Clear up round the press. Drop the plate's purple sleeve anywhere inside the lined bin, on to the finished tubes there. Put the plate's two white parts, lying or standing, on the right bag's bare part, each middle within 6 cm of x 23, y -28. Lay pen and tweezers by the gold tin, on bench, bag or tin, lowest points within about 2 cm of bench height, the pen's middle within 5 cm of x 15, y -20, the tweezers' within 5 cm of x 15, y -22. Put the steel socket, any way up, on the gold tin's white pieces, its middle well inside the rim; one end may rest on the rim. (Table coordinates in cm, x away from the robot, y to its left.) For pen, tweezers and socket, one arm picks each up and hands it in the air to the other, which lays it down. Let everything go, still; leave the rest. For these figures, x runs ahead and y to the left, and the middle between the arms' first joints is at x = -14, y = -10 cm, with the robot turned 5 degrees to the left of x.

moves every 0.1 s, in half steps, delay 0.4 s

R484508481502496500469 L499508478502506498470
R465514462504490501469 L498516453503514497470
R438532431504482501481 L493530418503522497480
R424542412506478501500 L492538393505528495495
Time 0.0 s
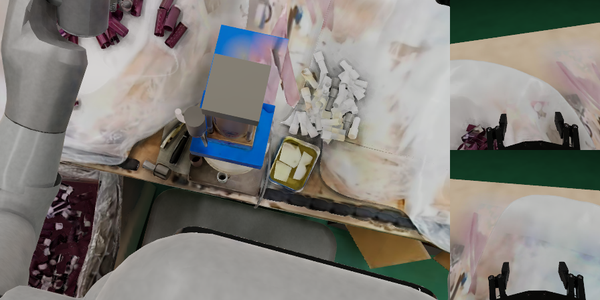C580 R589678347504559581600501494071e582669221 L481683371531559574592500462070e431672255

R410552394505476503500 L487550374505534495500
R406556387505474503500 L485554364505536495500e395440391
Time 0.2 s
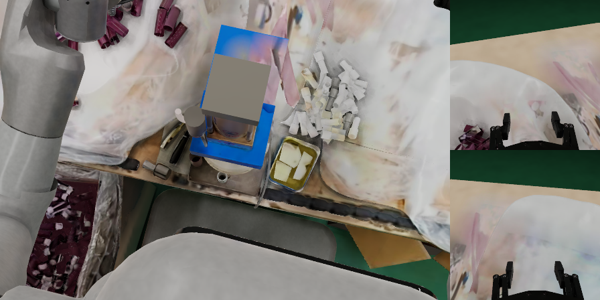C580 R587679345502558582600502496052e582669218 L482684368535558574591499458053e428672252

R404556384504474501500e518462372 L485556360505536497500
R403560382504474501500 L487560360503536497500
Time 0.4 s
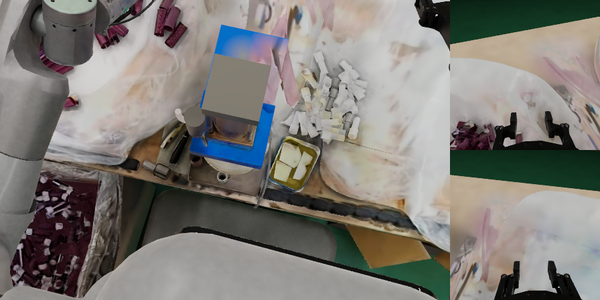C580 R580681339496555584600502503041e582670209 L482686360543555572587498450041e421671244

R403558382504474501500 L487558360503536495500
R403558382504472501500 L487556360503536495500
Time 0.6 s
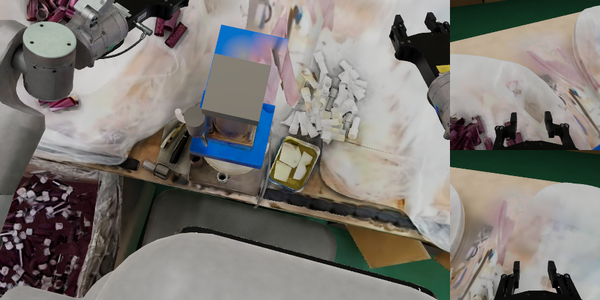C580 R571685329488552585599503512041e583669196 L482690347554551567579497439041e411666233

R401554382505472503500 L485560362503536497500
R403556382503474503500 L485558362503536495500
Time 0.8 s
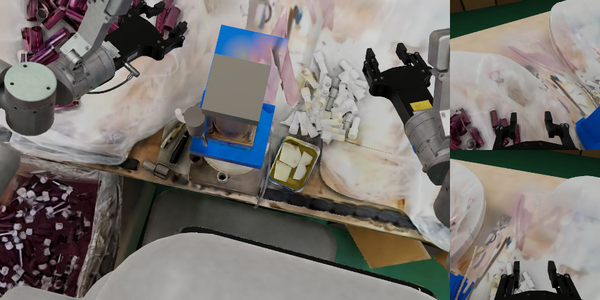C580 R563688321482550585598503519041e584666187 L481693337561548563573497431041e403661225

R403558382503474503500 L486552376503532495500
R404556384505474503500 L489546390503528497500
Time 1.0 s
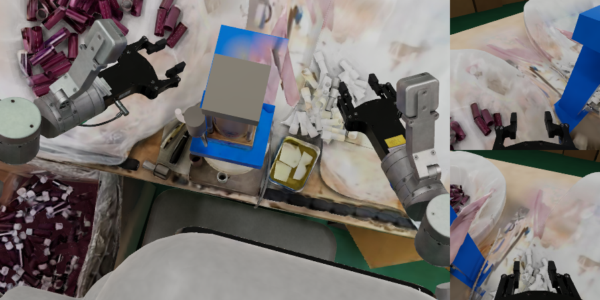C580 R551694307472545585595502530041e586660174 L481698319573543553559497420041e397653216

R412552394504476501500 L493534418502520498500
R420548403502478502500 L494526442500514498500
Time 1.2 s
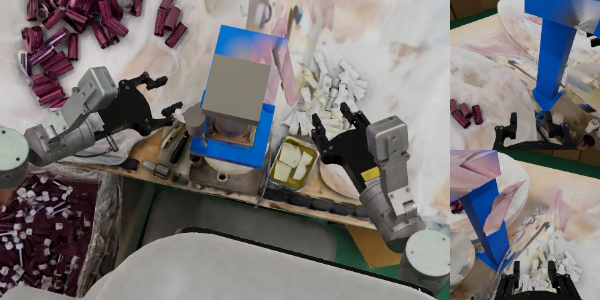C580 R541698296464542583592501540041e588654167 L481703305581540543548499412041e394647211

R442534430502484502500 L496514472500506500500
R463524451500490502500 L498506490
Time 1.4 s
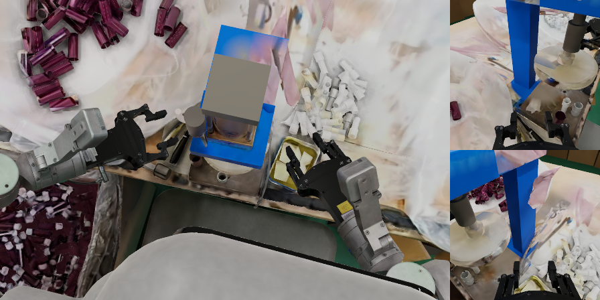C580 R531702285455539581588500548041e588651163 L480708293586537535537500407041e392644208

R483512477
R494506491
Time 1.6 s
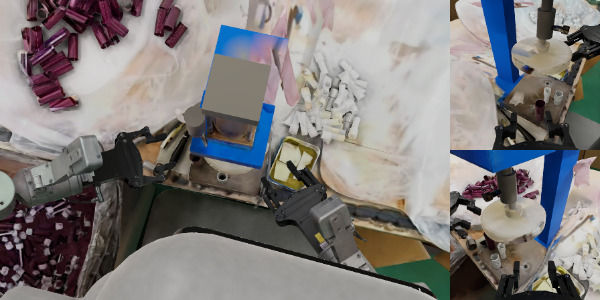C580 R522707275448537577583499556041e588648160 L479710286589536529531500405041e392642207

hold
hold
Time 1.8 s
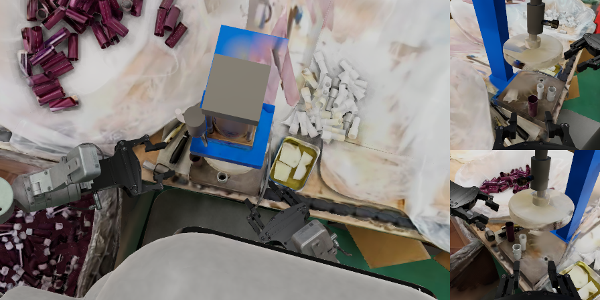C580 R517710269444536575580499560041e588647159 L479712284589536528530500404041e392642207

hold
R482514512500500498495 L517512503500506500500
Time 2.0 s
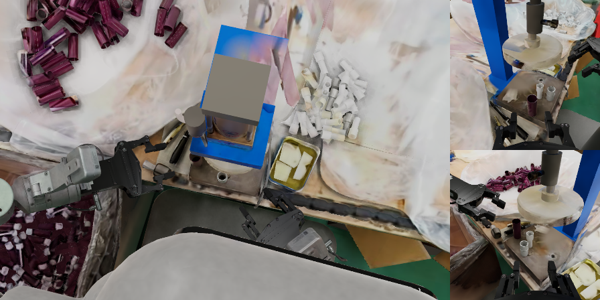C580 R515711267443536574579500561041e588647159 L479712283589536528530500405041e392642207

R464526524500500498495 L532522505498512502500
R455532538 L539522510498512502500
R452534543498500500500 L537520512500510500500
R461526539 L533518509502506500500
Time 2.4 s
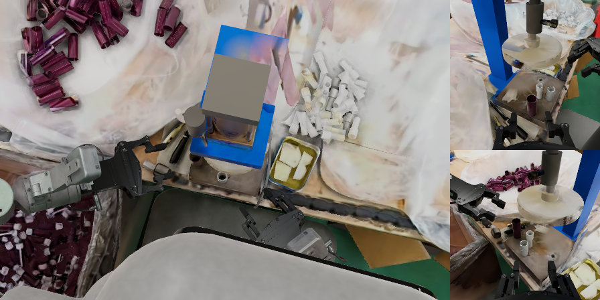C580 R515712267443536574579500561040e587648159 L479712283589536527529500404041e392642207

R472514533 L528514508
R481514527 L526510505
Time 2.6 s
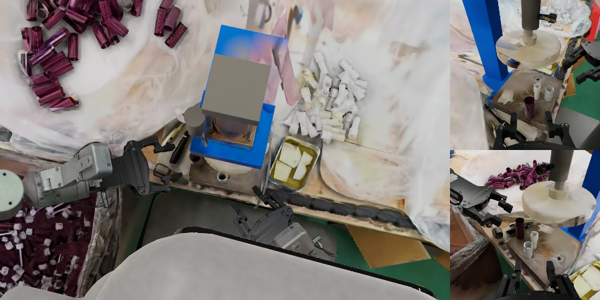C580 R511715269443537574579499561036e584652161 L483715284590538523525500403041e393645210

R483512524 L522510506
R491508514500500498464 L513506503498500498460
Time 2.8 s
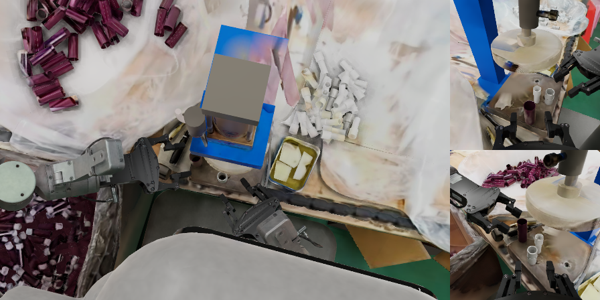C580 R507718272443538573579500561036e581655164 L485716284590538520522500402041e394648212

R495502507500500500464 L507502503500500498460
R498500502500500500478 L504502501500500500473
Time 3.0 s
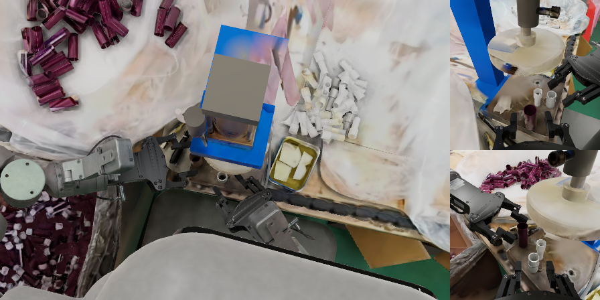C580 R504720276443537573579500561036e577658167 L489718285590538520521501402041e396651213

R498500502500500500485 L502502500500502500483
R498500502500500500485 L502500500500502500483
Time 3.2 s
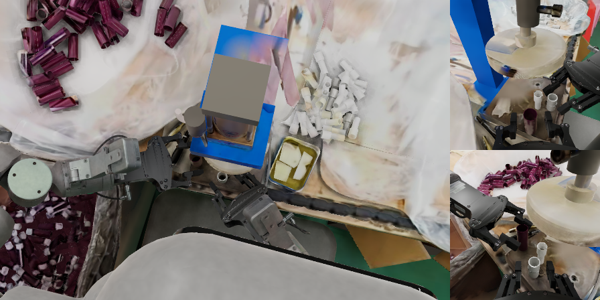C580 R502721278443538573579500561029e576660168 L491719285591538520521500402034e397652214

R500500502500500500485 L500500500500500500483
hold
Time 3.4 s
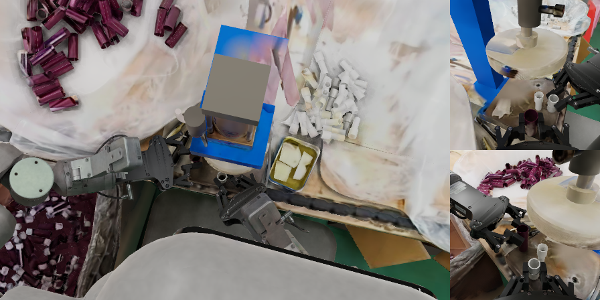C580 R502721278443538573579500561016e576660169 L491719286591537520521500402018e397653214

hold
hold
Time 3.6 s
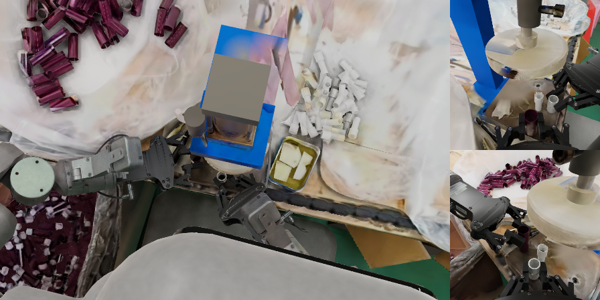C580 R502721278443538573579500561016e576660169 L491719286591537519521500402018e397653214

R510480488 L489482496
R518458478 L478462494
R566458476502504498490 L437466485499504504490
R614472478502506498490 L404478471498506509490
R643486488501508494490 L380498462499508515490
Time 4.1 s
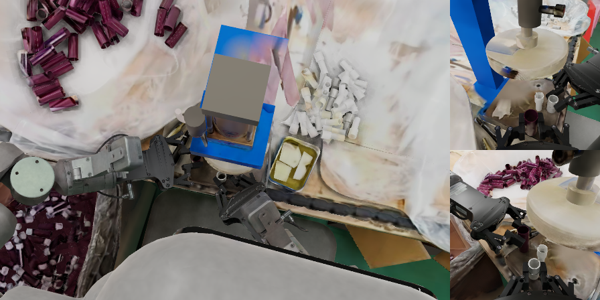C580 R502721278443538573579500561016e576660168 L491718286591537519521500402018e397652214

R649492497500508492490 L372508454497512517490
R648494515502510491490 L363514453496510519490
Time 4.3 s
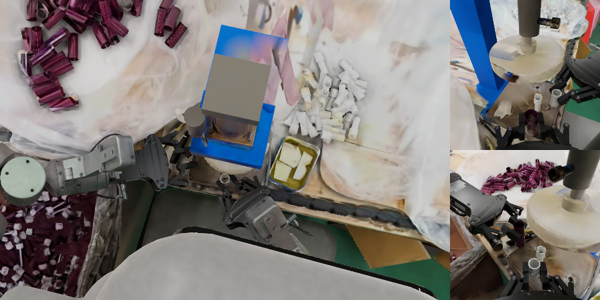C580 R505716276444538574579500561016e579657166 L488714285591537519520500402018e394648213

R647496530502512489490 L364512455498510519490
R640500552504516489490 L366516455496510519490
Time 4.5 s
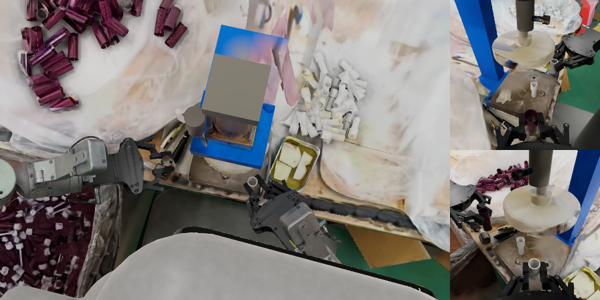C580 R518714275446538576581499558016e586652163 L477712282590540516518500402018e389640213

R635502567504518489490 L364520457496508517490
R624510576504518489490 L371536462497506515490
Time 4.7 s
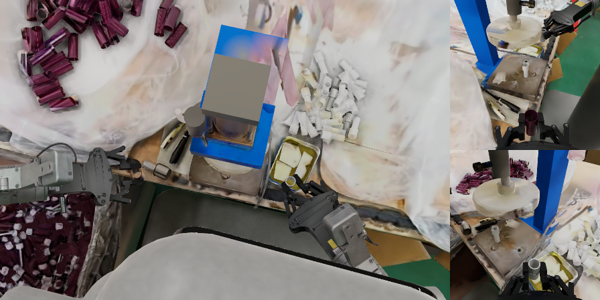C580 R533713275450538578583497555016e593647162 L464713277588545512513501401018e385632212

R617520579504518489490 L378554467499504515490
R570542552503512493490 L405570475498502511490
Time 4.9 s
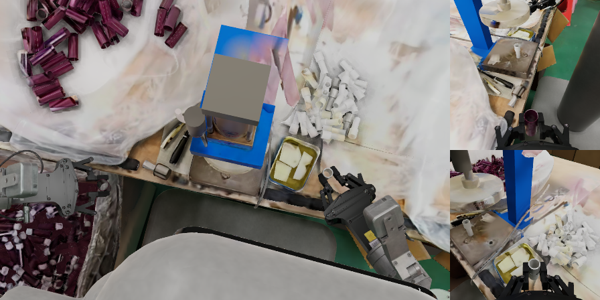C580 R545712278454539580585495552016e596644162 L454714273586549509510501400018e383627211

R529556529503504497490 L425578485499500506490
R502548510 L450560494
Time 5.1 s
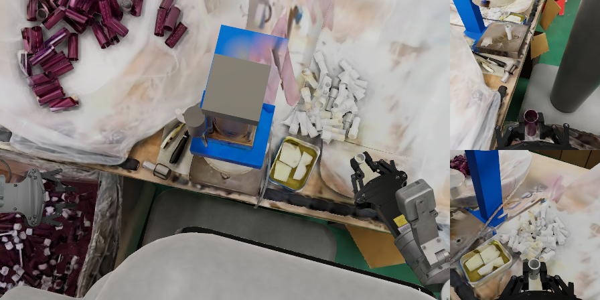C580 R558713284461540583588492546016e599645164 L441715268584554505506500400018e382622211

R501530506 L467542501501498504490
R498512502500500500515 L484522503500498502523e500510518
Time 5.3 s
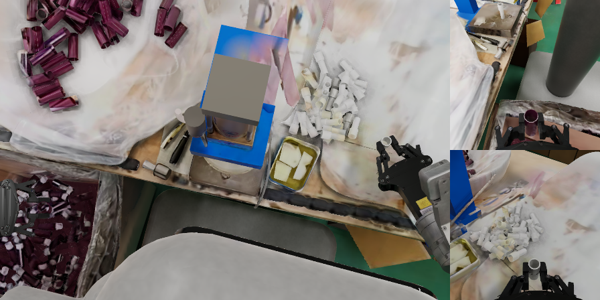C580 R572717293469541586591487539016e599648169 L426723264581559503504500400018e382624212

R498506500500500500515 L497508503500500500523e496498517
R498502500500500500512 L498502502500502500518
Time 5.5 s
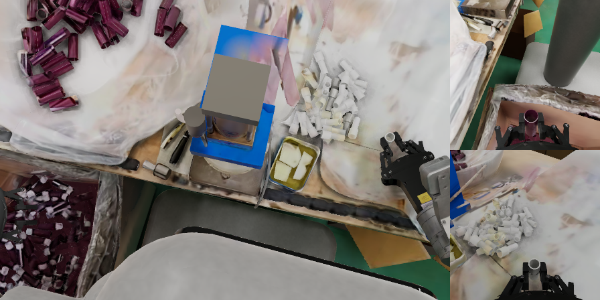C580 R574723295470541586591486539016e597652172 L419730262580561502503499400018e383628215

L500500502500500500505
hold
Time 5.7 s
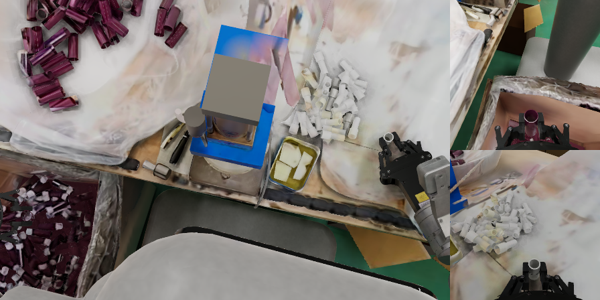C580 R574725295470540586591486538016e597653173 L417733262579562502503499400018e383631216

hold
hold
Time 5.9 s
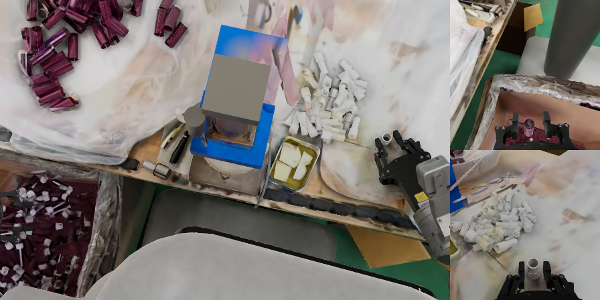C580 R574726295470541586591486538028e596654173 L416734262579561502503499400037e383631218

hold
hold
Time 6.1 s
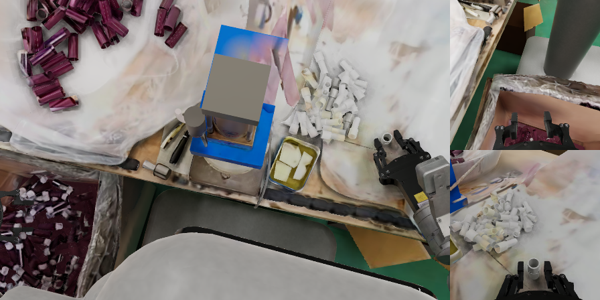C580 R574726295470541586591486538029e596654173 L416734262579562502503499400039e383631218

hold
hold
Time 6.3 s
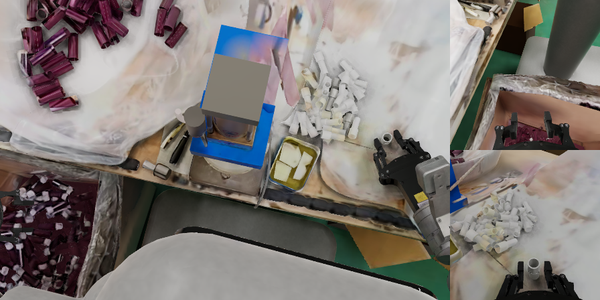C580 R574726295470541586591486538029e596654173 L416734262579562502503499400039e383631218

hold
R503478493 L516486507504506501500
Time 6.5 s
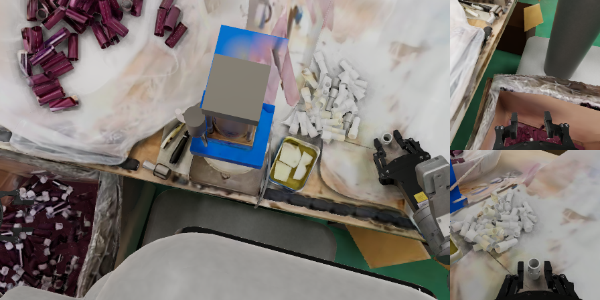C580 R574726295470541586591486538029e596654173 L416734262579562502503499400039e383631218

R507456484 L531472512509510502500
R489448468500498502500 L555450517513518505500
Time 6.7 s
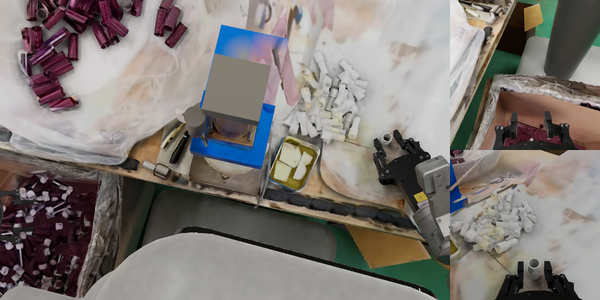C580 R574726295470541586591486538029e596654173 L416734262579561502503499400039e383631218

R466448454 L573436517516524507500
R426468442497496507500 L596442529522530506488
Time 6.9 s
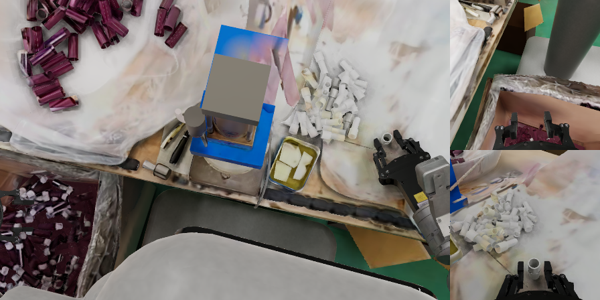C580 R574725295470541586591487538029e597653172 L417734262579562502503500400039e383630218

R397484438498494511500 L608458536524534505488
R384494435497492513500 L614480547524532505492
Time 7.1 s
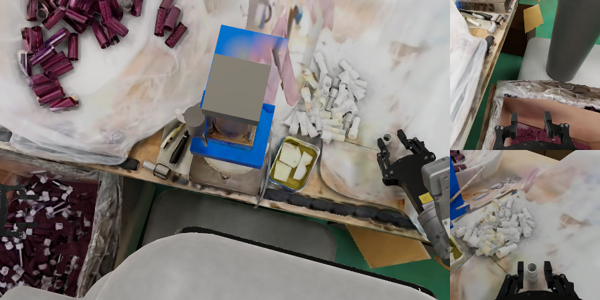C580 R574719294469540587591487538029e598650170 L421730264578563501499504400039e382627217

R385492439499492513500 L614498554522530506500
R382492447501492512500 L606508547519528504500
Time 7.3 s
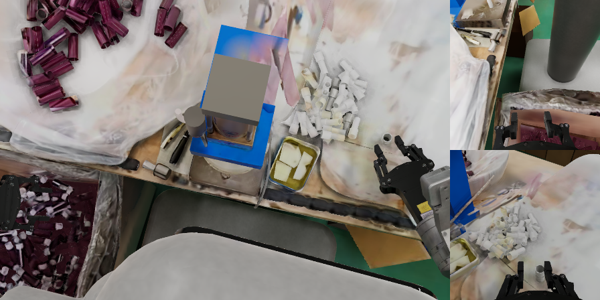C580 R569715289468539586591487539029e598646166 L429724267576565498489510401038e381622216

R379494452499490513500 L595510545519526504500
R376498473501482512500 L571506536515518501500
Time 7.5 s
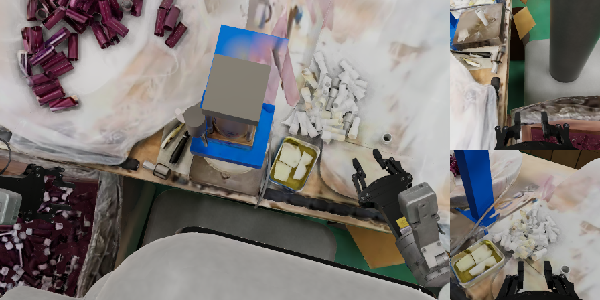C580 R561714285466539586591490541029e597645163 L437722269574567496480516403030e380622217

R376502492504478511500 L553502528510512500500
R392510519508474509500 L526502515504506501500
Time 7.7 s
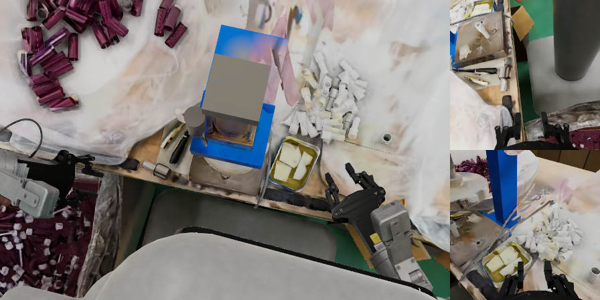C580 R546713277461537584589494545029e593644159 L451722276571570493467523408029e380626224

R403512533508472507500 L511498506
R434508535507480503500
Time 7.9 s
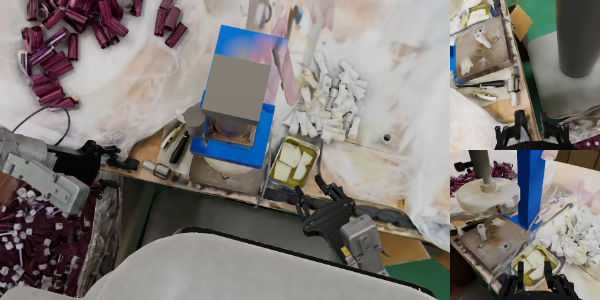C580 R533712273455536582587498549029e589645158 L459723280569572491460528413029e382631229

R452506526507486503500
R478506513502492502500
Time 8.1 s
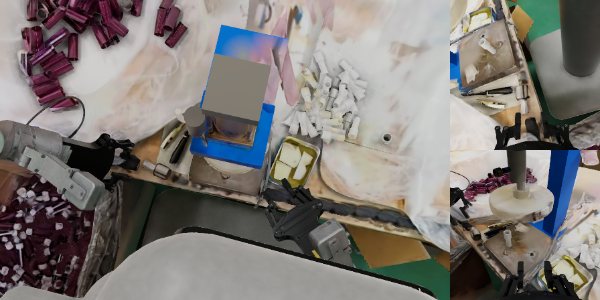C580 R521713272446533578582500557029e586650161 L463724282569572490456530415029e383634230

R495502507
hold
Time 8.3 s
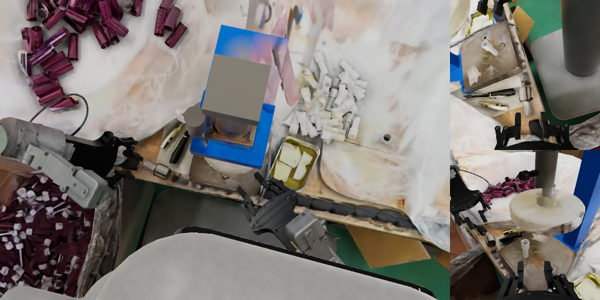C580 R512714275439529573577500564029e584655166 L464724282569572490456531416029e383635231

hold
hold
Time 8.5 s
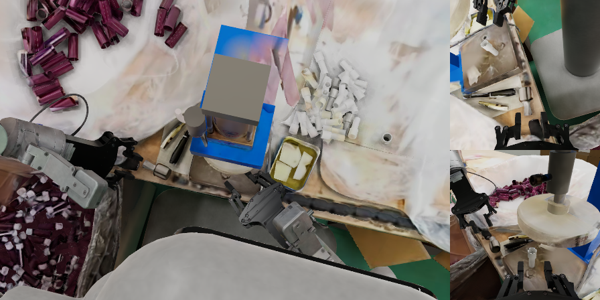C580 R508714277436528571574500567029e583658168 L464724282569572490456531416029e383635231

R488510511 L513512501500496500500
R477516525 L527524502500492500500
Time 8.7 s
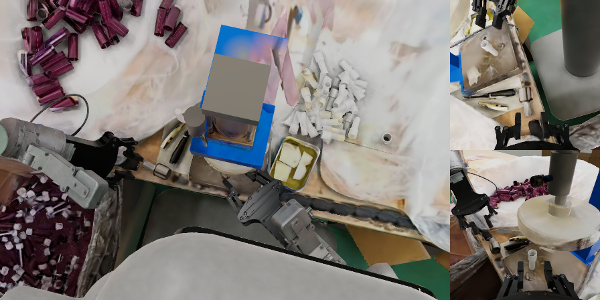C580 R507714278435527571573499568029e583658169 L464724282569572490456531416029e383635231

R473516528 L527524502
R479512525 L520520506
R482510520 L508520509
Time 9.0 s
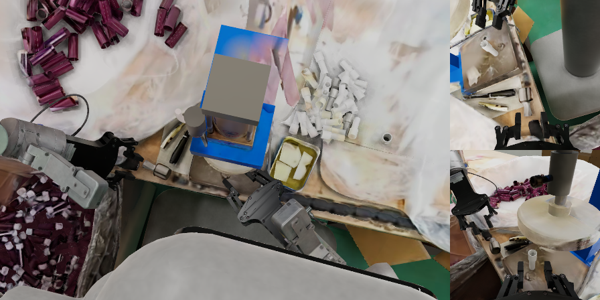C580 R507715278435528571573500568029e583659170 L464724282569572491456530415029e384636230

R482510520 L504518507
R488506513500500500470 L501512504500498500472
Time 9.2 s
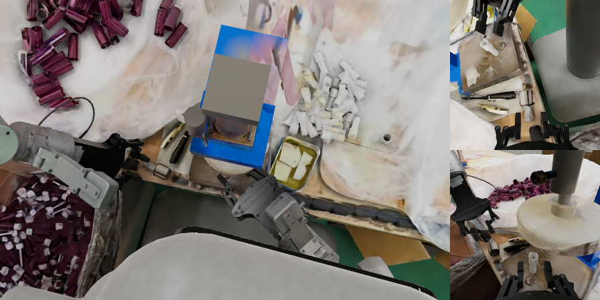C580 R504717281435528571573500568029e580661172 L467727282569572492459530414029e385639230

R495502505500502500470 L500508502500498500472
R498502500500500500483 L500504502500500500484
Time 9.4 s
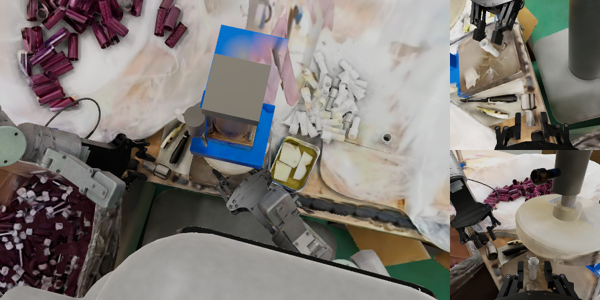C580 R502718283435528571573500568029e579663174 L469729283569572493459530414029e386641230

R498504498500500500488 L498504500500500500485
R500504498500500500488 L498504500500500500485
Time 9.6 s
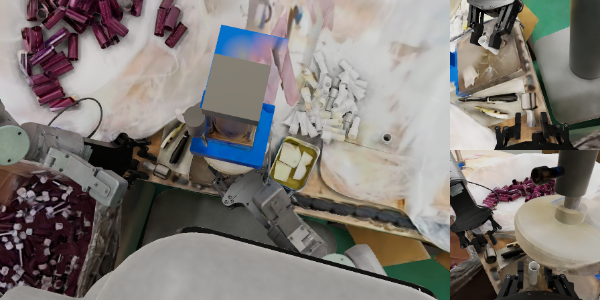C580 R501718285435528571573500568023e577664176 L469730283569572493459530414023e387643230

R500502498500500500488 L498504500500500502485
L496504499
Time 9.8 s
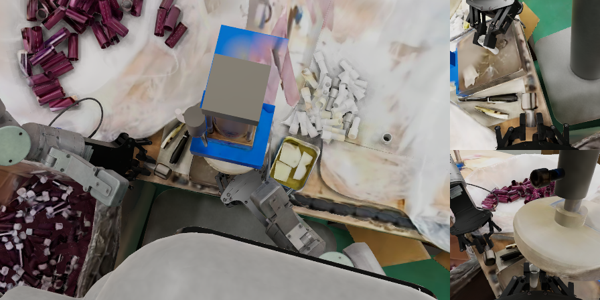C580 R501718285435527571574500568013e577664176 L469731284569572493460531414016e388643230

L496504499
L496502499
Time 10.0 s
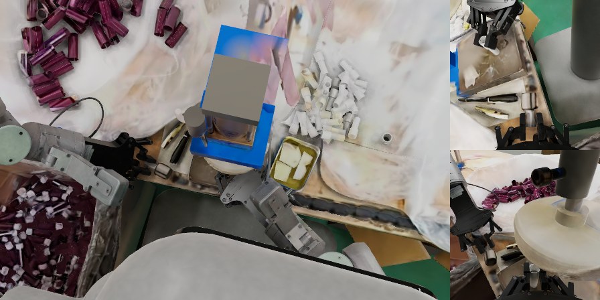C580 R500718285435527571574500568013e577664176 L470731284570571493460531414016e388643230

L496502499
R510482490 L492476491
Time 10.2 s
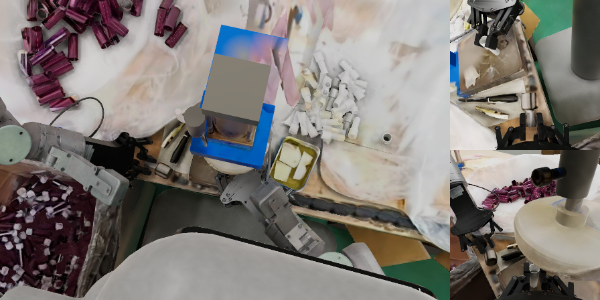C580 R500718285435527571574500568013e577664176 L470731284570572493460531414016e388643230

R518462480 L487448486
R563464470494498493490 L519440473485484495490
R604478461486496484490 L547450459468468495490
R634490465483494477490 L574462443460462494490
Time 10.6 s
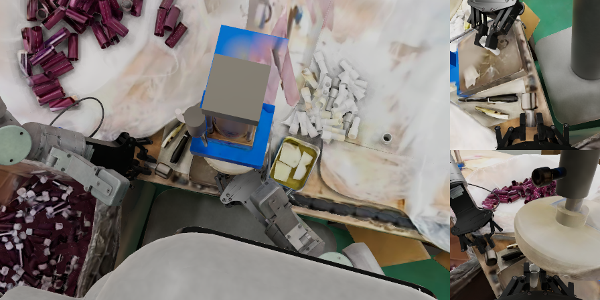C580 R501718285435527571574500568013e577664175 L469730283569572493460530414016e387642230

R639494470480490474490 L589468440460460492490
R644498494476488466490 L597464426472474492490
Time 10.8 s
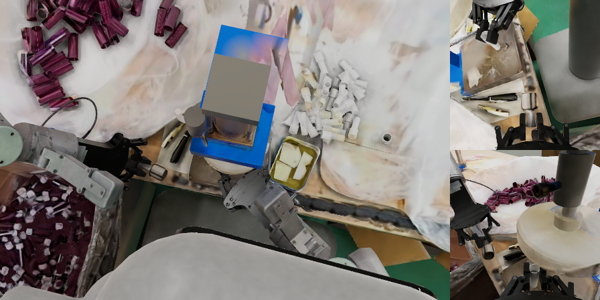C580 R504715282435529570573500568013e581661173 L469725282569572494462528412016e385638229

R644496514474488463490 L597458416486488493490
R639490548471486459490 L575462431495498495490
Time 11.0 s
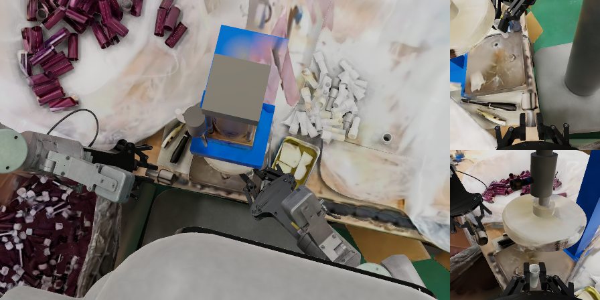C580 R515713279436537567572500569013e589655169 L473721278570571494475516405016e384637226

R632490572470484455490 L555470450
R626484600472484453490 L528484478
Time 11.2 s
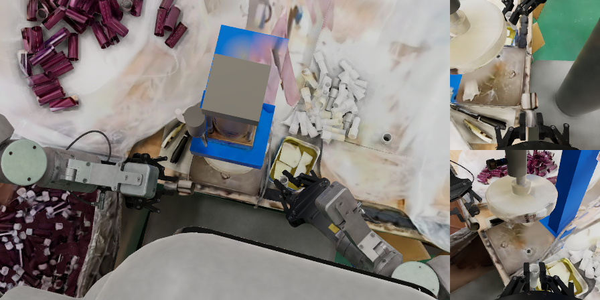C580 R530714276438549561570499572013e599649169 L482719272572569494489504401016e386639222

R622486611469486451490 L512490491
R610492616474486456490 L504494499
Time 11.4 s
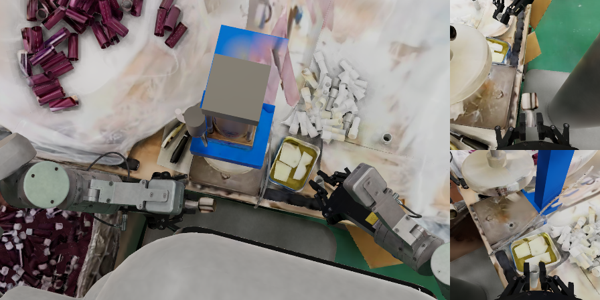C580 R544716277443565551566500575013e607645174 L491715264573568494492500400016e387640219

R602502613480488461490 L504494499
R557522578491494477490 L504494501
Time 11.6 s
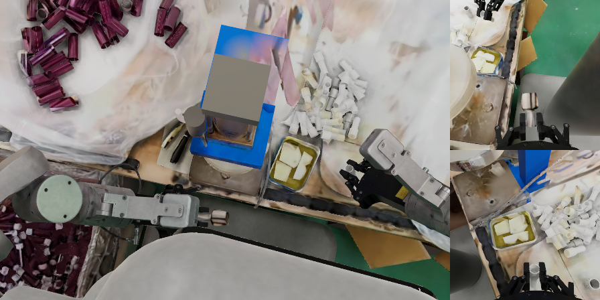C580 R557717282452580537561501579013e613645185 L495713260573568494492500400016e388641217

R516536546501498494490 L502496502
R496540511 L502496502
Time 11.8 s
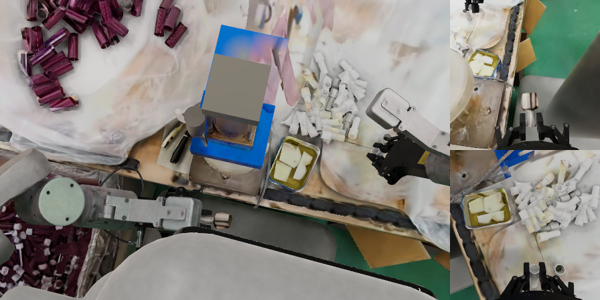C580 R569718290465591522557502582013e617645201 L495713259574567493491499400016e388641217

R497528503
R497514503500500500514
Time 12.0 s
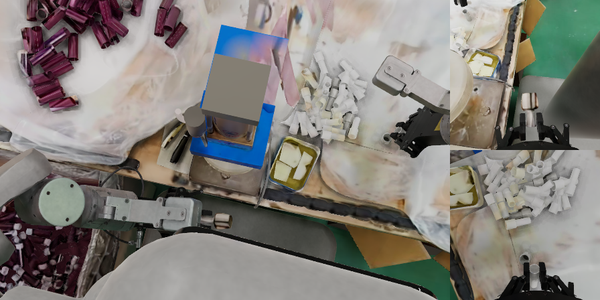C580 R578720299475596515554501584013e618645214 L495713259574567493491499400016e388641217

R498508500500500500510
R498504498500500500507
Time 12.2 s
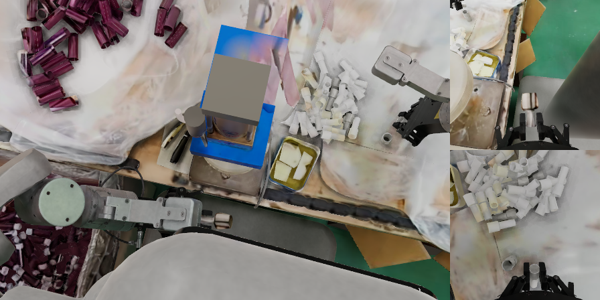C580 R579724302477596514553500585013e616646218 L495713259574567493491500400016e388641217

hold
hold
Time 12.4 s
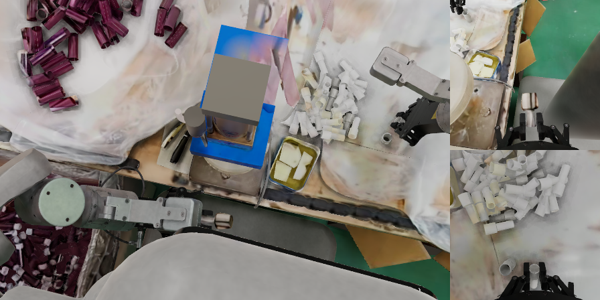C580 R579726303477596515553500585014e616647218 L496712259574567493491500400016e388641217

hold
hold
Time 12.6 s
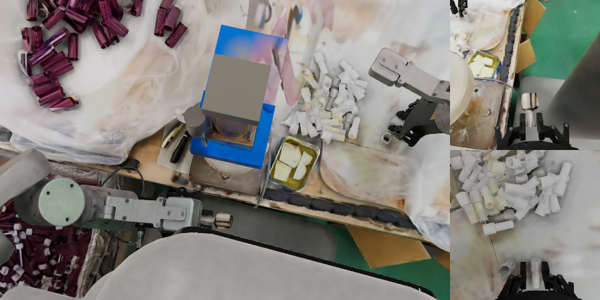C580 R579727303477596514554500584022e615647218 L496712259574567493491500400016e388641217

R500474498
R503448497
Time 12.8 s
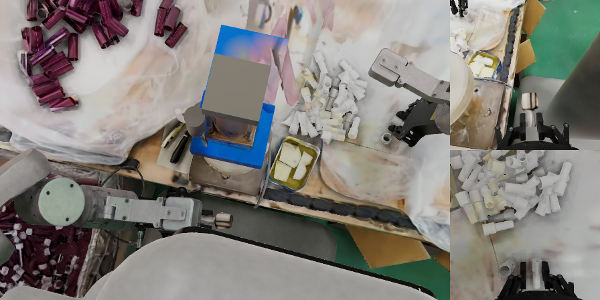C580 R579727303477596514554500584022e615647218 L496712259574567493491500400016e388641217

R491432488503496503522
R475426477504492507522
R432452451506484517514
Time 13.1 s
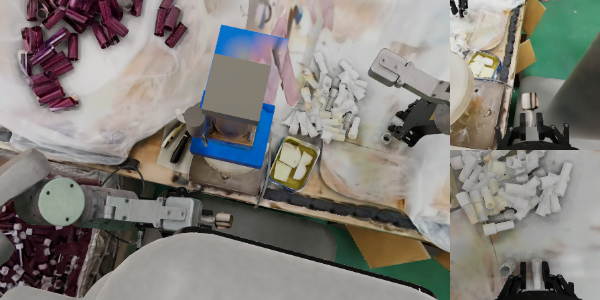C580 R579727302477596514554501584022e616647218 L496712259574567493491500400016e388641217

R400476431509478523500
R382490415505474525500e504498450
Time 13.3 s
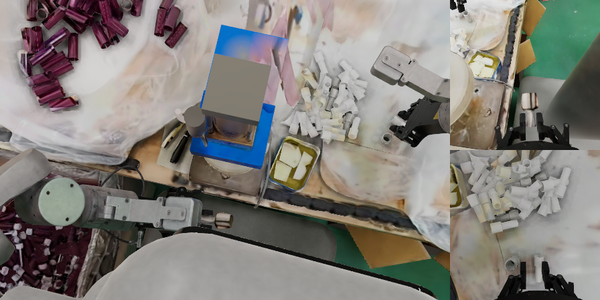C580 R578721301476596514553501585026e617645217 L496712259574567493491500400016e388641217

R379488413506472527500e501498459
R382488415507472525500
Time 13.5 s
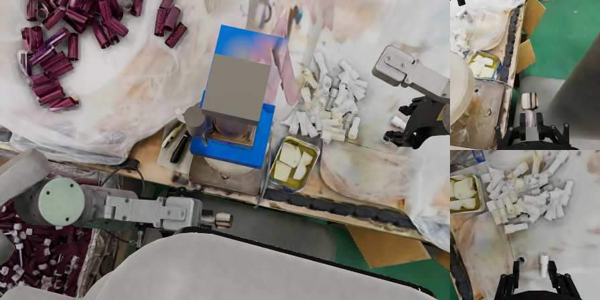C580 R573714299471594515550501587043e619643214 L496712259574567493491500400016e388641217

R380488415505474525500
R377488414506474527500
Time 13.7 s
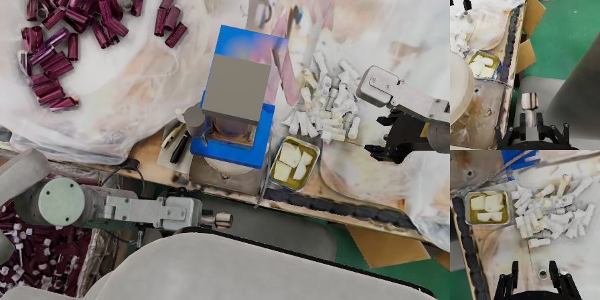C580 R562712292461591516542502591044e620643210 L496712259574567493491500400016e388641217

R376486416506474527500
R387488420505476525500
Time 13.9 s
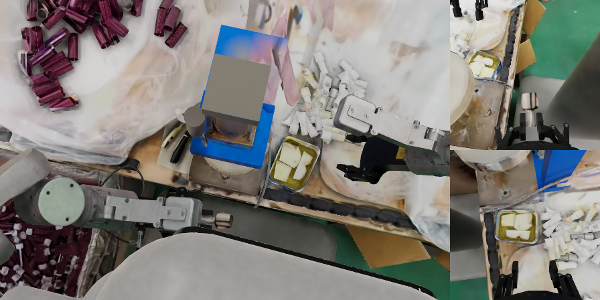C580 R550710284451586514532503595044e620643206 L496712259574567493491500400016e388641217

R395486430505478523500
R426490448503484516500
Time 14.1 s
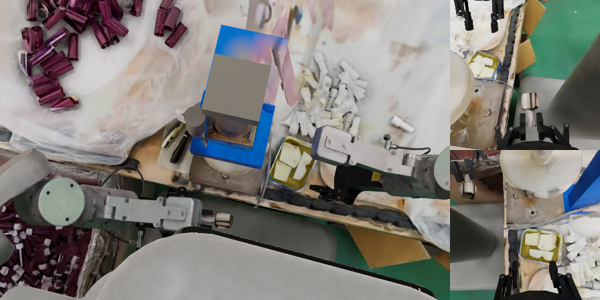C580 R537708276442581512523502597044e618644202 L496712259574567493491500400016e388641217

R448492466502488512500
R474496483501494506500
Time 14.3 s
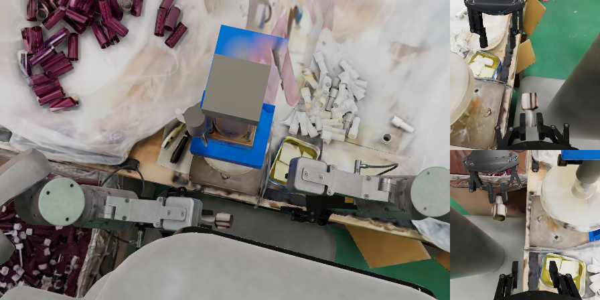C580 R525707268434575508514501599044e617646200 L496712259574567493491500400016e388641217

R491500494
hold
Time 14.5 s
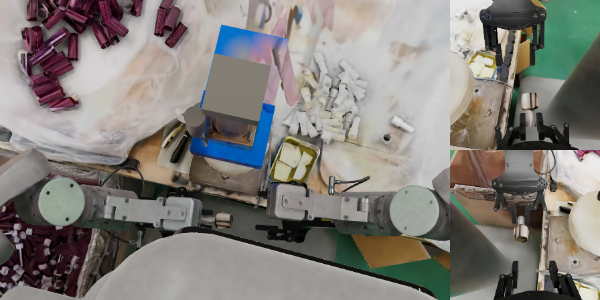C580 R517706263429571505508500600044e615648199 L496712259574567493491500400016e388641217

hold
hold
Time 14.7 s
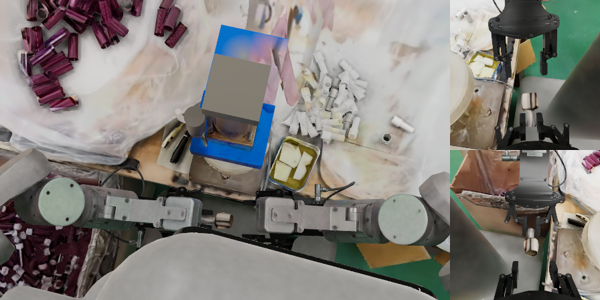C580 R511705259426567503503499600044e614649199 L496712259574567493491500400016e388641217

R486514503500494500495
R471526508500488500495
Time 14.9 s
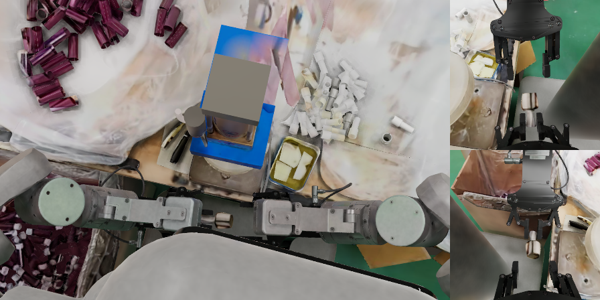C580 R511705258426567502503499600044e613650199 L496712259574567493491500400016e388641217

R469524509500490500500
R473518508
R478516503
R482514502
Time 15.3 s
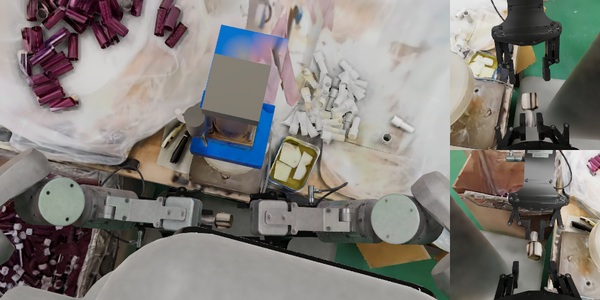C580 R510706258426567501501500600043e612651200 L496712259574567493491500400016e388641217

R490510502500498500460
R494504501500498500460
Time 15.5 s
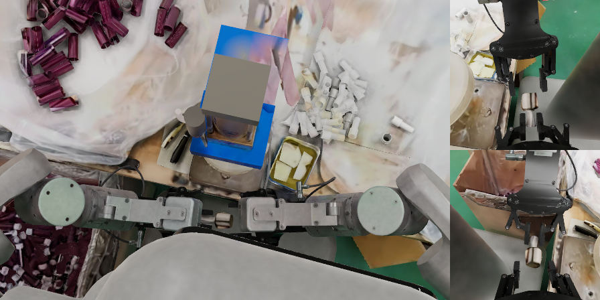C580 R506710259426567498497500600040e609654203 L496712259574567493491500400016e388641217

R498502502500500500474
R500500500500500500476
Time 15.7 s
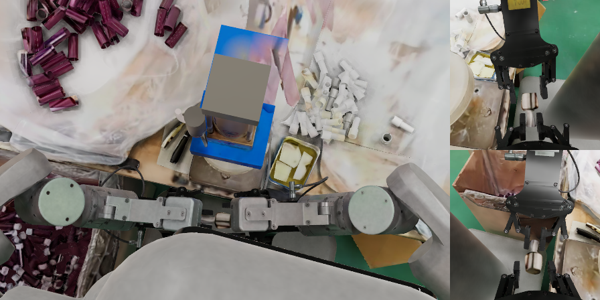C580 R504711259426567498496500600040e608656204 L496712259574567493491500400016e388641217

R500500500500500500476
R500500500500500500476
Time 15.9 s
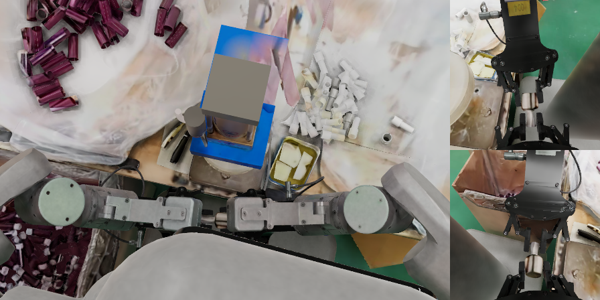C580 R503712259426567497496500600026e607656205 L496712259574567494492500400016e388641217

L500500498500500500520
L500500498500500500520
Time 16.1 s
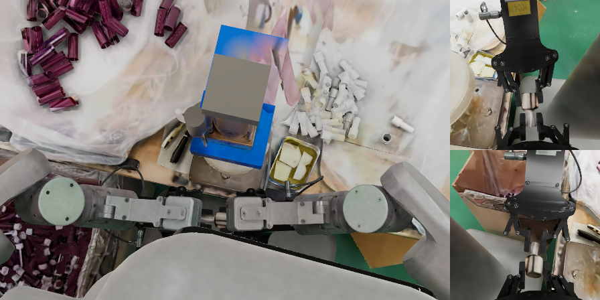C580 R503712259426567497496500600025e607656205 L496712259574567494492500400016e388641217

L500500498500500500516
hold
R523500501 L474502503500498500500
R546500503 L451504508498496500500
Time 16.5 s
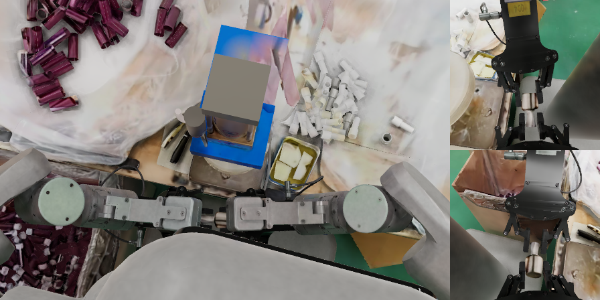C580 R503712259426567497496500600025e607656205 L496712259574567494492500400018e388641217

R581504517500516502490 L443514522493476504500
R603506531501532506490 L450518533486458503500
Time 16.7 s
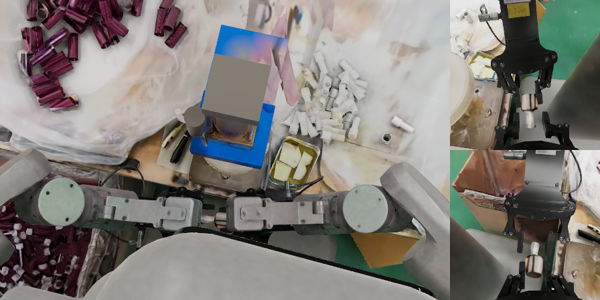C580 R503712259426567497496500600025e607656205 L496712259574567494491500400033e388641217

R613520550500544508490 L456518532482450502500
R612528564500550510490 L458518535482446502500
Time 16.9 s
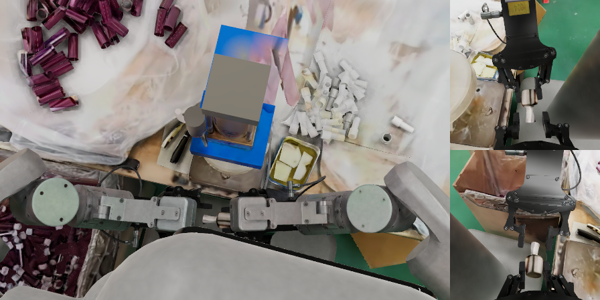C580 R505712260425567497496500600025e608655204 L493711260575566494492500400034e387638216

R594544576500544508490 L465518536482444502500
R574554580499536506490 L467520538482444500500
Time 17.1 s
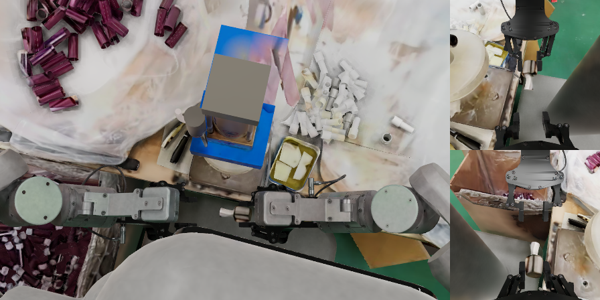C580 R513711263424564504504498600025e612651200 L488712263575566500503497400034e386635213

R538558555499522506490 L475520538482446500492
R516560525500508502490 L478526539482446502492
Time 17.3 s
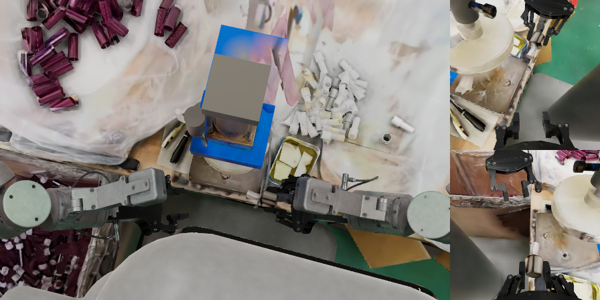C580 R521712267422562514516498599025e615647195 L485714266574567507517492402034e387634209

R502544508 L486526542484446499495
R498528502 L492528540483446497500
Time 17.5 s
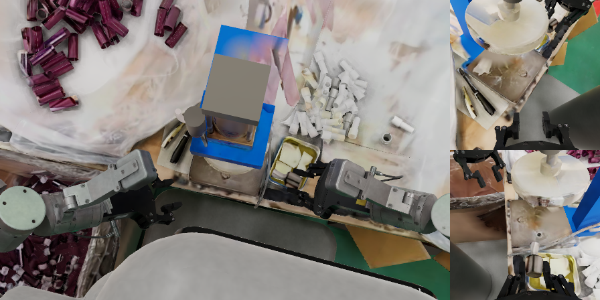C580 R533717277424559529535499594025e615646193 L480716271570568520541484410034e391635200

R498512502500500502514 L496528538485450497500
R500506500500500500512 L500526537487454499500
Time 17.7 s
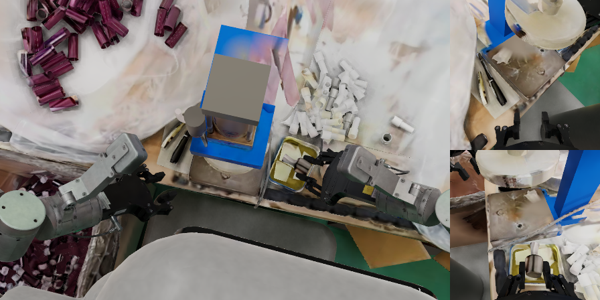C580 R536722282425558534541500591025e613649193 L478718274566570527554479419032e395637196

R500502500500500500509 L501518526489466498500
L504510518493478497500
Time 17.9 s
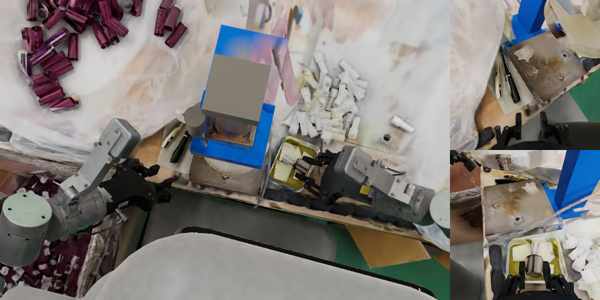C580 R537728283426558534541500591025e611651194 L476722279558573537573474436027e403642190

L500506510496488501500
L503504503
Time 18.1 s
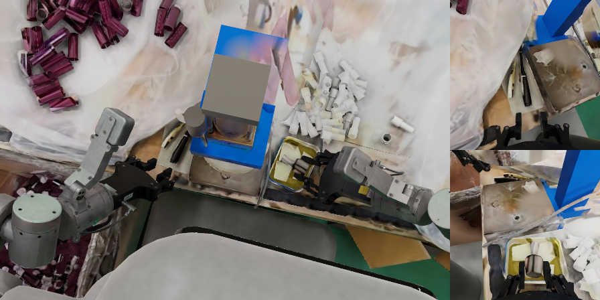C580 R537729283425557534541500591030e610652195 L475725283551575543583471452027e411647187

L502500502
hold
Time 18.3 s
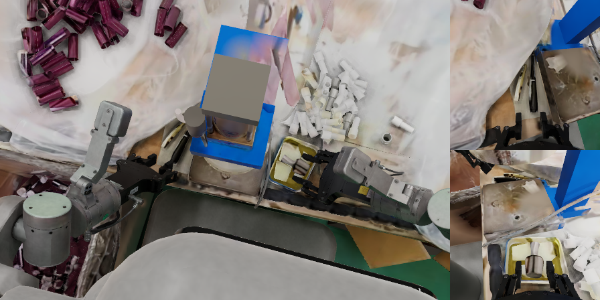C580 R537729283425557534541500591036e610652195 L475726285547576546587469462027e417650185

hold
R507476496 L513504512505498497500
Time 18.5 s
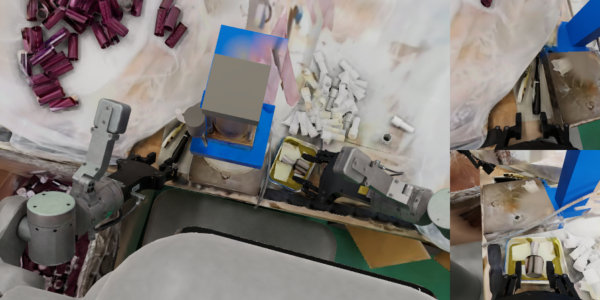C580 R537729283425557534541500591036e610652195 L475727286545577546589469465027e419651185

R515450493 L527508521511498496500
R497436474499492496500 L528514517509498496500
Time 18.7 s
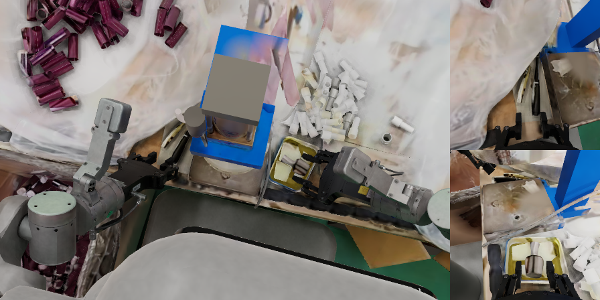C580 R537729283425557534541500591036e610652195 L475727286545577546589469466027e419652185

R474434456498484492500 L523516511507498496500
R431440435497472486500 L513518503
R401452419496464482500 L508520498
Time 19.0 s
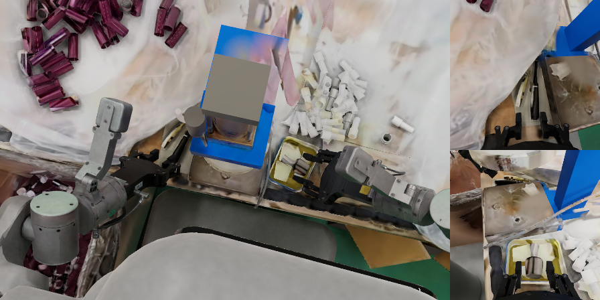C580 R537727283425557534542500591036e611651194 L476727287545575548589469466027e420652185

R392452423498464488500 L503516497498500500482
R400456433498466490500 L502512500500500500482
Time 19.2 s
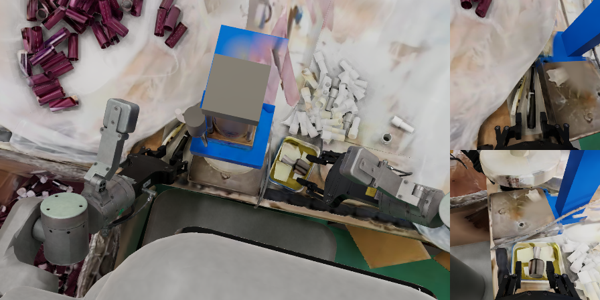C580 R537721281425558533540500592036e614648193 L479728289546573551588469465027e421654186

R425466455500476492500 L502506500500500500488
R445472473501484496500 L500504498498500500495
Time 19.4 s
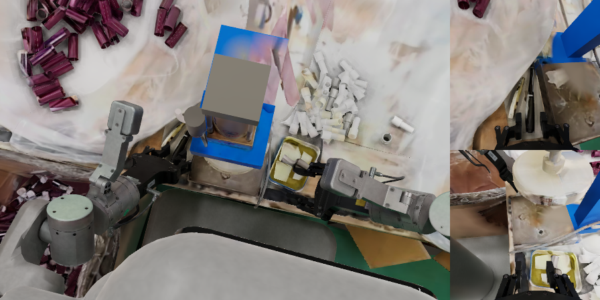C580 R529715272427564522528500596036e616646193 L480730289546571553588469465027e422655186

R475486487500492498500 L499504496498500500495
R489492498 L499504496500500502495
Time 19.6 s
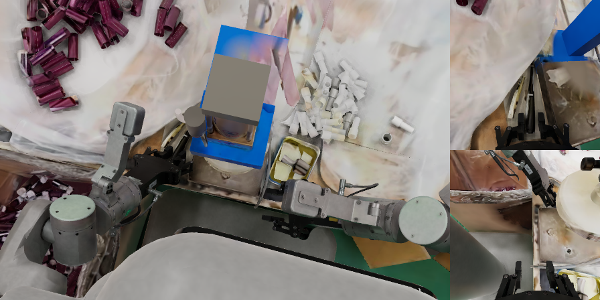C580 R519711264428568511516500599036e615647195 L481731289546571553588468465017e423655186

L500504498500500502504
L499504496
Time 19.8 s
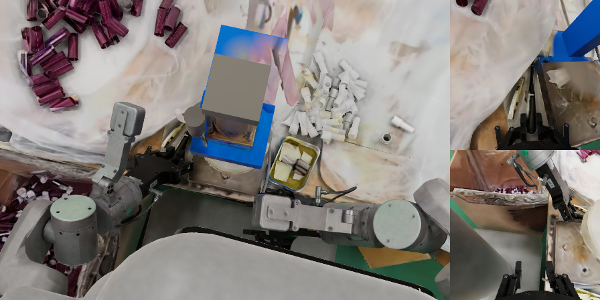C580 R512708259429570506508500600036e613650198 L481731290546571553588468465014e423655186

L499504496498500500490
L500502498
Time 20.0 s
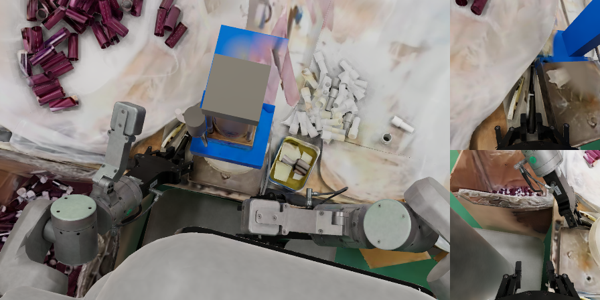C580 R510707258429571504506500600036e612651200 L481731290546571553588468465014e423655186

L500502498498500500504
hold
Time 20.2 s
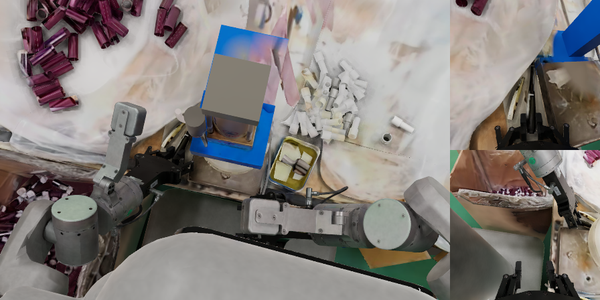C580 R509707258429571504506500600036e612651200 L481731290546571553588469465014e423655186

L486500474
L475498450
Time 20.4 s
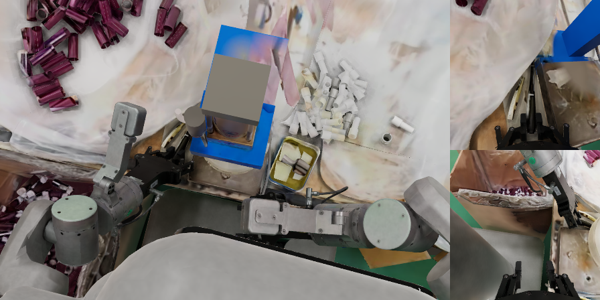C580 R509707258429571504506500600036e612651200 L481731290546571553588469465014e423655186

L467474431500506500500
L464448426500512500490
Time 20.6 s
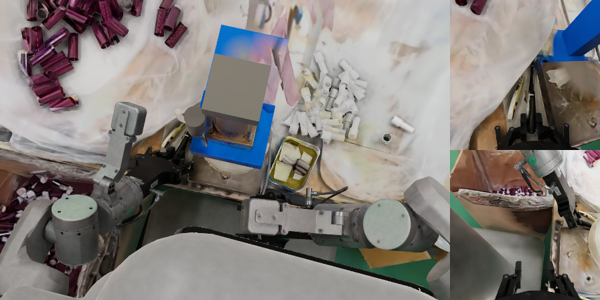C580 R509707258429571504506500600036e612651200 L481731290546571553588469465014e423655186

L483444448511532506490
L504454472521548510504
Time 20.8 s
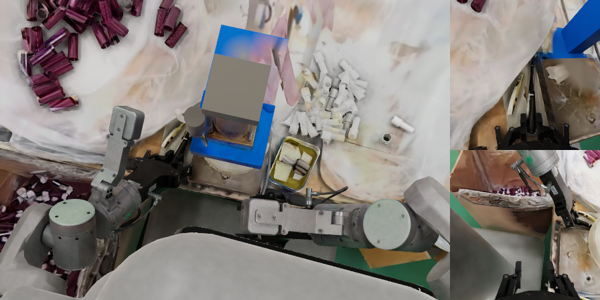C580 R509707258429571504506500600036e612651200 L480731286546571553588468465014e422652184

L516468490525556511500
L520480498525556511500
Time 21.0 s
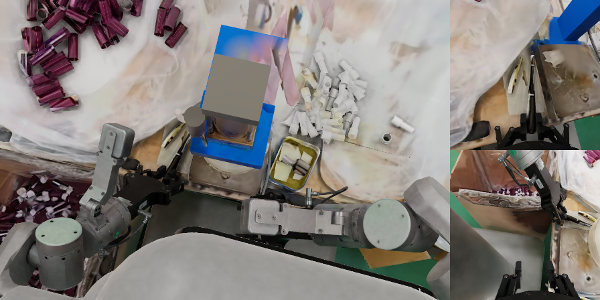C580 R509707258429571504506500600036e612651200 L477728279548571551587468463014e418645180

L524486499524556509500
L528486496524558509500
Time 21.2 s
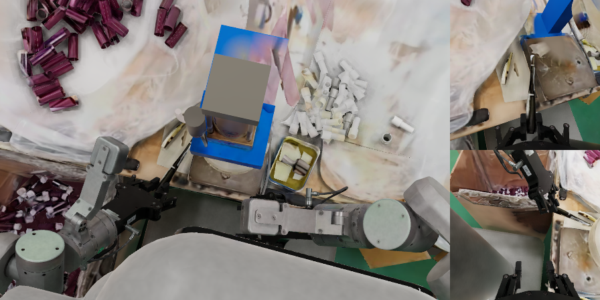C580 R509707258429571504506500600036e612651200 L476723274553570548582472450014e411639180

L531484483520560508500
L535482472516562507500
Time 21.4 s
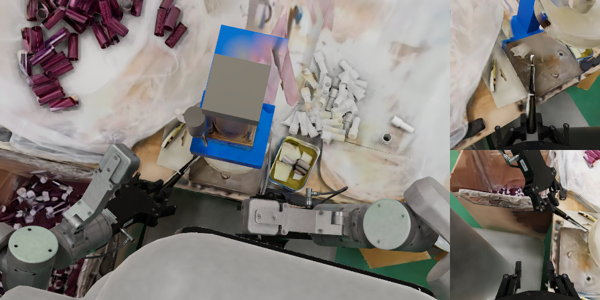C580 R509707258429571504506500600036e612651200 L477721273559569542571481432014e403636185

L538480459511558506500
L541476450505554505500
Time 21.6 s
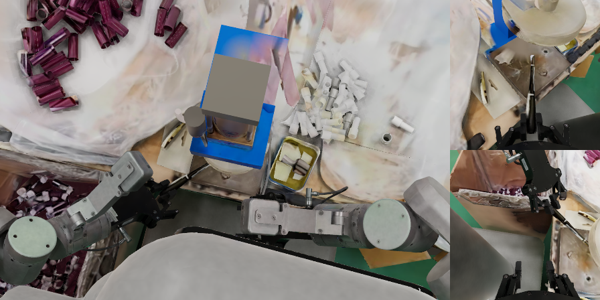C580 R509707258429571504506500600036e612651200 L480720272565568535556489418014e397636192

L534480458503542503500
L525484474502530502500
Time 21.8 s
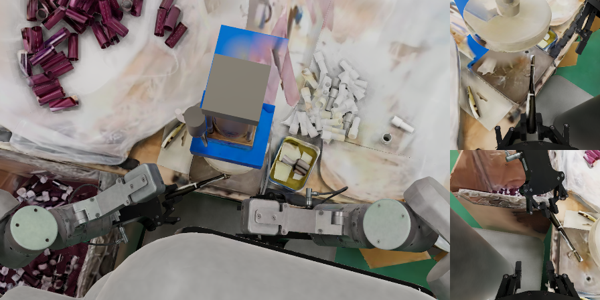C580 R509707258429571504506500600036e612651200 L483719270569568524537496407014e392636200

L514490487502514500500
L508492500
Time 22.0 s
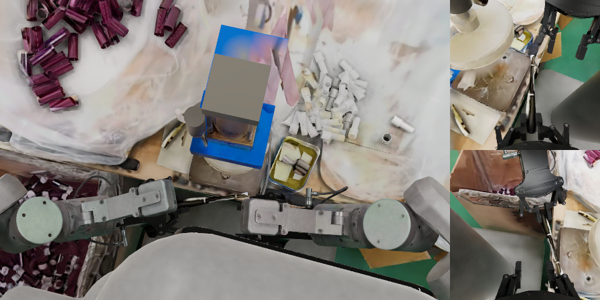C580 R509707258429571504506500600036e612651200 L486717264571570511517499401014e388636207

L504494501
L504494501
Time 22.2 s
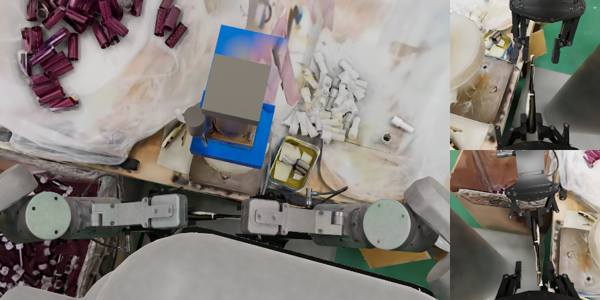C580 R509707258429571504506500600036e612651200 L489716260571571502504499400014e387636212

L504494501
L504494501
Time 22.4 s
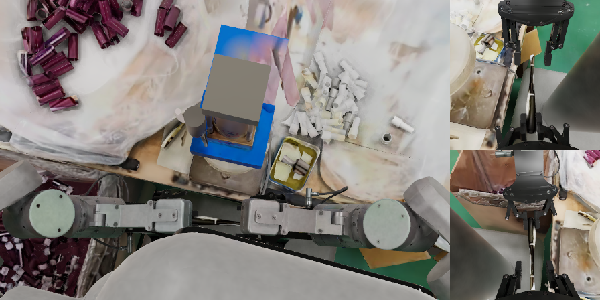C580 R509707258429571504506500600036e612651200 L490716259571571500500499400014e386637214

L504496499
hold
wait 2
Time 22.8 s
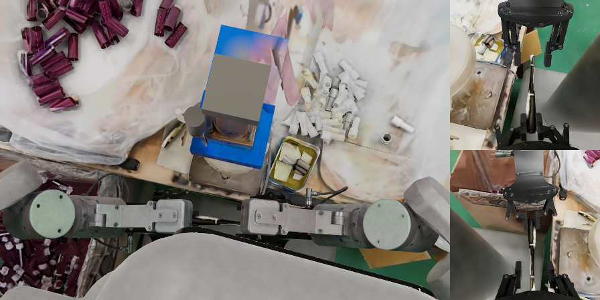C580 R509707258429571504506500600036e612651200 L490715259571571500500500400014e386636214

hold
R488516501502500500490
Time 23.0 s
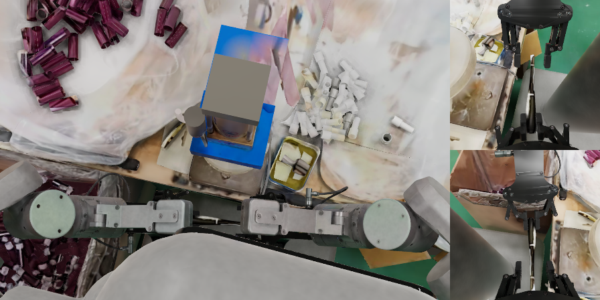C580 R509707258429571504506500600036e612651200 L490715259571571500500500400014e386636214

R474532501502498500490
R471532500498498500494
R476524503
R482520504
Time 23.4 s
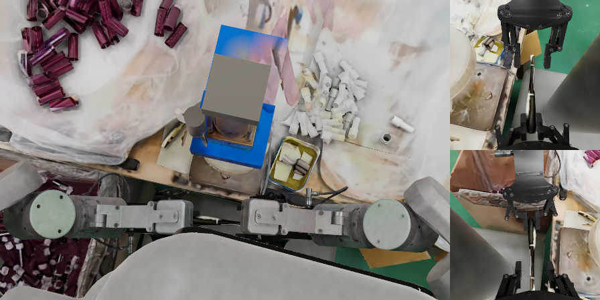C580 R509707258429571504506500600036e612651200 L490715259571570500500500400014e386636214

R484520503
R490512502500502500474
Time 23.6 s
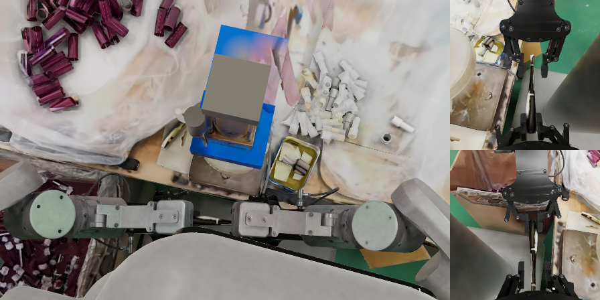C580 R506711258430571504505500600027e610654201 L491715259571570500500500400014e386636214

R494506501500500500474
R498504500500500500486
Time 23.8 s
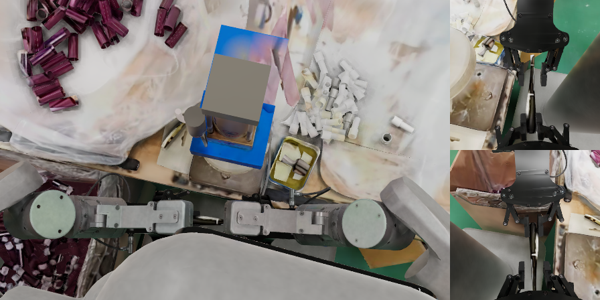C580 R504713258430571503505500600027e608655202 L491715259571570500500500400014e386636214

R500504500500500500490
R500502500500500500490 L500500500500500500490
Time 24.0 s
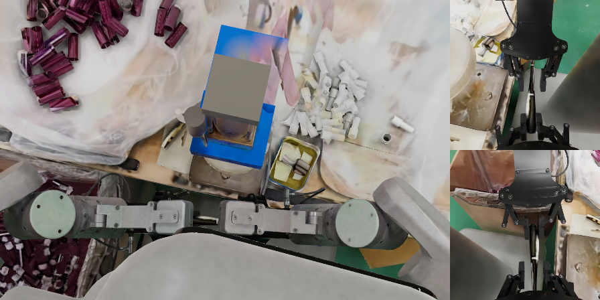C580 R503714259430571503505500600021e607656202 L491715259571570500500500400014e386636214

R500502500500500500490
L500500500500500500504
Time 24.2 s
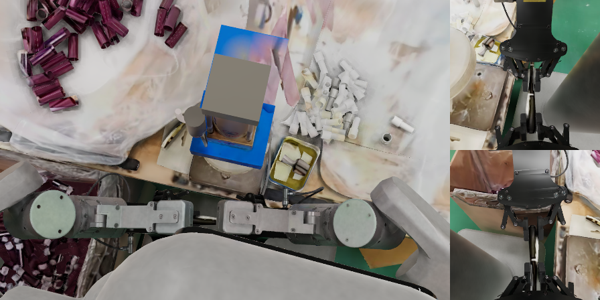C580 R502715259430571504505500600011e606657202 L490715259571571500500500400014e386636214

hold
L500498500500500500520
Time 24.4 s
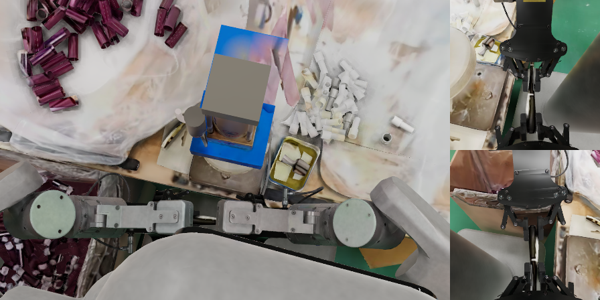C580 R502715259430571504505500600011e606657202 L490715259571571500500500400014e386636214

L500498500500500500520
L498500500500500500514
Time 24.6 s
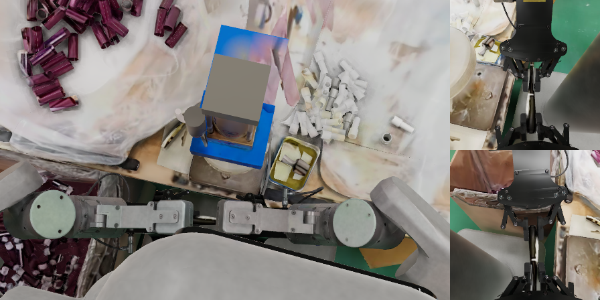C580 R502715259430571504505500600011e606657202 L490715259571571500500500400014e386636214

hold
R524498499 L474504503
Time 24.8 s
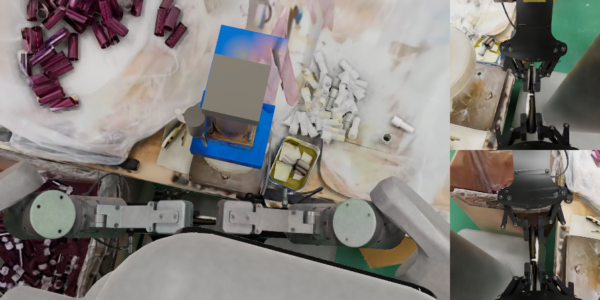C580 R502715259430571503505500600011e606657202 L490715259571571500500500400016e386636214

R549498498 L452504504500496502500
R586498508500518502490 L445514532507476505500
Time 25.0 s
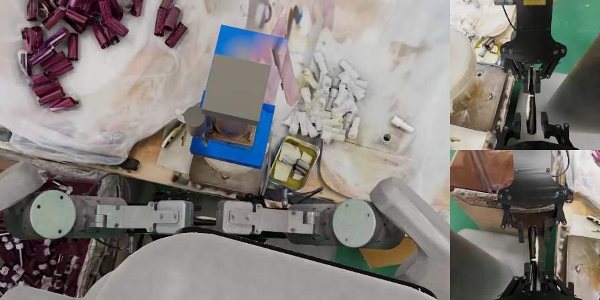C580 R502715259430571503505500600011e606657202 L491715259571570500500500400031e386636214

R610496516499534504490 L454518555513460505500
R630502517495546503490 L464522563516450507500
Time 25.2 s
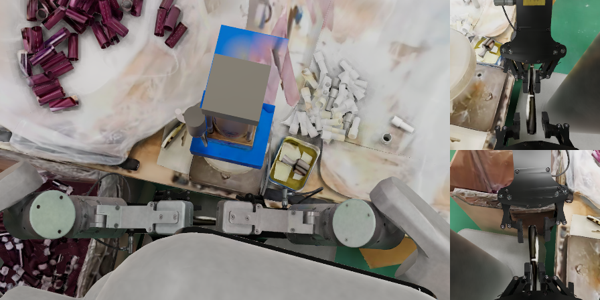C580 R503715259429571503505500600011e607656202 L490714259571570500500500400032e386635214

R638504522493554506490 L471524567518448508500
R637514530493554506490 L483528565520448508489
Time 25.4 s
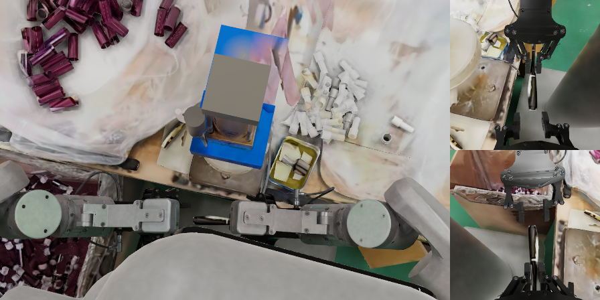C580 R508714260428570506508499600011e610653199 L485715262571570504504502400032e385632212

R634526535493552506490 L491534563521450510489
R620538546495548505490 L500534555519454510493
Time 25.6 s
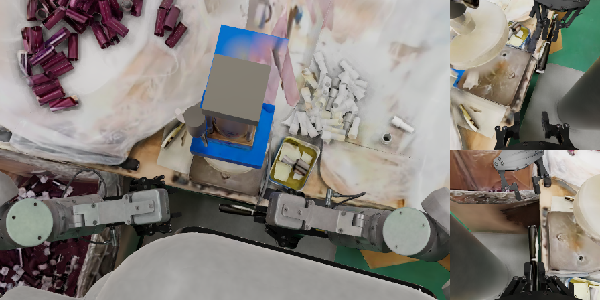C580 R520713263428568516522500597011e615646193 L481717268567571520520509402032e387631206

R609546552495544503490 L503532553519458510500
R565556535497528503490 L508524537514470507500
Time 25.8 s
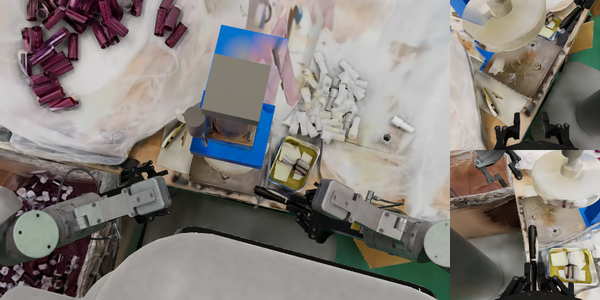C580 R533712267430565530542503591011e619638187 L477719276559571538538517409030e392634200

R528562517500512502490 L508518527509482504500
R505546505 L505510513505492503500
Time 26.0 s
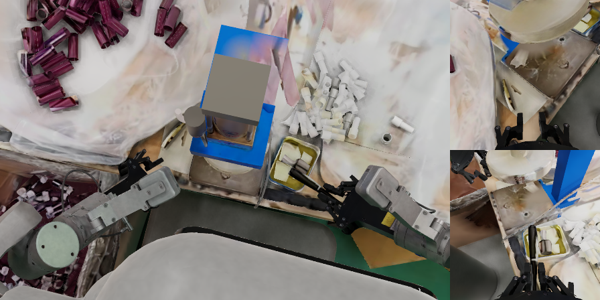C580 R546715272435564542558506581011e621633184 L476723283547570553552526419023e398640194

R501530504 L503504503
R498514502500500500514
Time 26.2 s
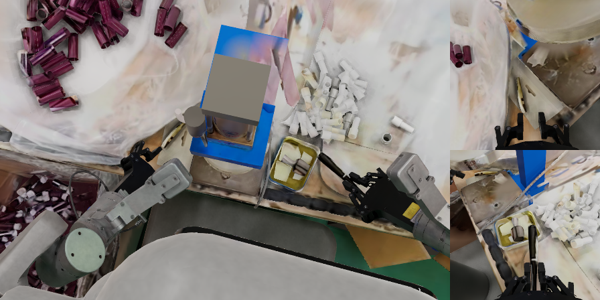C580 R556720277441564549568507573011e620634182 L475726288536568563561534429022e406646191

R498506500498500500511
R498500500500500500507
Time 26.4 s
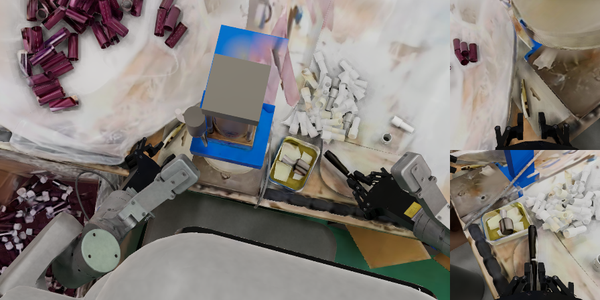C580 R558725278442564551570508571011e618637182 L476727290532567567564536432022e409649190

hold
hold
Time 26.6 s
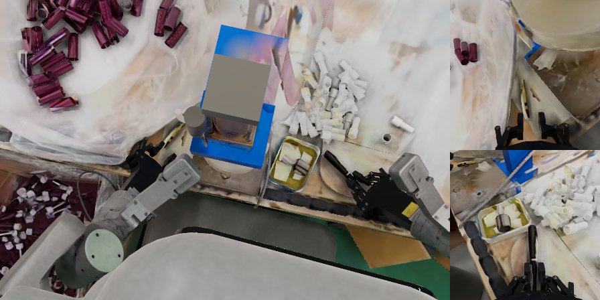C580 R558729278442563551571508570012e616640183 L476728290532567567565537433022e410650190

hold
hold
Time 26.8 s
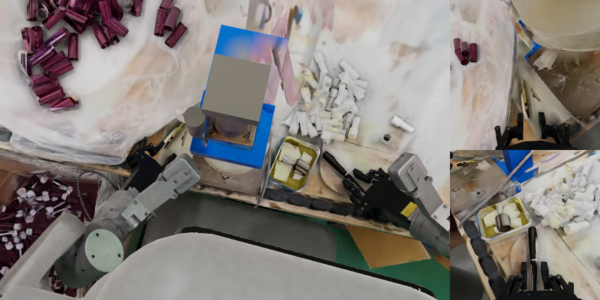C580 R558729278442564551571508570021e616640183 L476728290532567567565537433022e410650190

R505474495 L505506515502494498500
R510450490 L513512530503490497500
R490438480502488498511 L515510532503492497500
R462436467501476496511 L512508526502494500500
R416448459503458495507 L507508521
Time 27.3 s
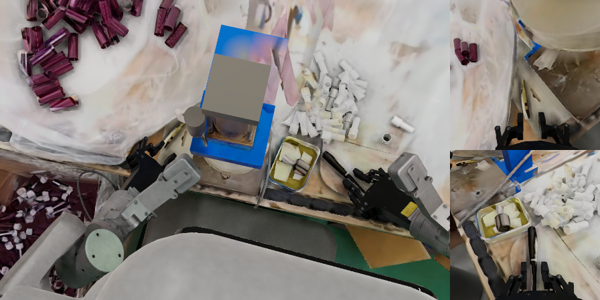C580 R558728278442563551571508570021e617639183 L476728291531567568565537434022e411650190

R380464454505446495500 L506508517
R363464460506444499500 L500508510500500498486
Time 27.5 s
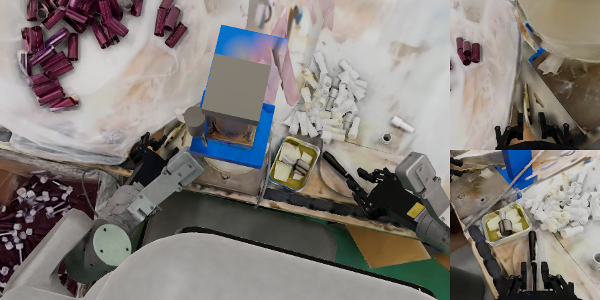C580 R558722277441563551570508571022e619635182 L478729294529566570568537437022e414653191

R360460466506444499500 L499508504500500498486
R372462474508450498500 L496506501500500500492
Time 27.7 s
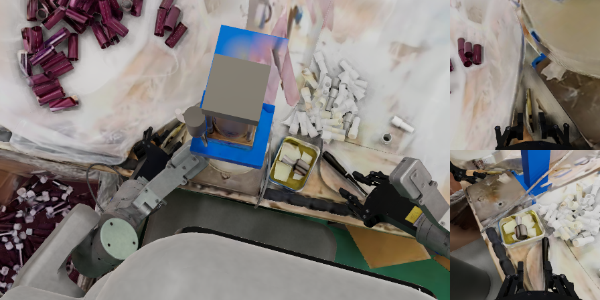C580 R553717273437564544562507578030e621632183 L478730296528565570569537438022e416655192

R381462478508454500500
R413470486506466501500
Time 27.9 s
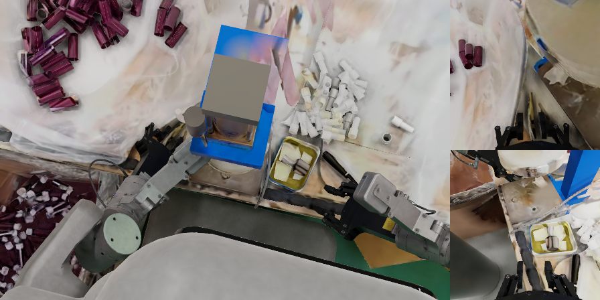C580 R540714266431565531544505589031e621635185 L479731298528565571569537438020e416657193

R440476494507478503500
R471488500504490501500
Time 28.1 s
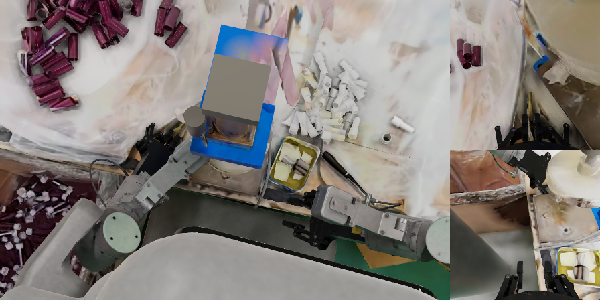C580 R529713262428566520530504595031e619639188 L479731298528565571569537438010e416657193

R490494502
hold
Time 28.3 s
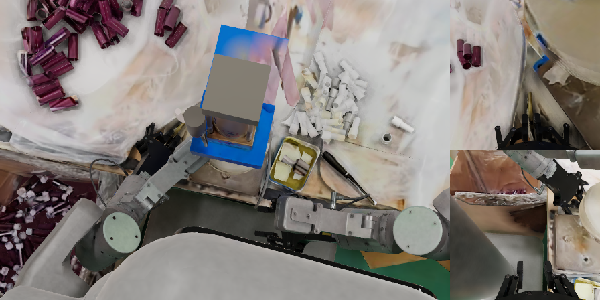C580 R515709258425566506510502599031e615647195 L479731298528565571569537438010e416657193

hold
hold
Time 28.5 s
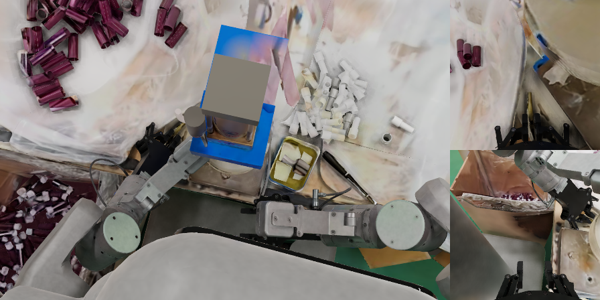C580 R510707258425566503504500600031e613650198 L479731298528565571569537438010e416657193

L486488484
L473474467500502500500
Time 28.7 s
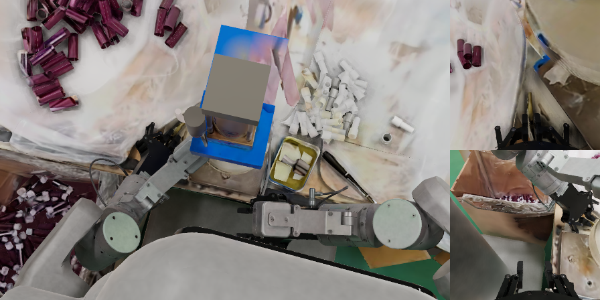C580 R510707258424565503503500600031e613650198 L479731298528565571569537438010e416657193

L481448447494516491500
L492432434486526484500
L513446426477530478500
L536470419467532470500
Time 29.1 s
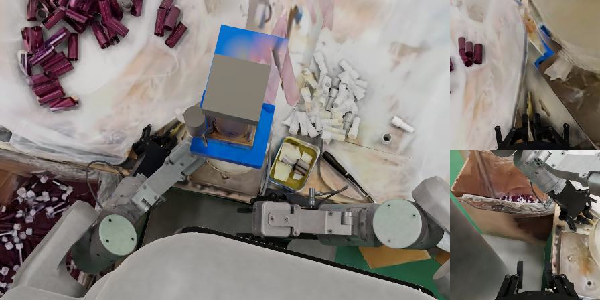C580 R510707258424566503503500600031e613650198 L477730296528565571569537438010e414654192

L545476425472542475500
L547474433482550483500
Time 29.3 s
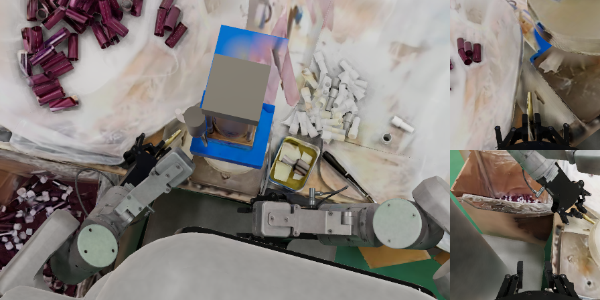C580 R510707258425566503503500600031e613650198 L475725290536566566566531432010e408647190

L549476443490554492500
L549476453497558497500
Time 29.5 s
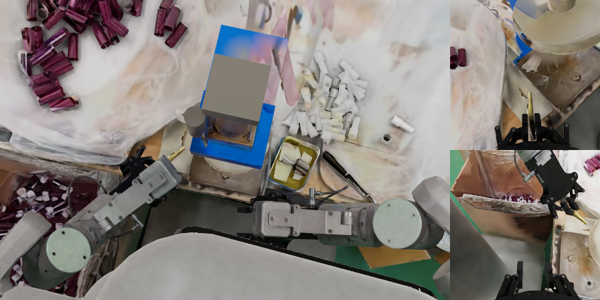C580 R510707258425566503503500600031e613650198 L478720281550568554561517422010e401640190

L549474459500556498500
L543476464502552500500
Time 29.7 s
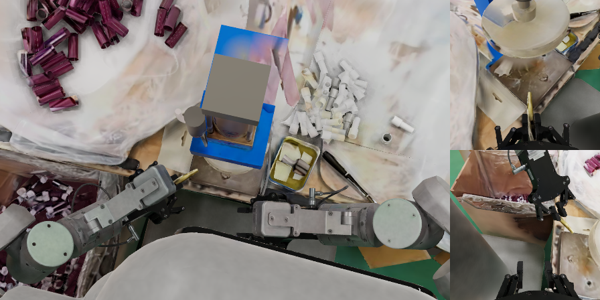C580 R510707258425566503503500600031e613650198 L483718273563568537548504412010e396637195

L534482476504538499500
L526486486504526499500
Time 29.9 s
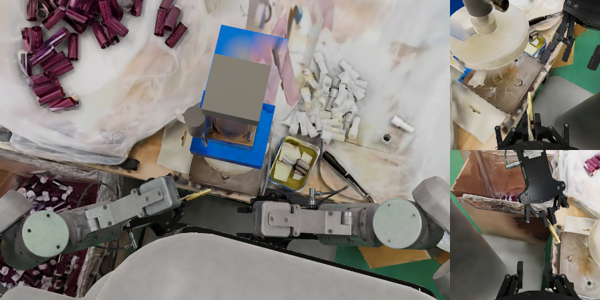C580 R510707258425566503503500600031e613650198 L488716267571567521529499404010e392637202

L515492493502514500500
L506494501
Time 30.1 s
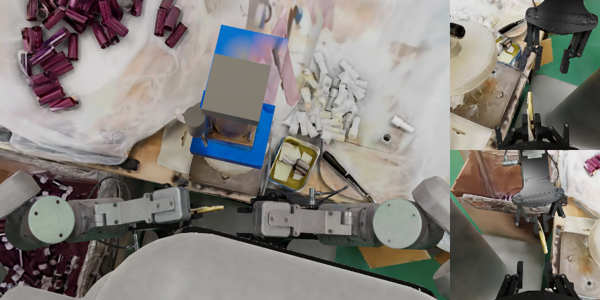C580 R510707258425566503503500600031e613650198 L493714262574567506510498401009e389638209

L504498499
L503498497
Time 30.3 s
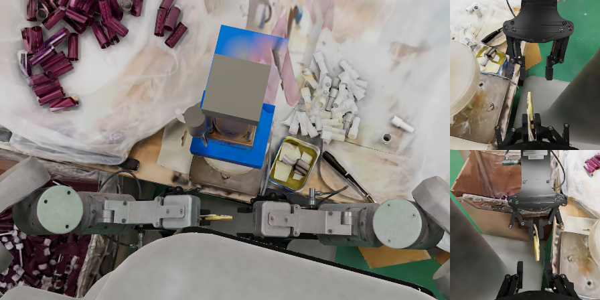C580 R510707258425566503503500600031e613650198 L495713260574567499500499400009e388640214

L503498497
hold
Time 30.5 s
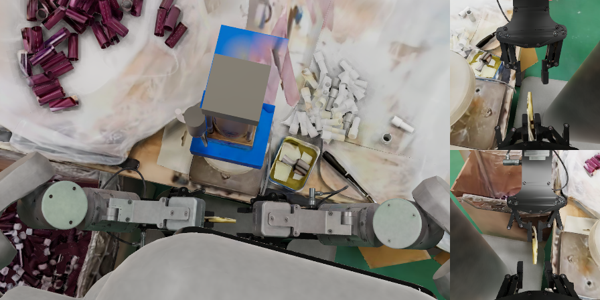C580 R510707258425566503503500600031e613650198 L496712259574567495494500400009e388641217

hold
hold
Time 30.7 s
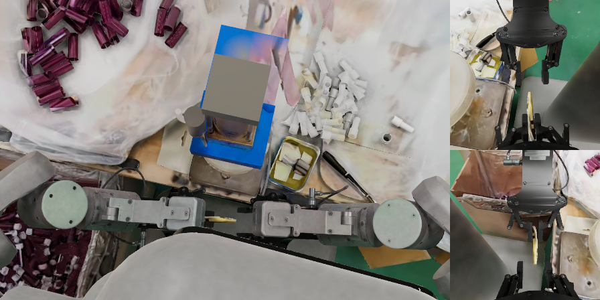C580 R510707258425566503503500600031e613650198 L497712260574567495494500400009e388641217

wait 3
R488514502500498498495
R475530505499496496495
R473528506
R477522505
R480518504
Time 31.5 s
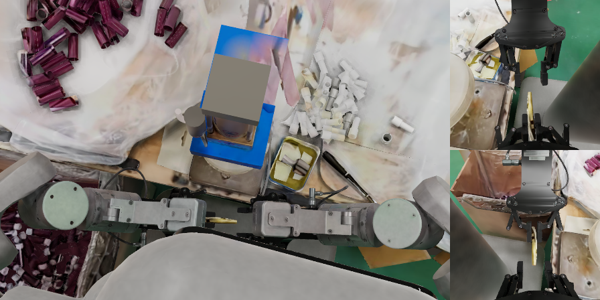C580 R509707258425566503503499600030e612651199 L497712259574567495494500400009e388641217

R482516502
R488512502500500500479
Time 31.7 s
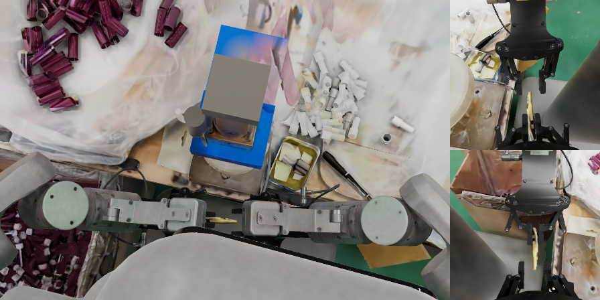C580 R507710258426567501502500600027e610653200 L497712259574567495494500400009e388641217

R494508501500500500479
R498502502500500500489
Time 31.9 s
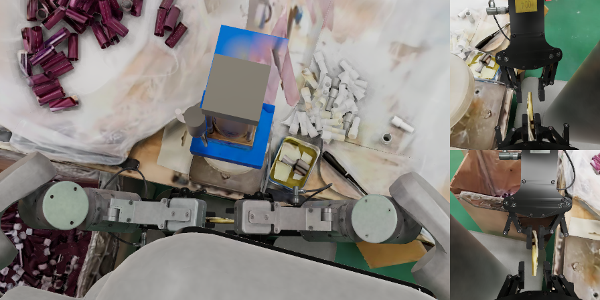C580 R505712259426567501501500600027e609655201 L497712259574567495494500400009e388641217

hold
hold
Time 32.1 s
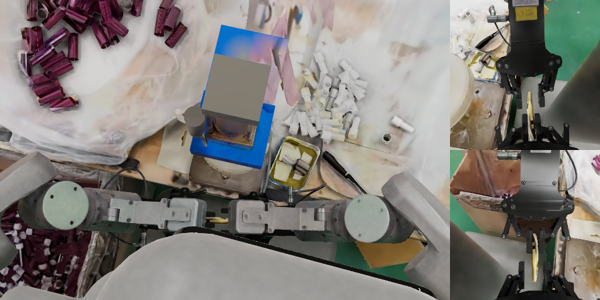C580 R503713259426567501501500600022e607656202 L497712259574567495494500400009e388641217

hold
L498500500500500500520
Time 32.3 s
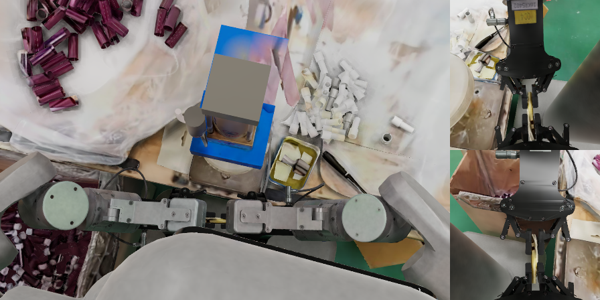C580 R503714259426567501501500600009e607656202 L497712259574567495494500400009e388641217

L498500500500500498520
L498500500500500500514
hold
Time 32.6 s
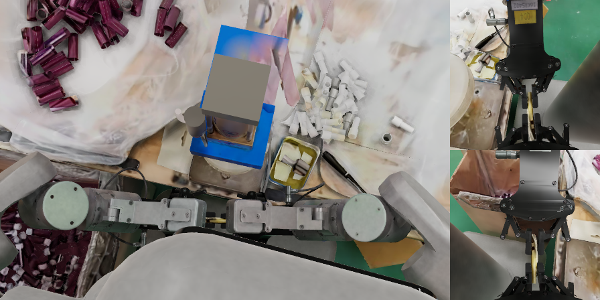C580 R503714259426567501501500600009e607656202 L497712259574567495494500400009e388641217

R527500500 L476500501
R553498499500502500500 L454500504
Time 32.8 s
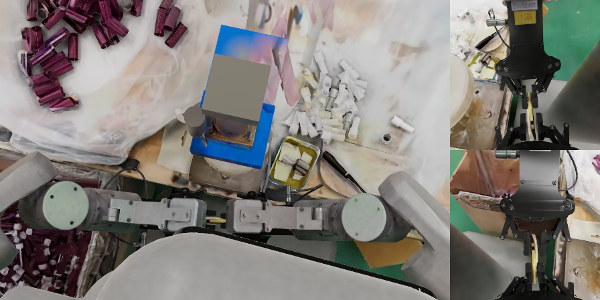C580 R503714259426567501501500600009e607656202 L497712259574567495493500400020e388641217

R597500512500520498500 L429504521500492500500
R621500521500536500500 L415506534498484500500
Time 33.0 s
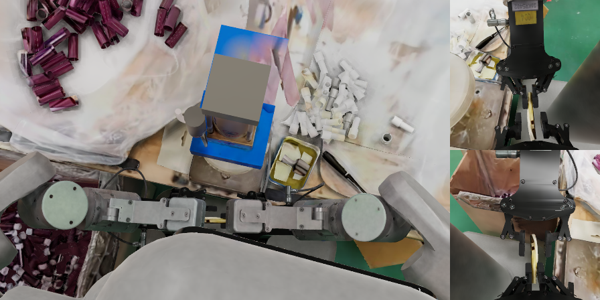C580 R503714259426567501501500600009e607656202 L497712259574567495494500400028e388641217

R641506527500550498500 L427508532499486504500
R647508528498556498500 L448506523499490504500
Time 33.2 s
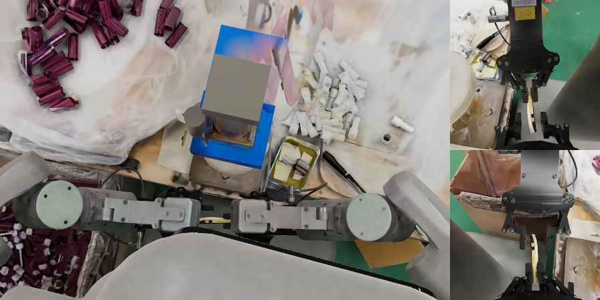C580 R505714259425566501501500600009e609654201 L494712260575566495493500400028e387638217

R644518533498554498500 L474502512500494500500
R640528542497552497500 L488502502
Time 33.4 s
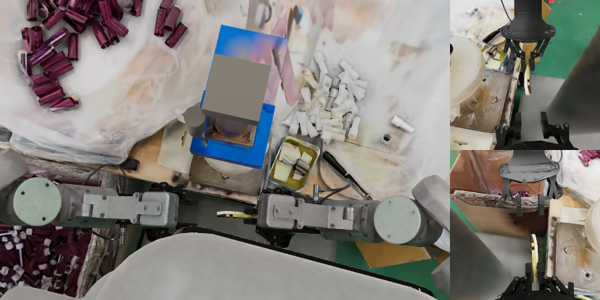C580 R515713262425566509511500599009e614649197 L487711263576566498497500400028e385633216

R628540553498548498500
R618546563498544500500
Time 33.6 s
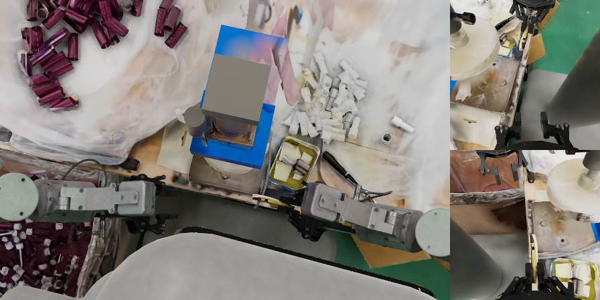C580 R529712267428565524531499595009e619640190 L481712266575567501502500400028e383630214

R577558545500530500500
R538566525502514498500
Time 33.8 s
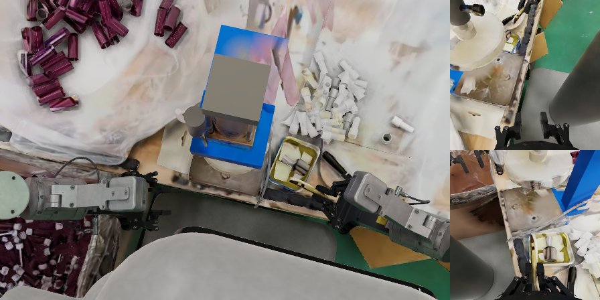C580 R544714272434564538549500587009e621634186 L479712267575567502503500400028e383628213

R510552510
R501532506
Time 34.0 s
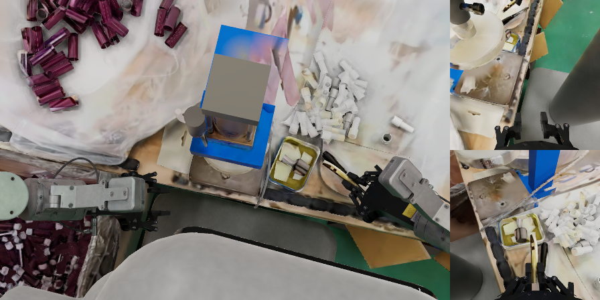C580 R557718278441565548563500577009e621632184 L478712266575567503503500400028e383628213

R501514504500500502512
R500506502500500502512
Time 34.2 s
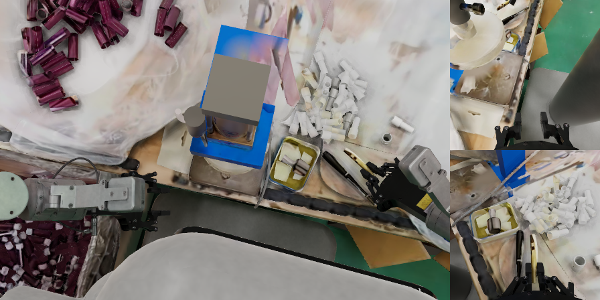C580 R564724281446565553570500572009e619636184 L478712266575567503503500400028e383628213

R500502502500500500508
hold
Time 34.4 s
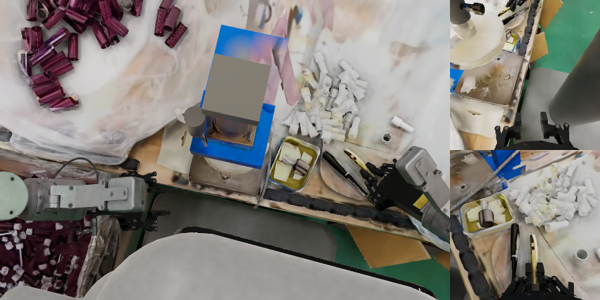C580 R565729282447565554571500571009e617639184 L478712267575567503503500400028e383628213

hold
hold
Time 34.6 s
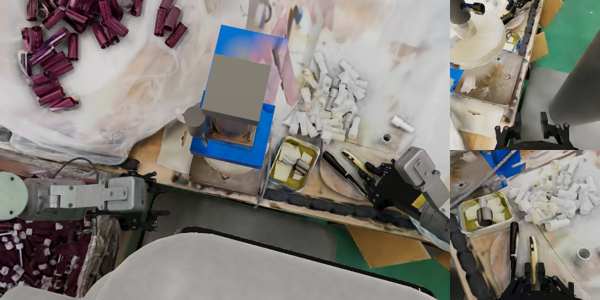C580 R565730282446565554571500571014e617640185 L478712267575567503503500400028e383628213

hold
hold
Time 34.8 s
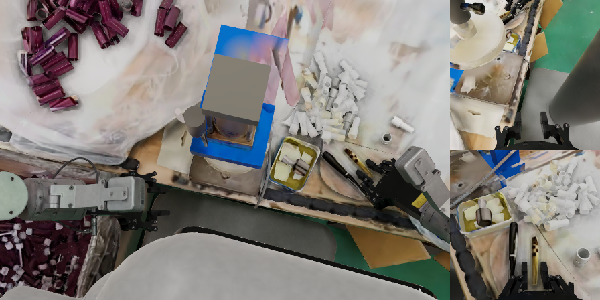C580 R565730283446565554571500571019e617641185 L478712267575567503503500400028e383628213

R505474495
R510446490
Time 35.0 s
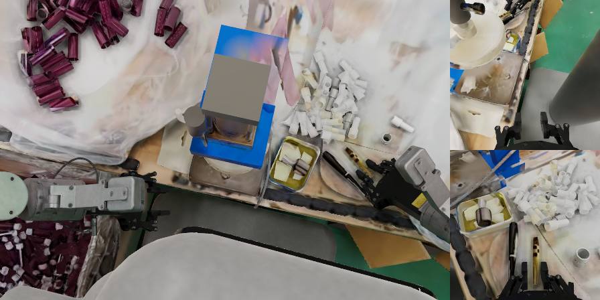C580 R565730283446565554571500571019e617641185 L478712267575567503503500400028e383628213

R521422483
R525412474
R523428473
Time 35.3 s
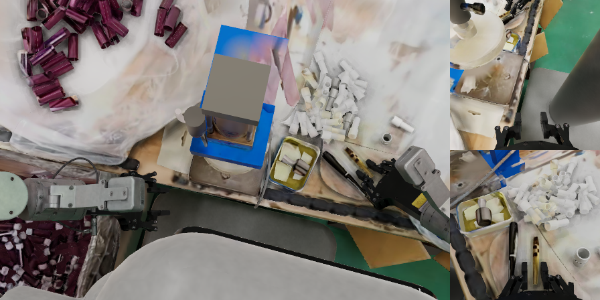C580 R565730282446565554571501571019e617640185 L478712267575567503503500400028e383628213

R515448474
R508476482
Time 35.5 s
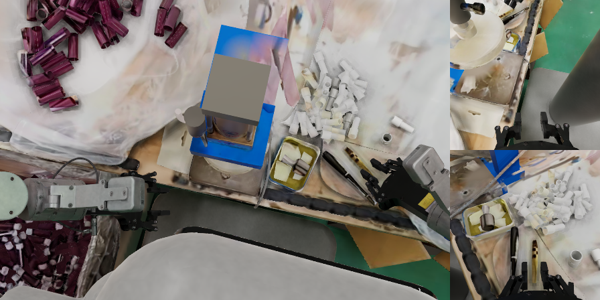C580 R566723282446564554571501570019e620634184 L478712267575567503503500400028e383628213

R502494489
hold
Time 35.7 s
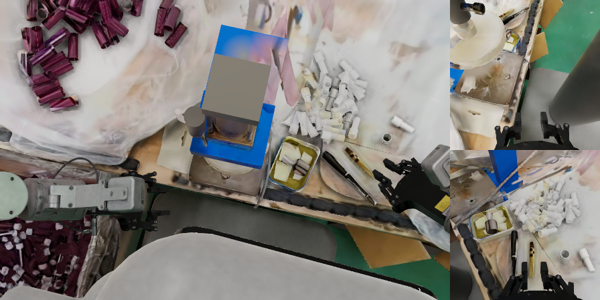C580 R568714280446564555572500570019e624625183 L478712267575567503503500400028e383628213

hold
hold
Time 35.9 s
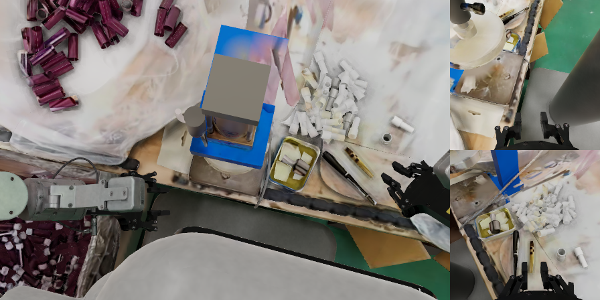C580 R570709278446565554571500570019e627618184 L478712267575567503503500400028e383628213

hold
hold
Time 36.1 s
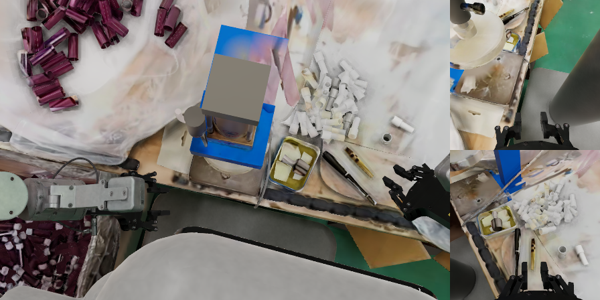C580 R570709277446565553571500571019e628616184 L478712267575567503503500400028e383628213

hold
hold
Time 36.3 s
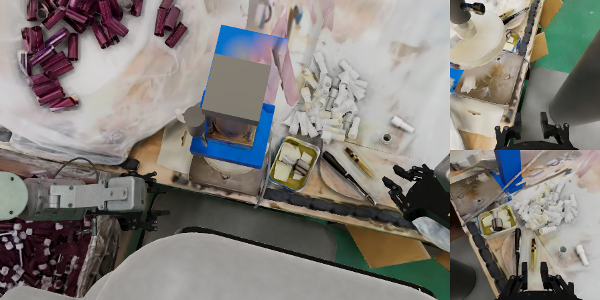C580 R570709277446565553571500571019e628616184 L478712267575567503503500400028e383628213

hold
hold
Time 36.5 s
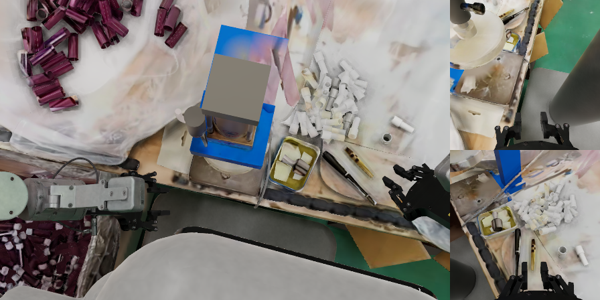C580 R570709277446565553571500571019e628616184 L478712267575567503503500400028e383628213

hold
hold
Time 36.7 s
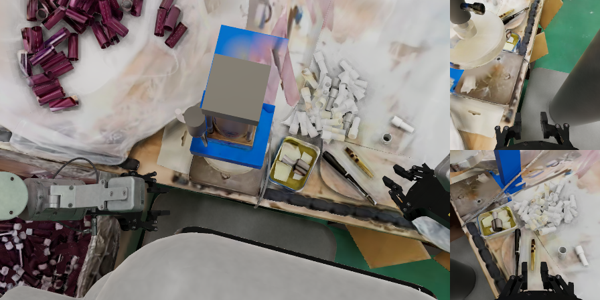C580 R570709277446565554571500571019e628616184 L478712267575567503503500400028e383628213

hold
hold
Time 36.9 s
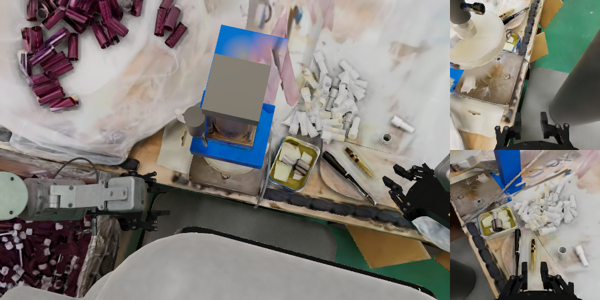C580 R570709277446565554571500571019e628616184 L478712267575567503503500400028e383628213

hold
hold
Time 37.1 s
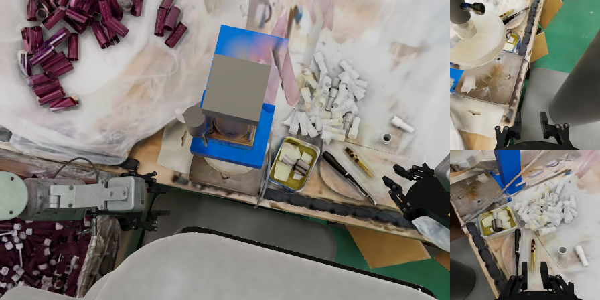C580 R570709277446565554571500571019e628616184 L478712267575567503503500400028e383628213

hold
hold
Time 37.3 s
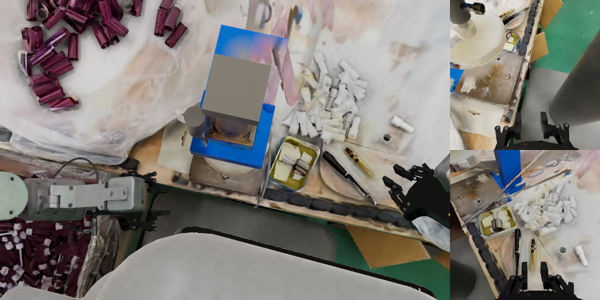C580 R570709277446565554571500571019e628616184 L478712267575567503503500400028e383628213

done
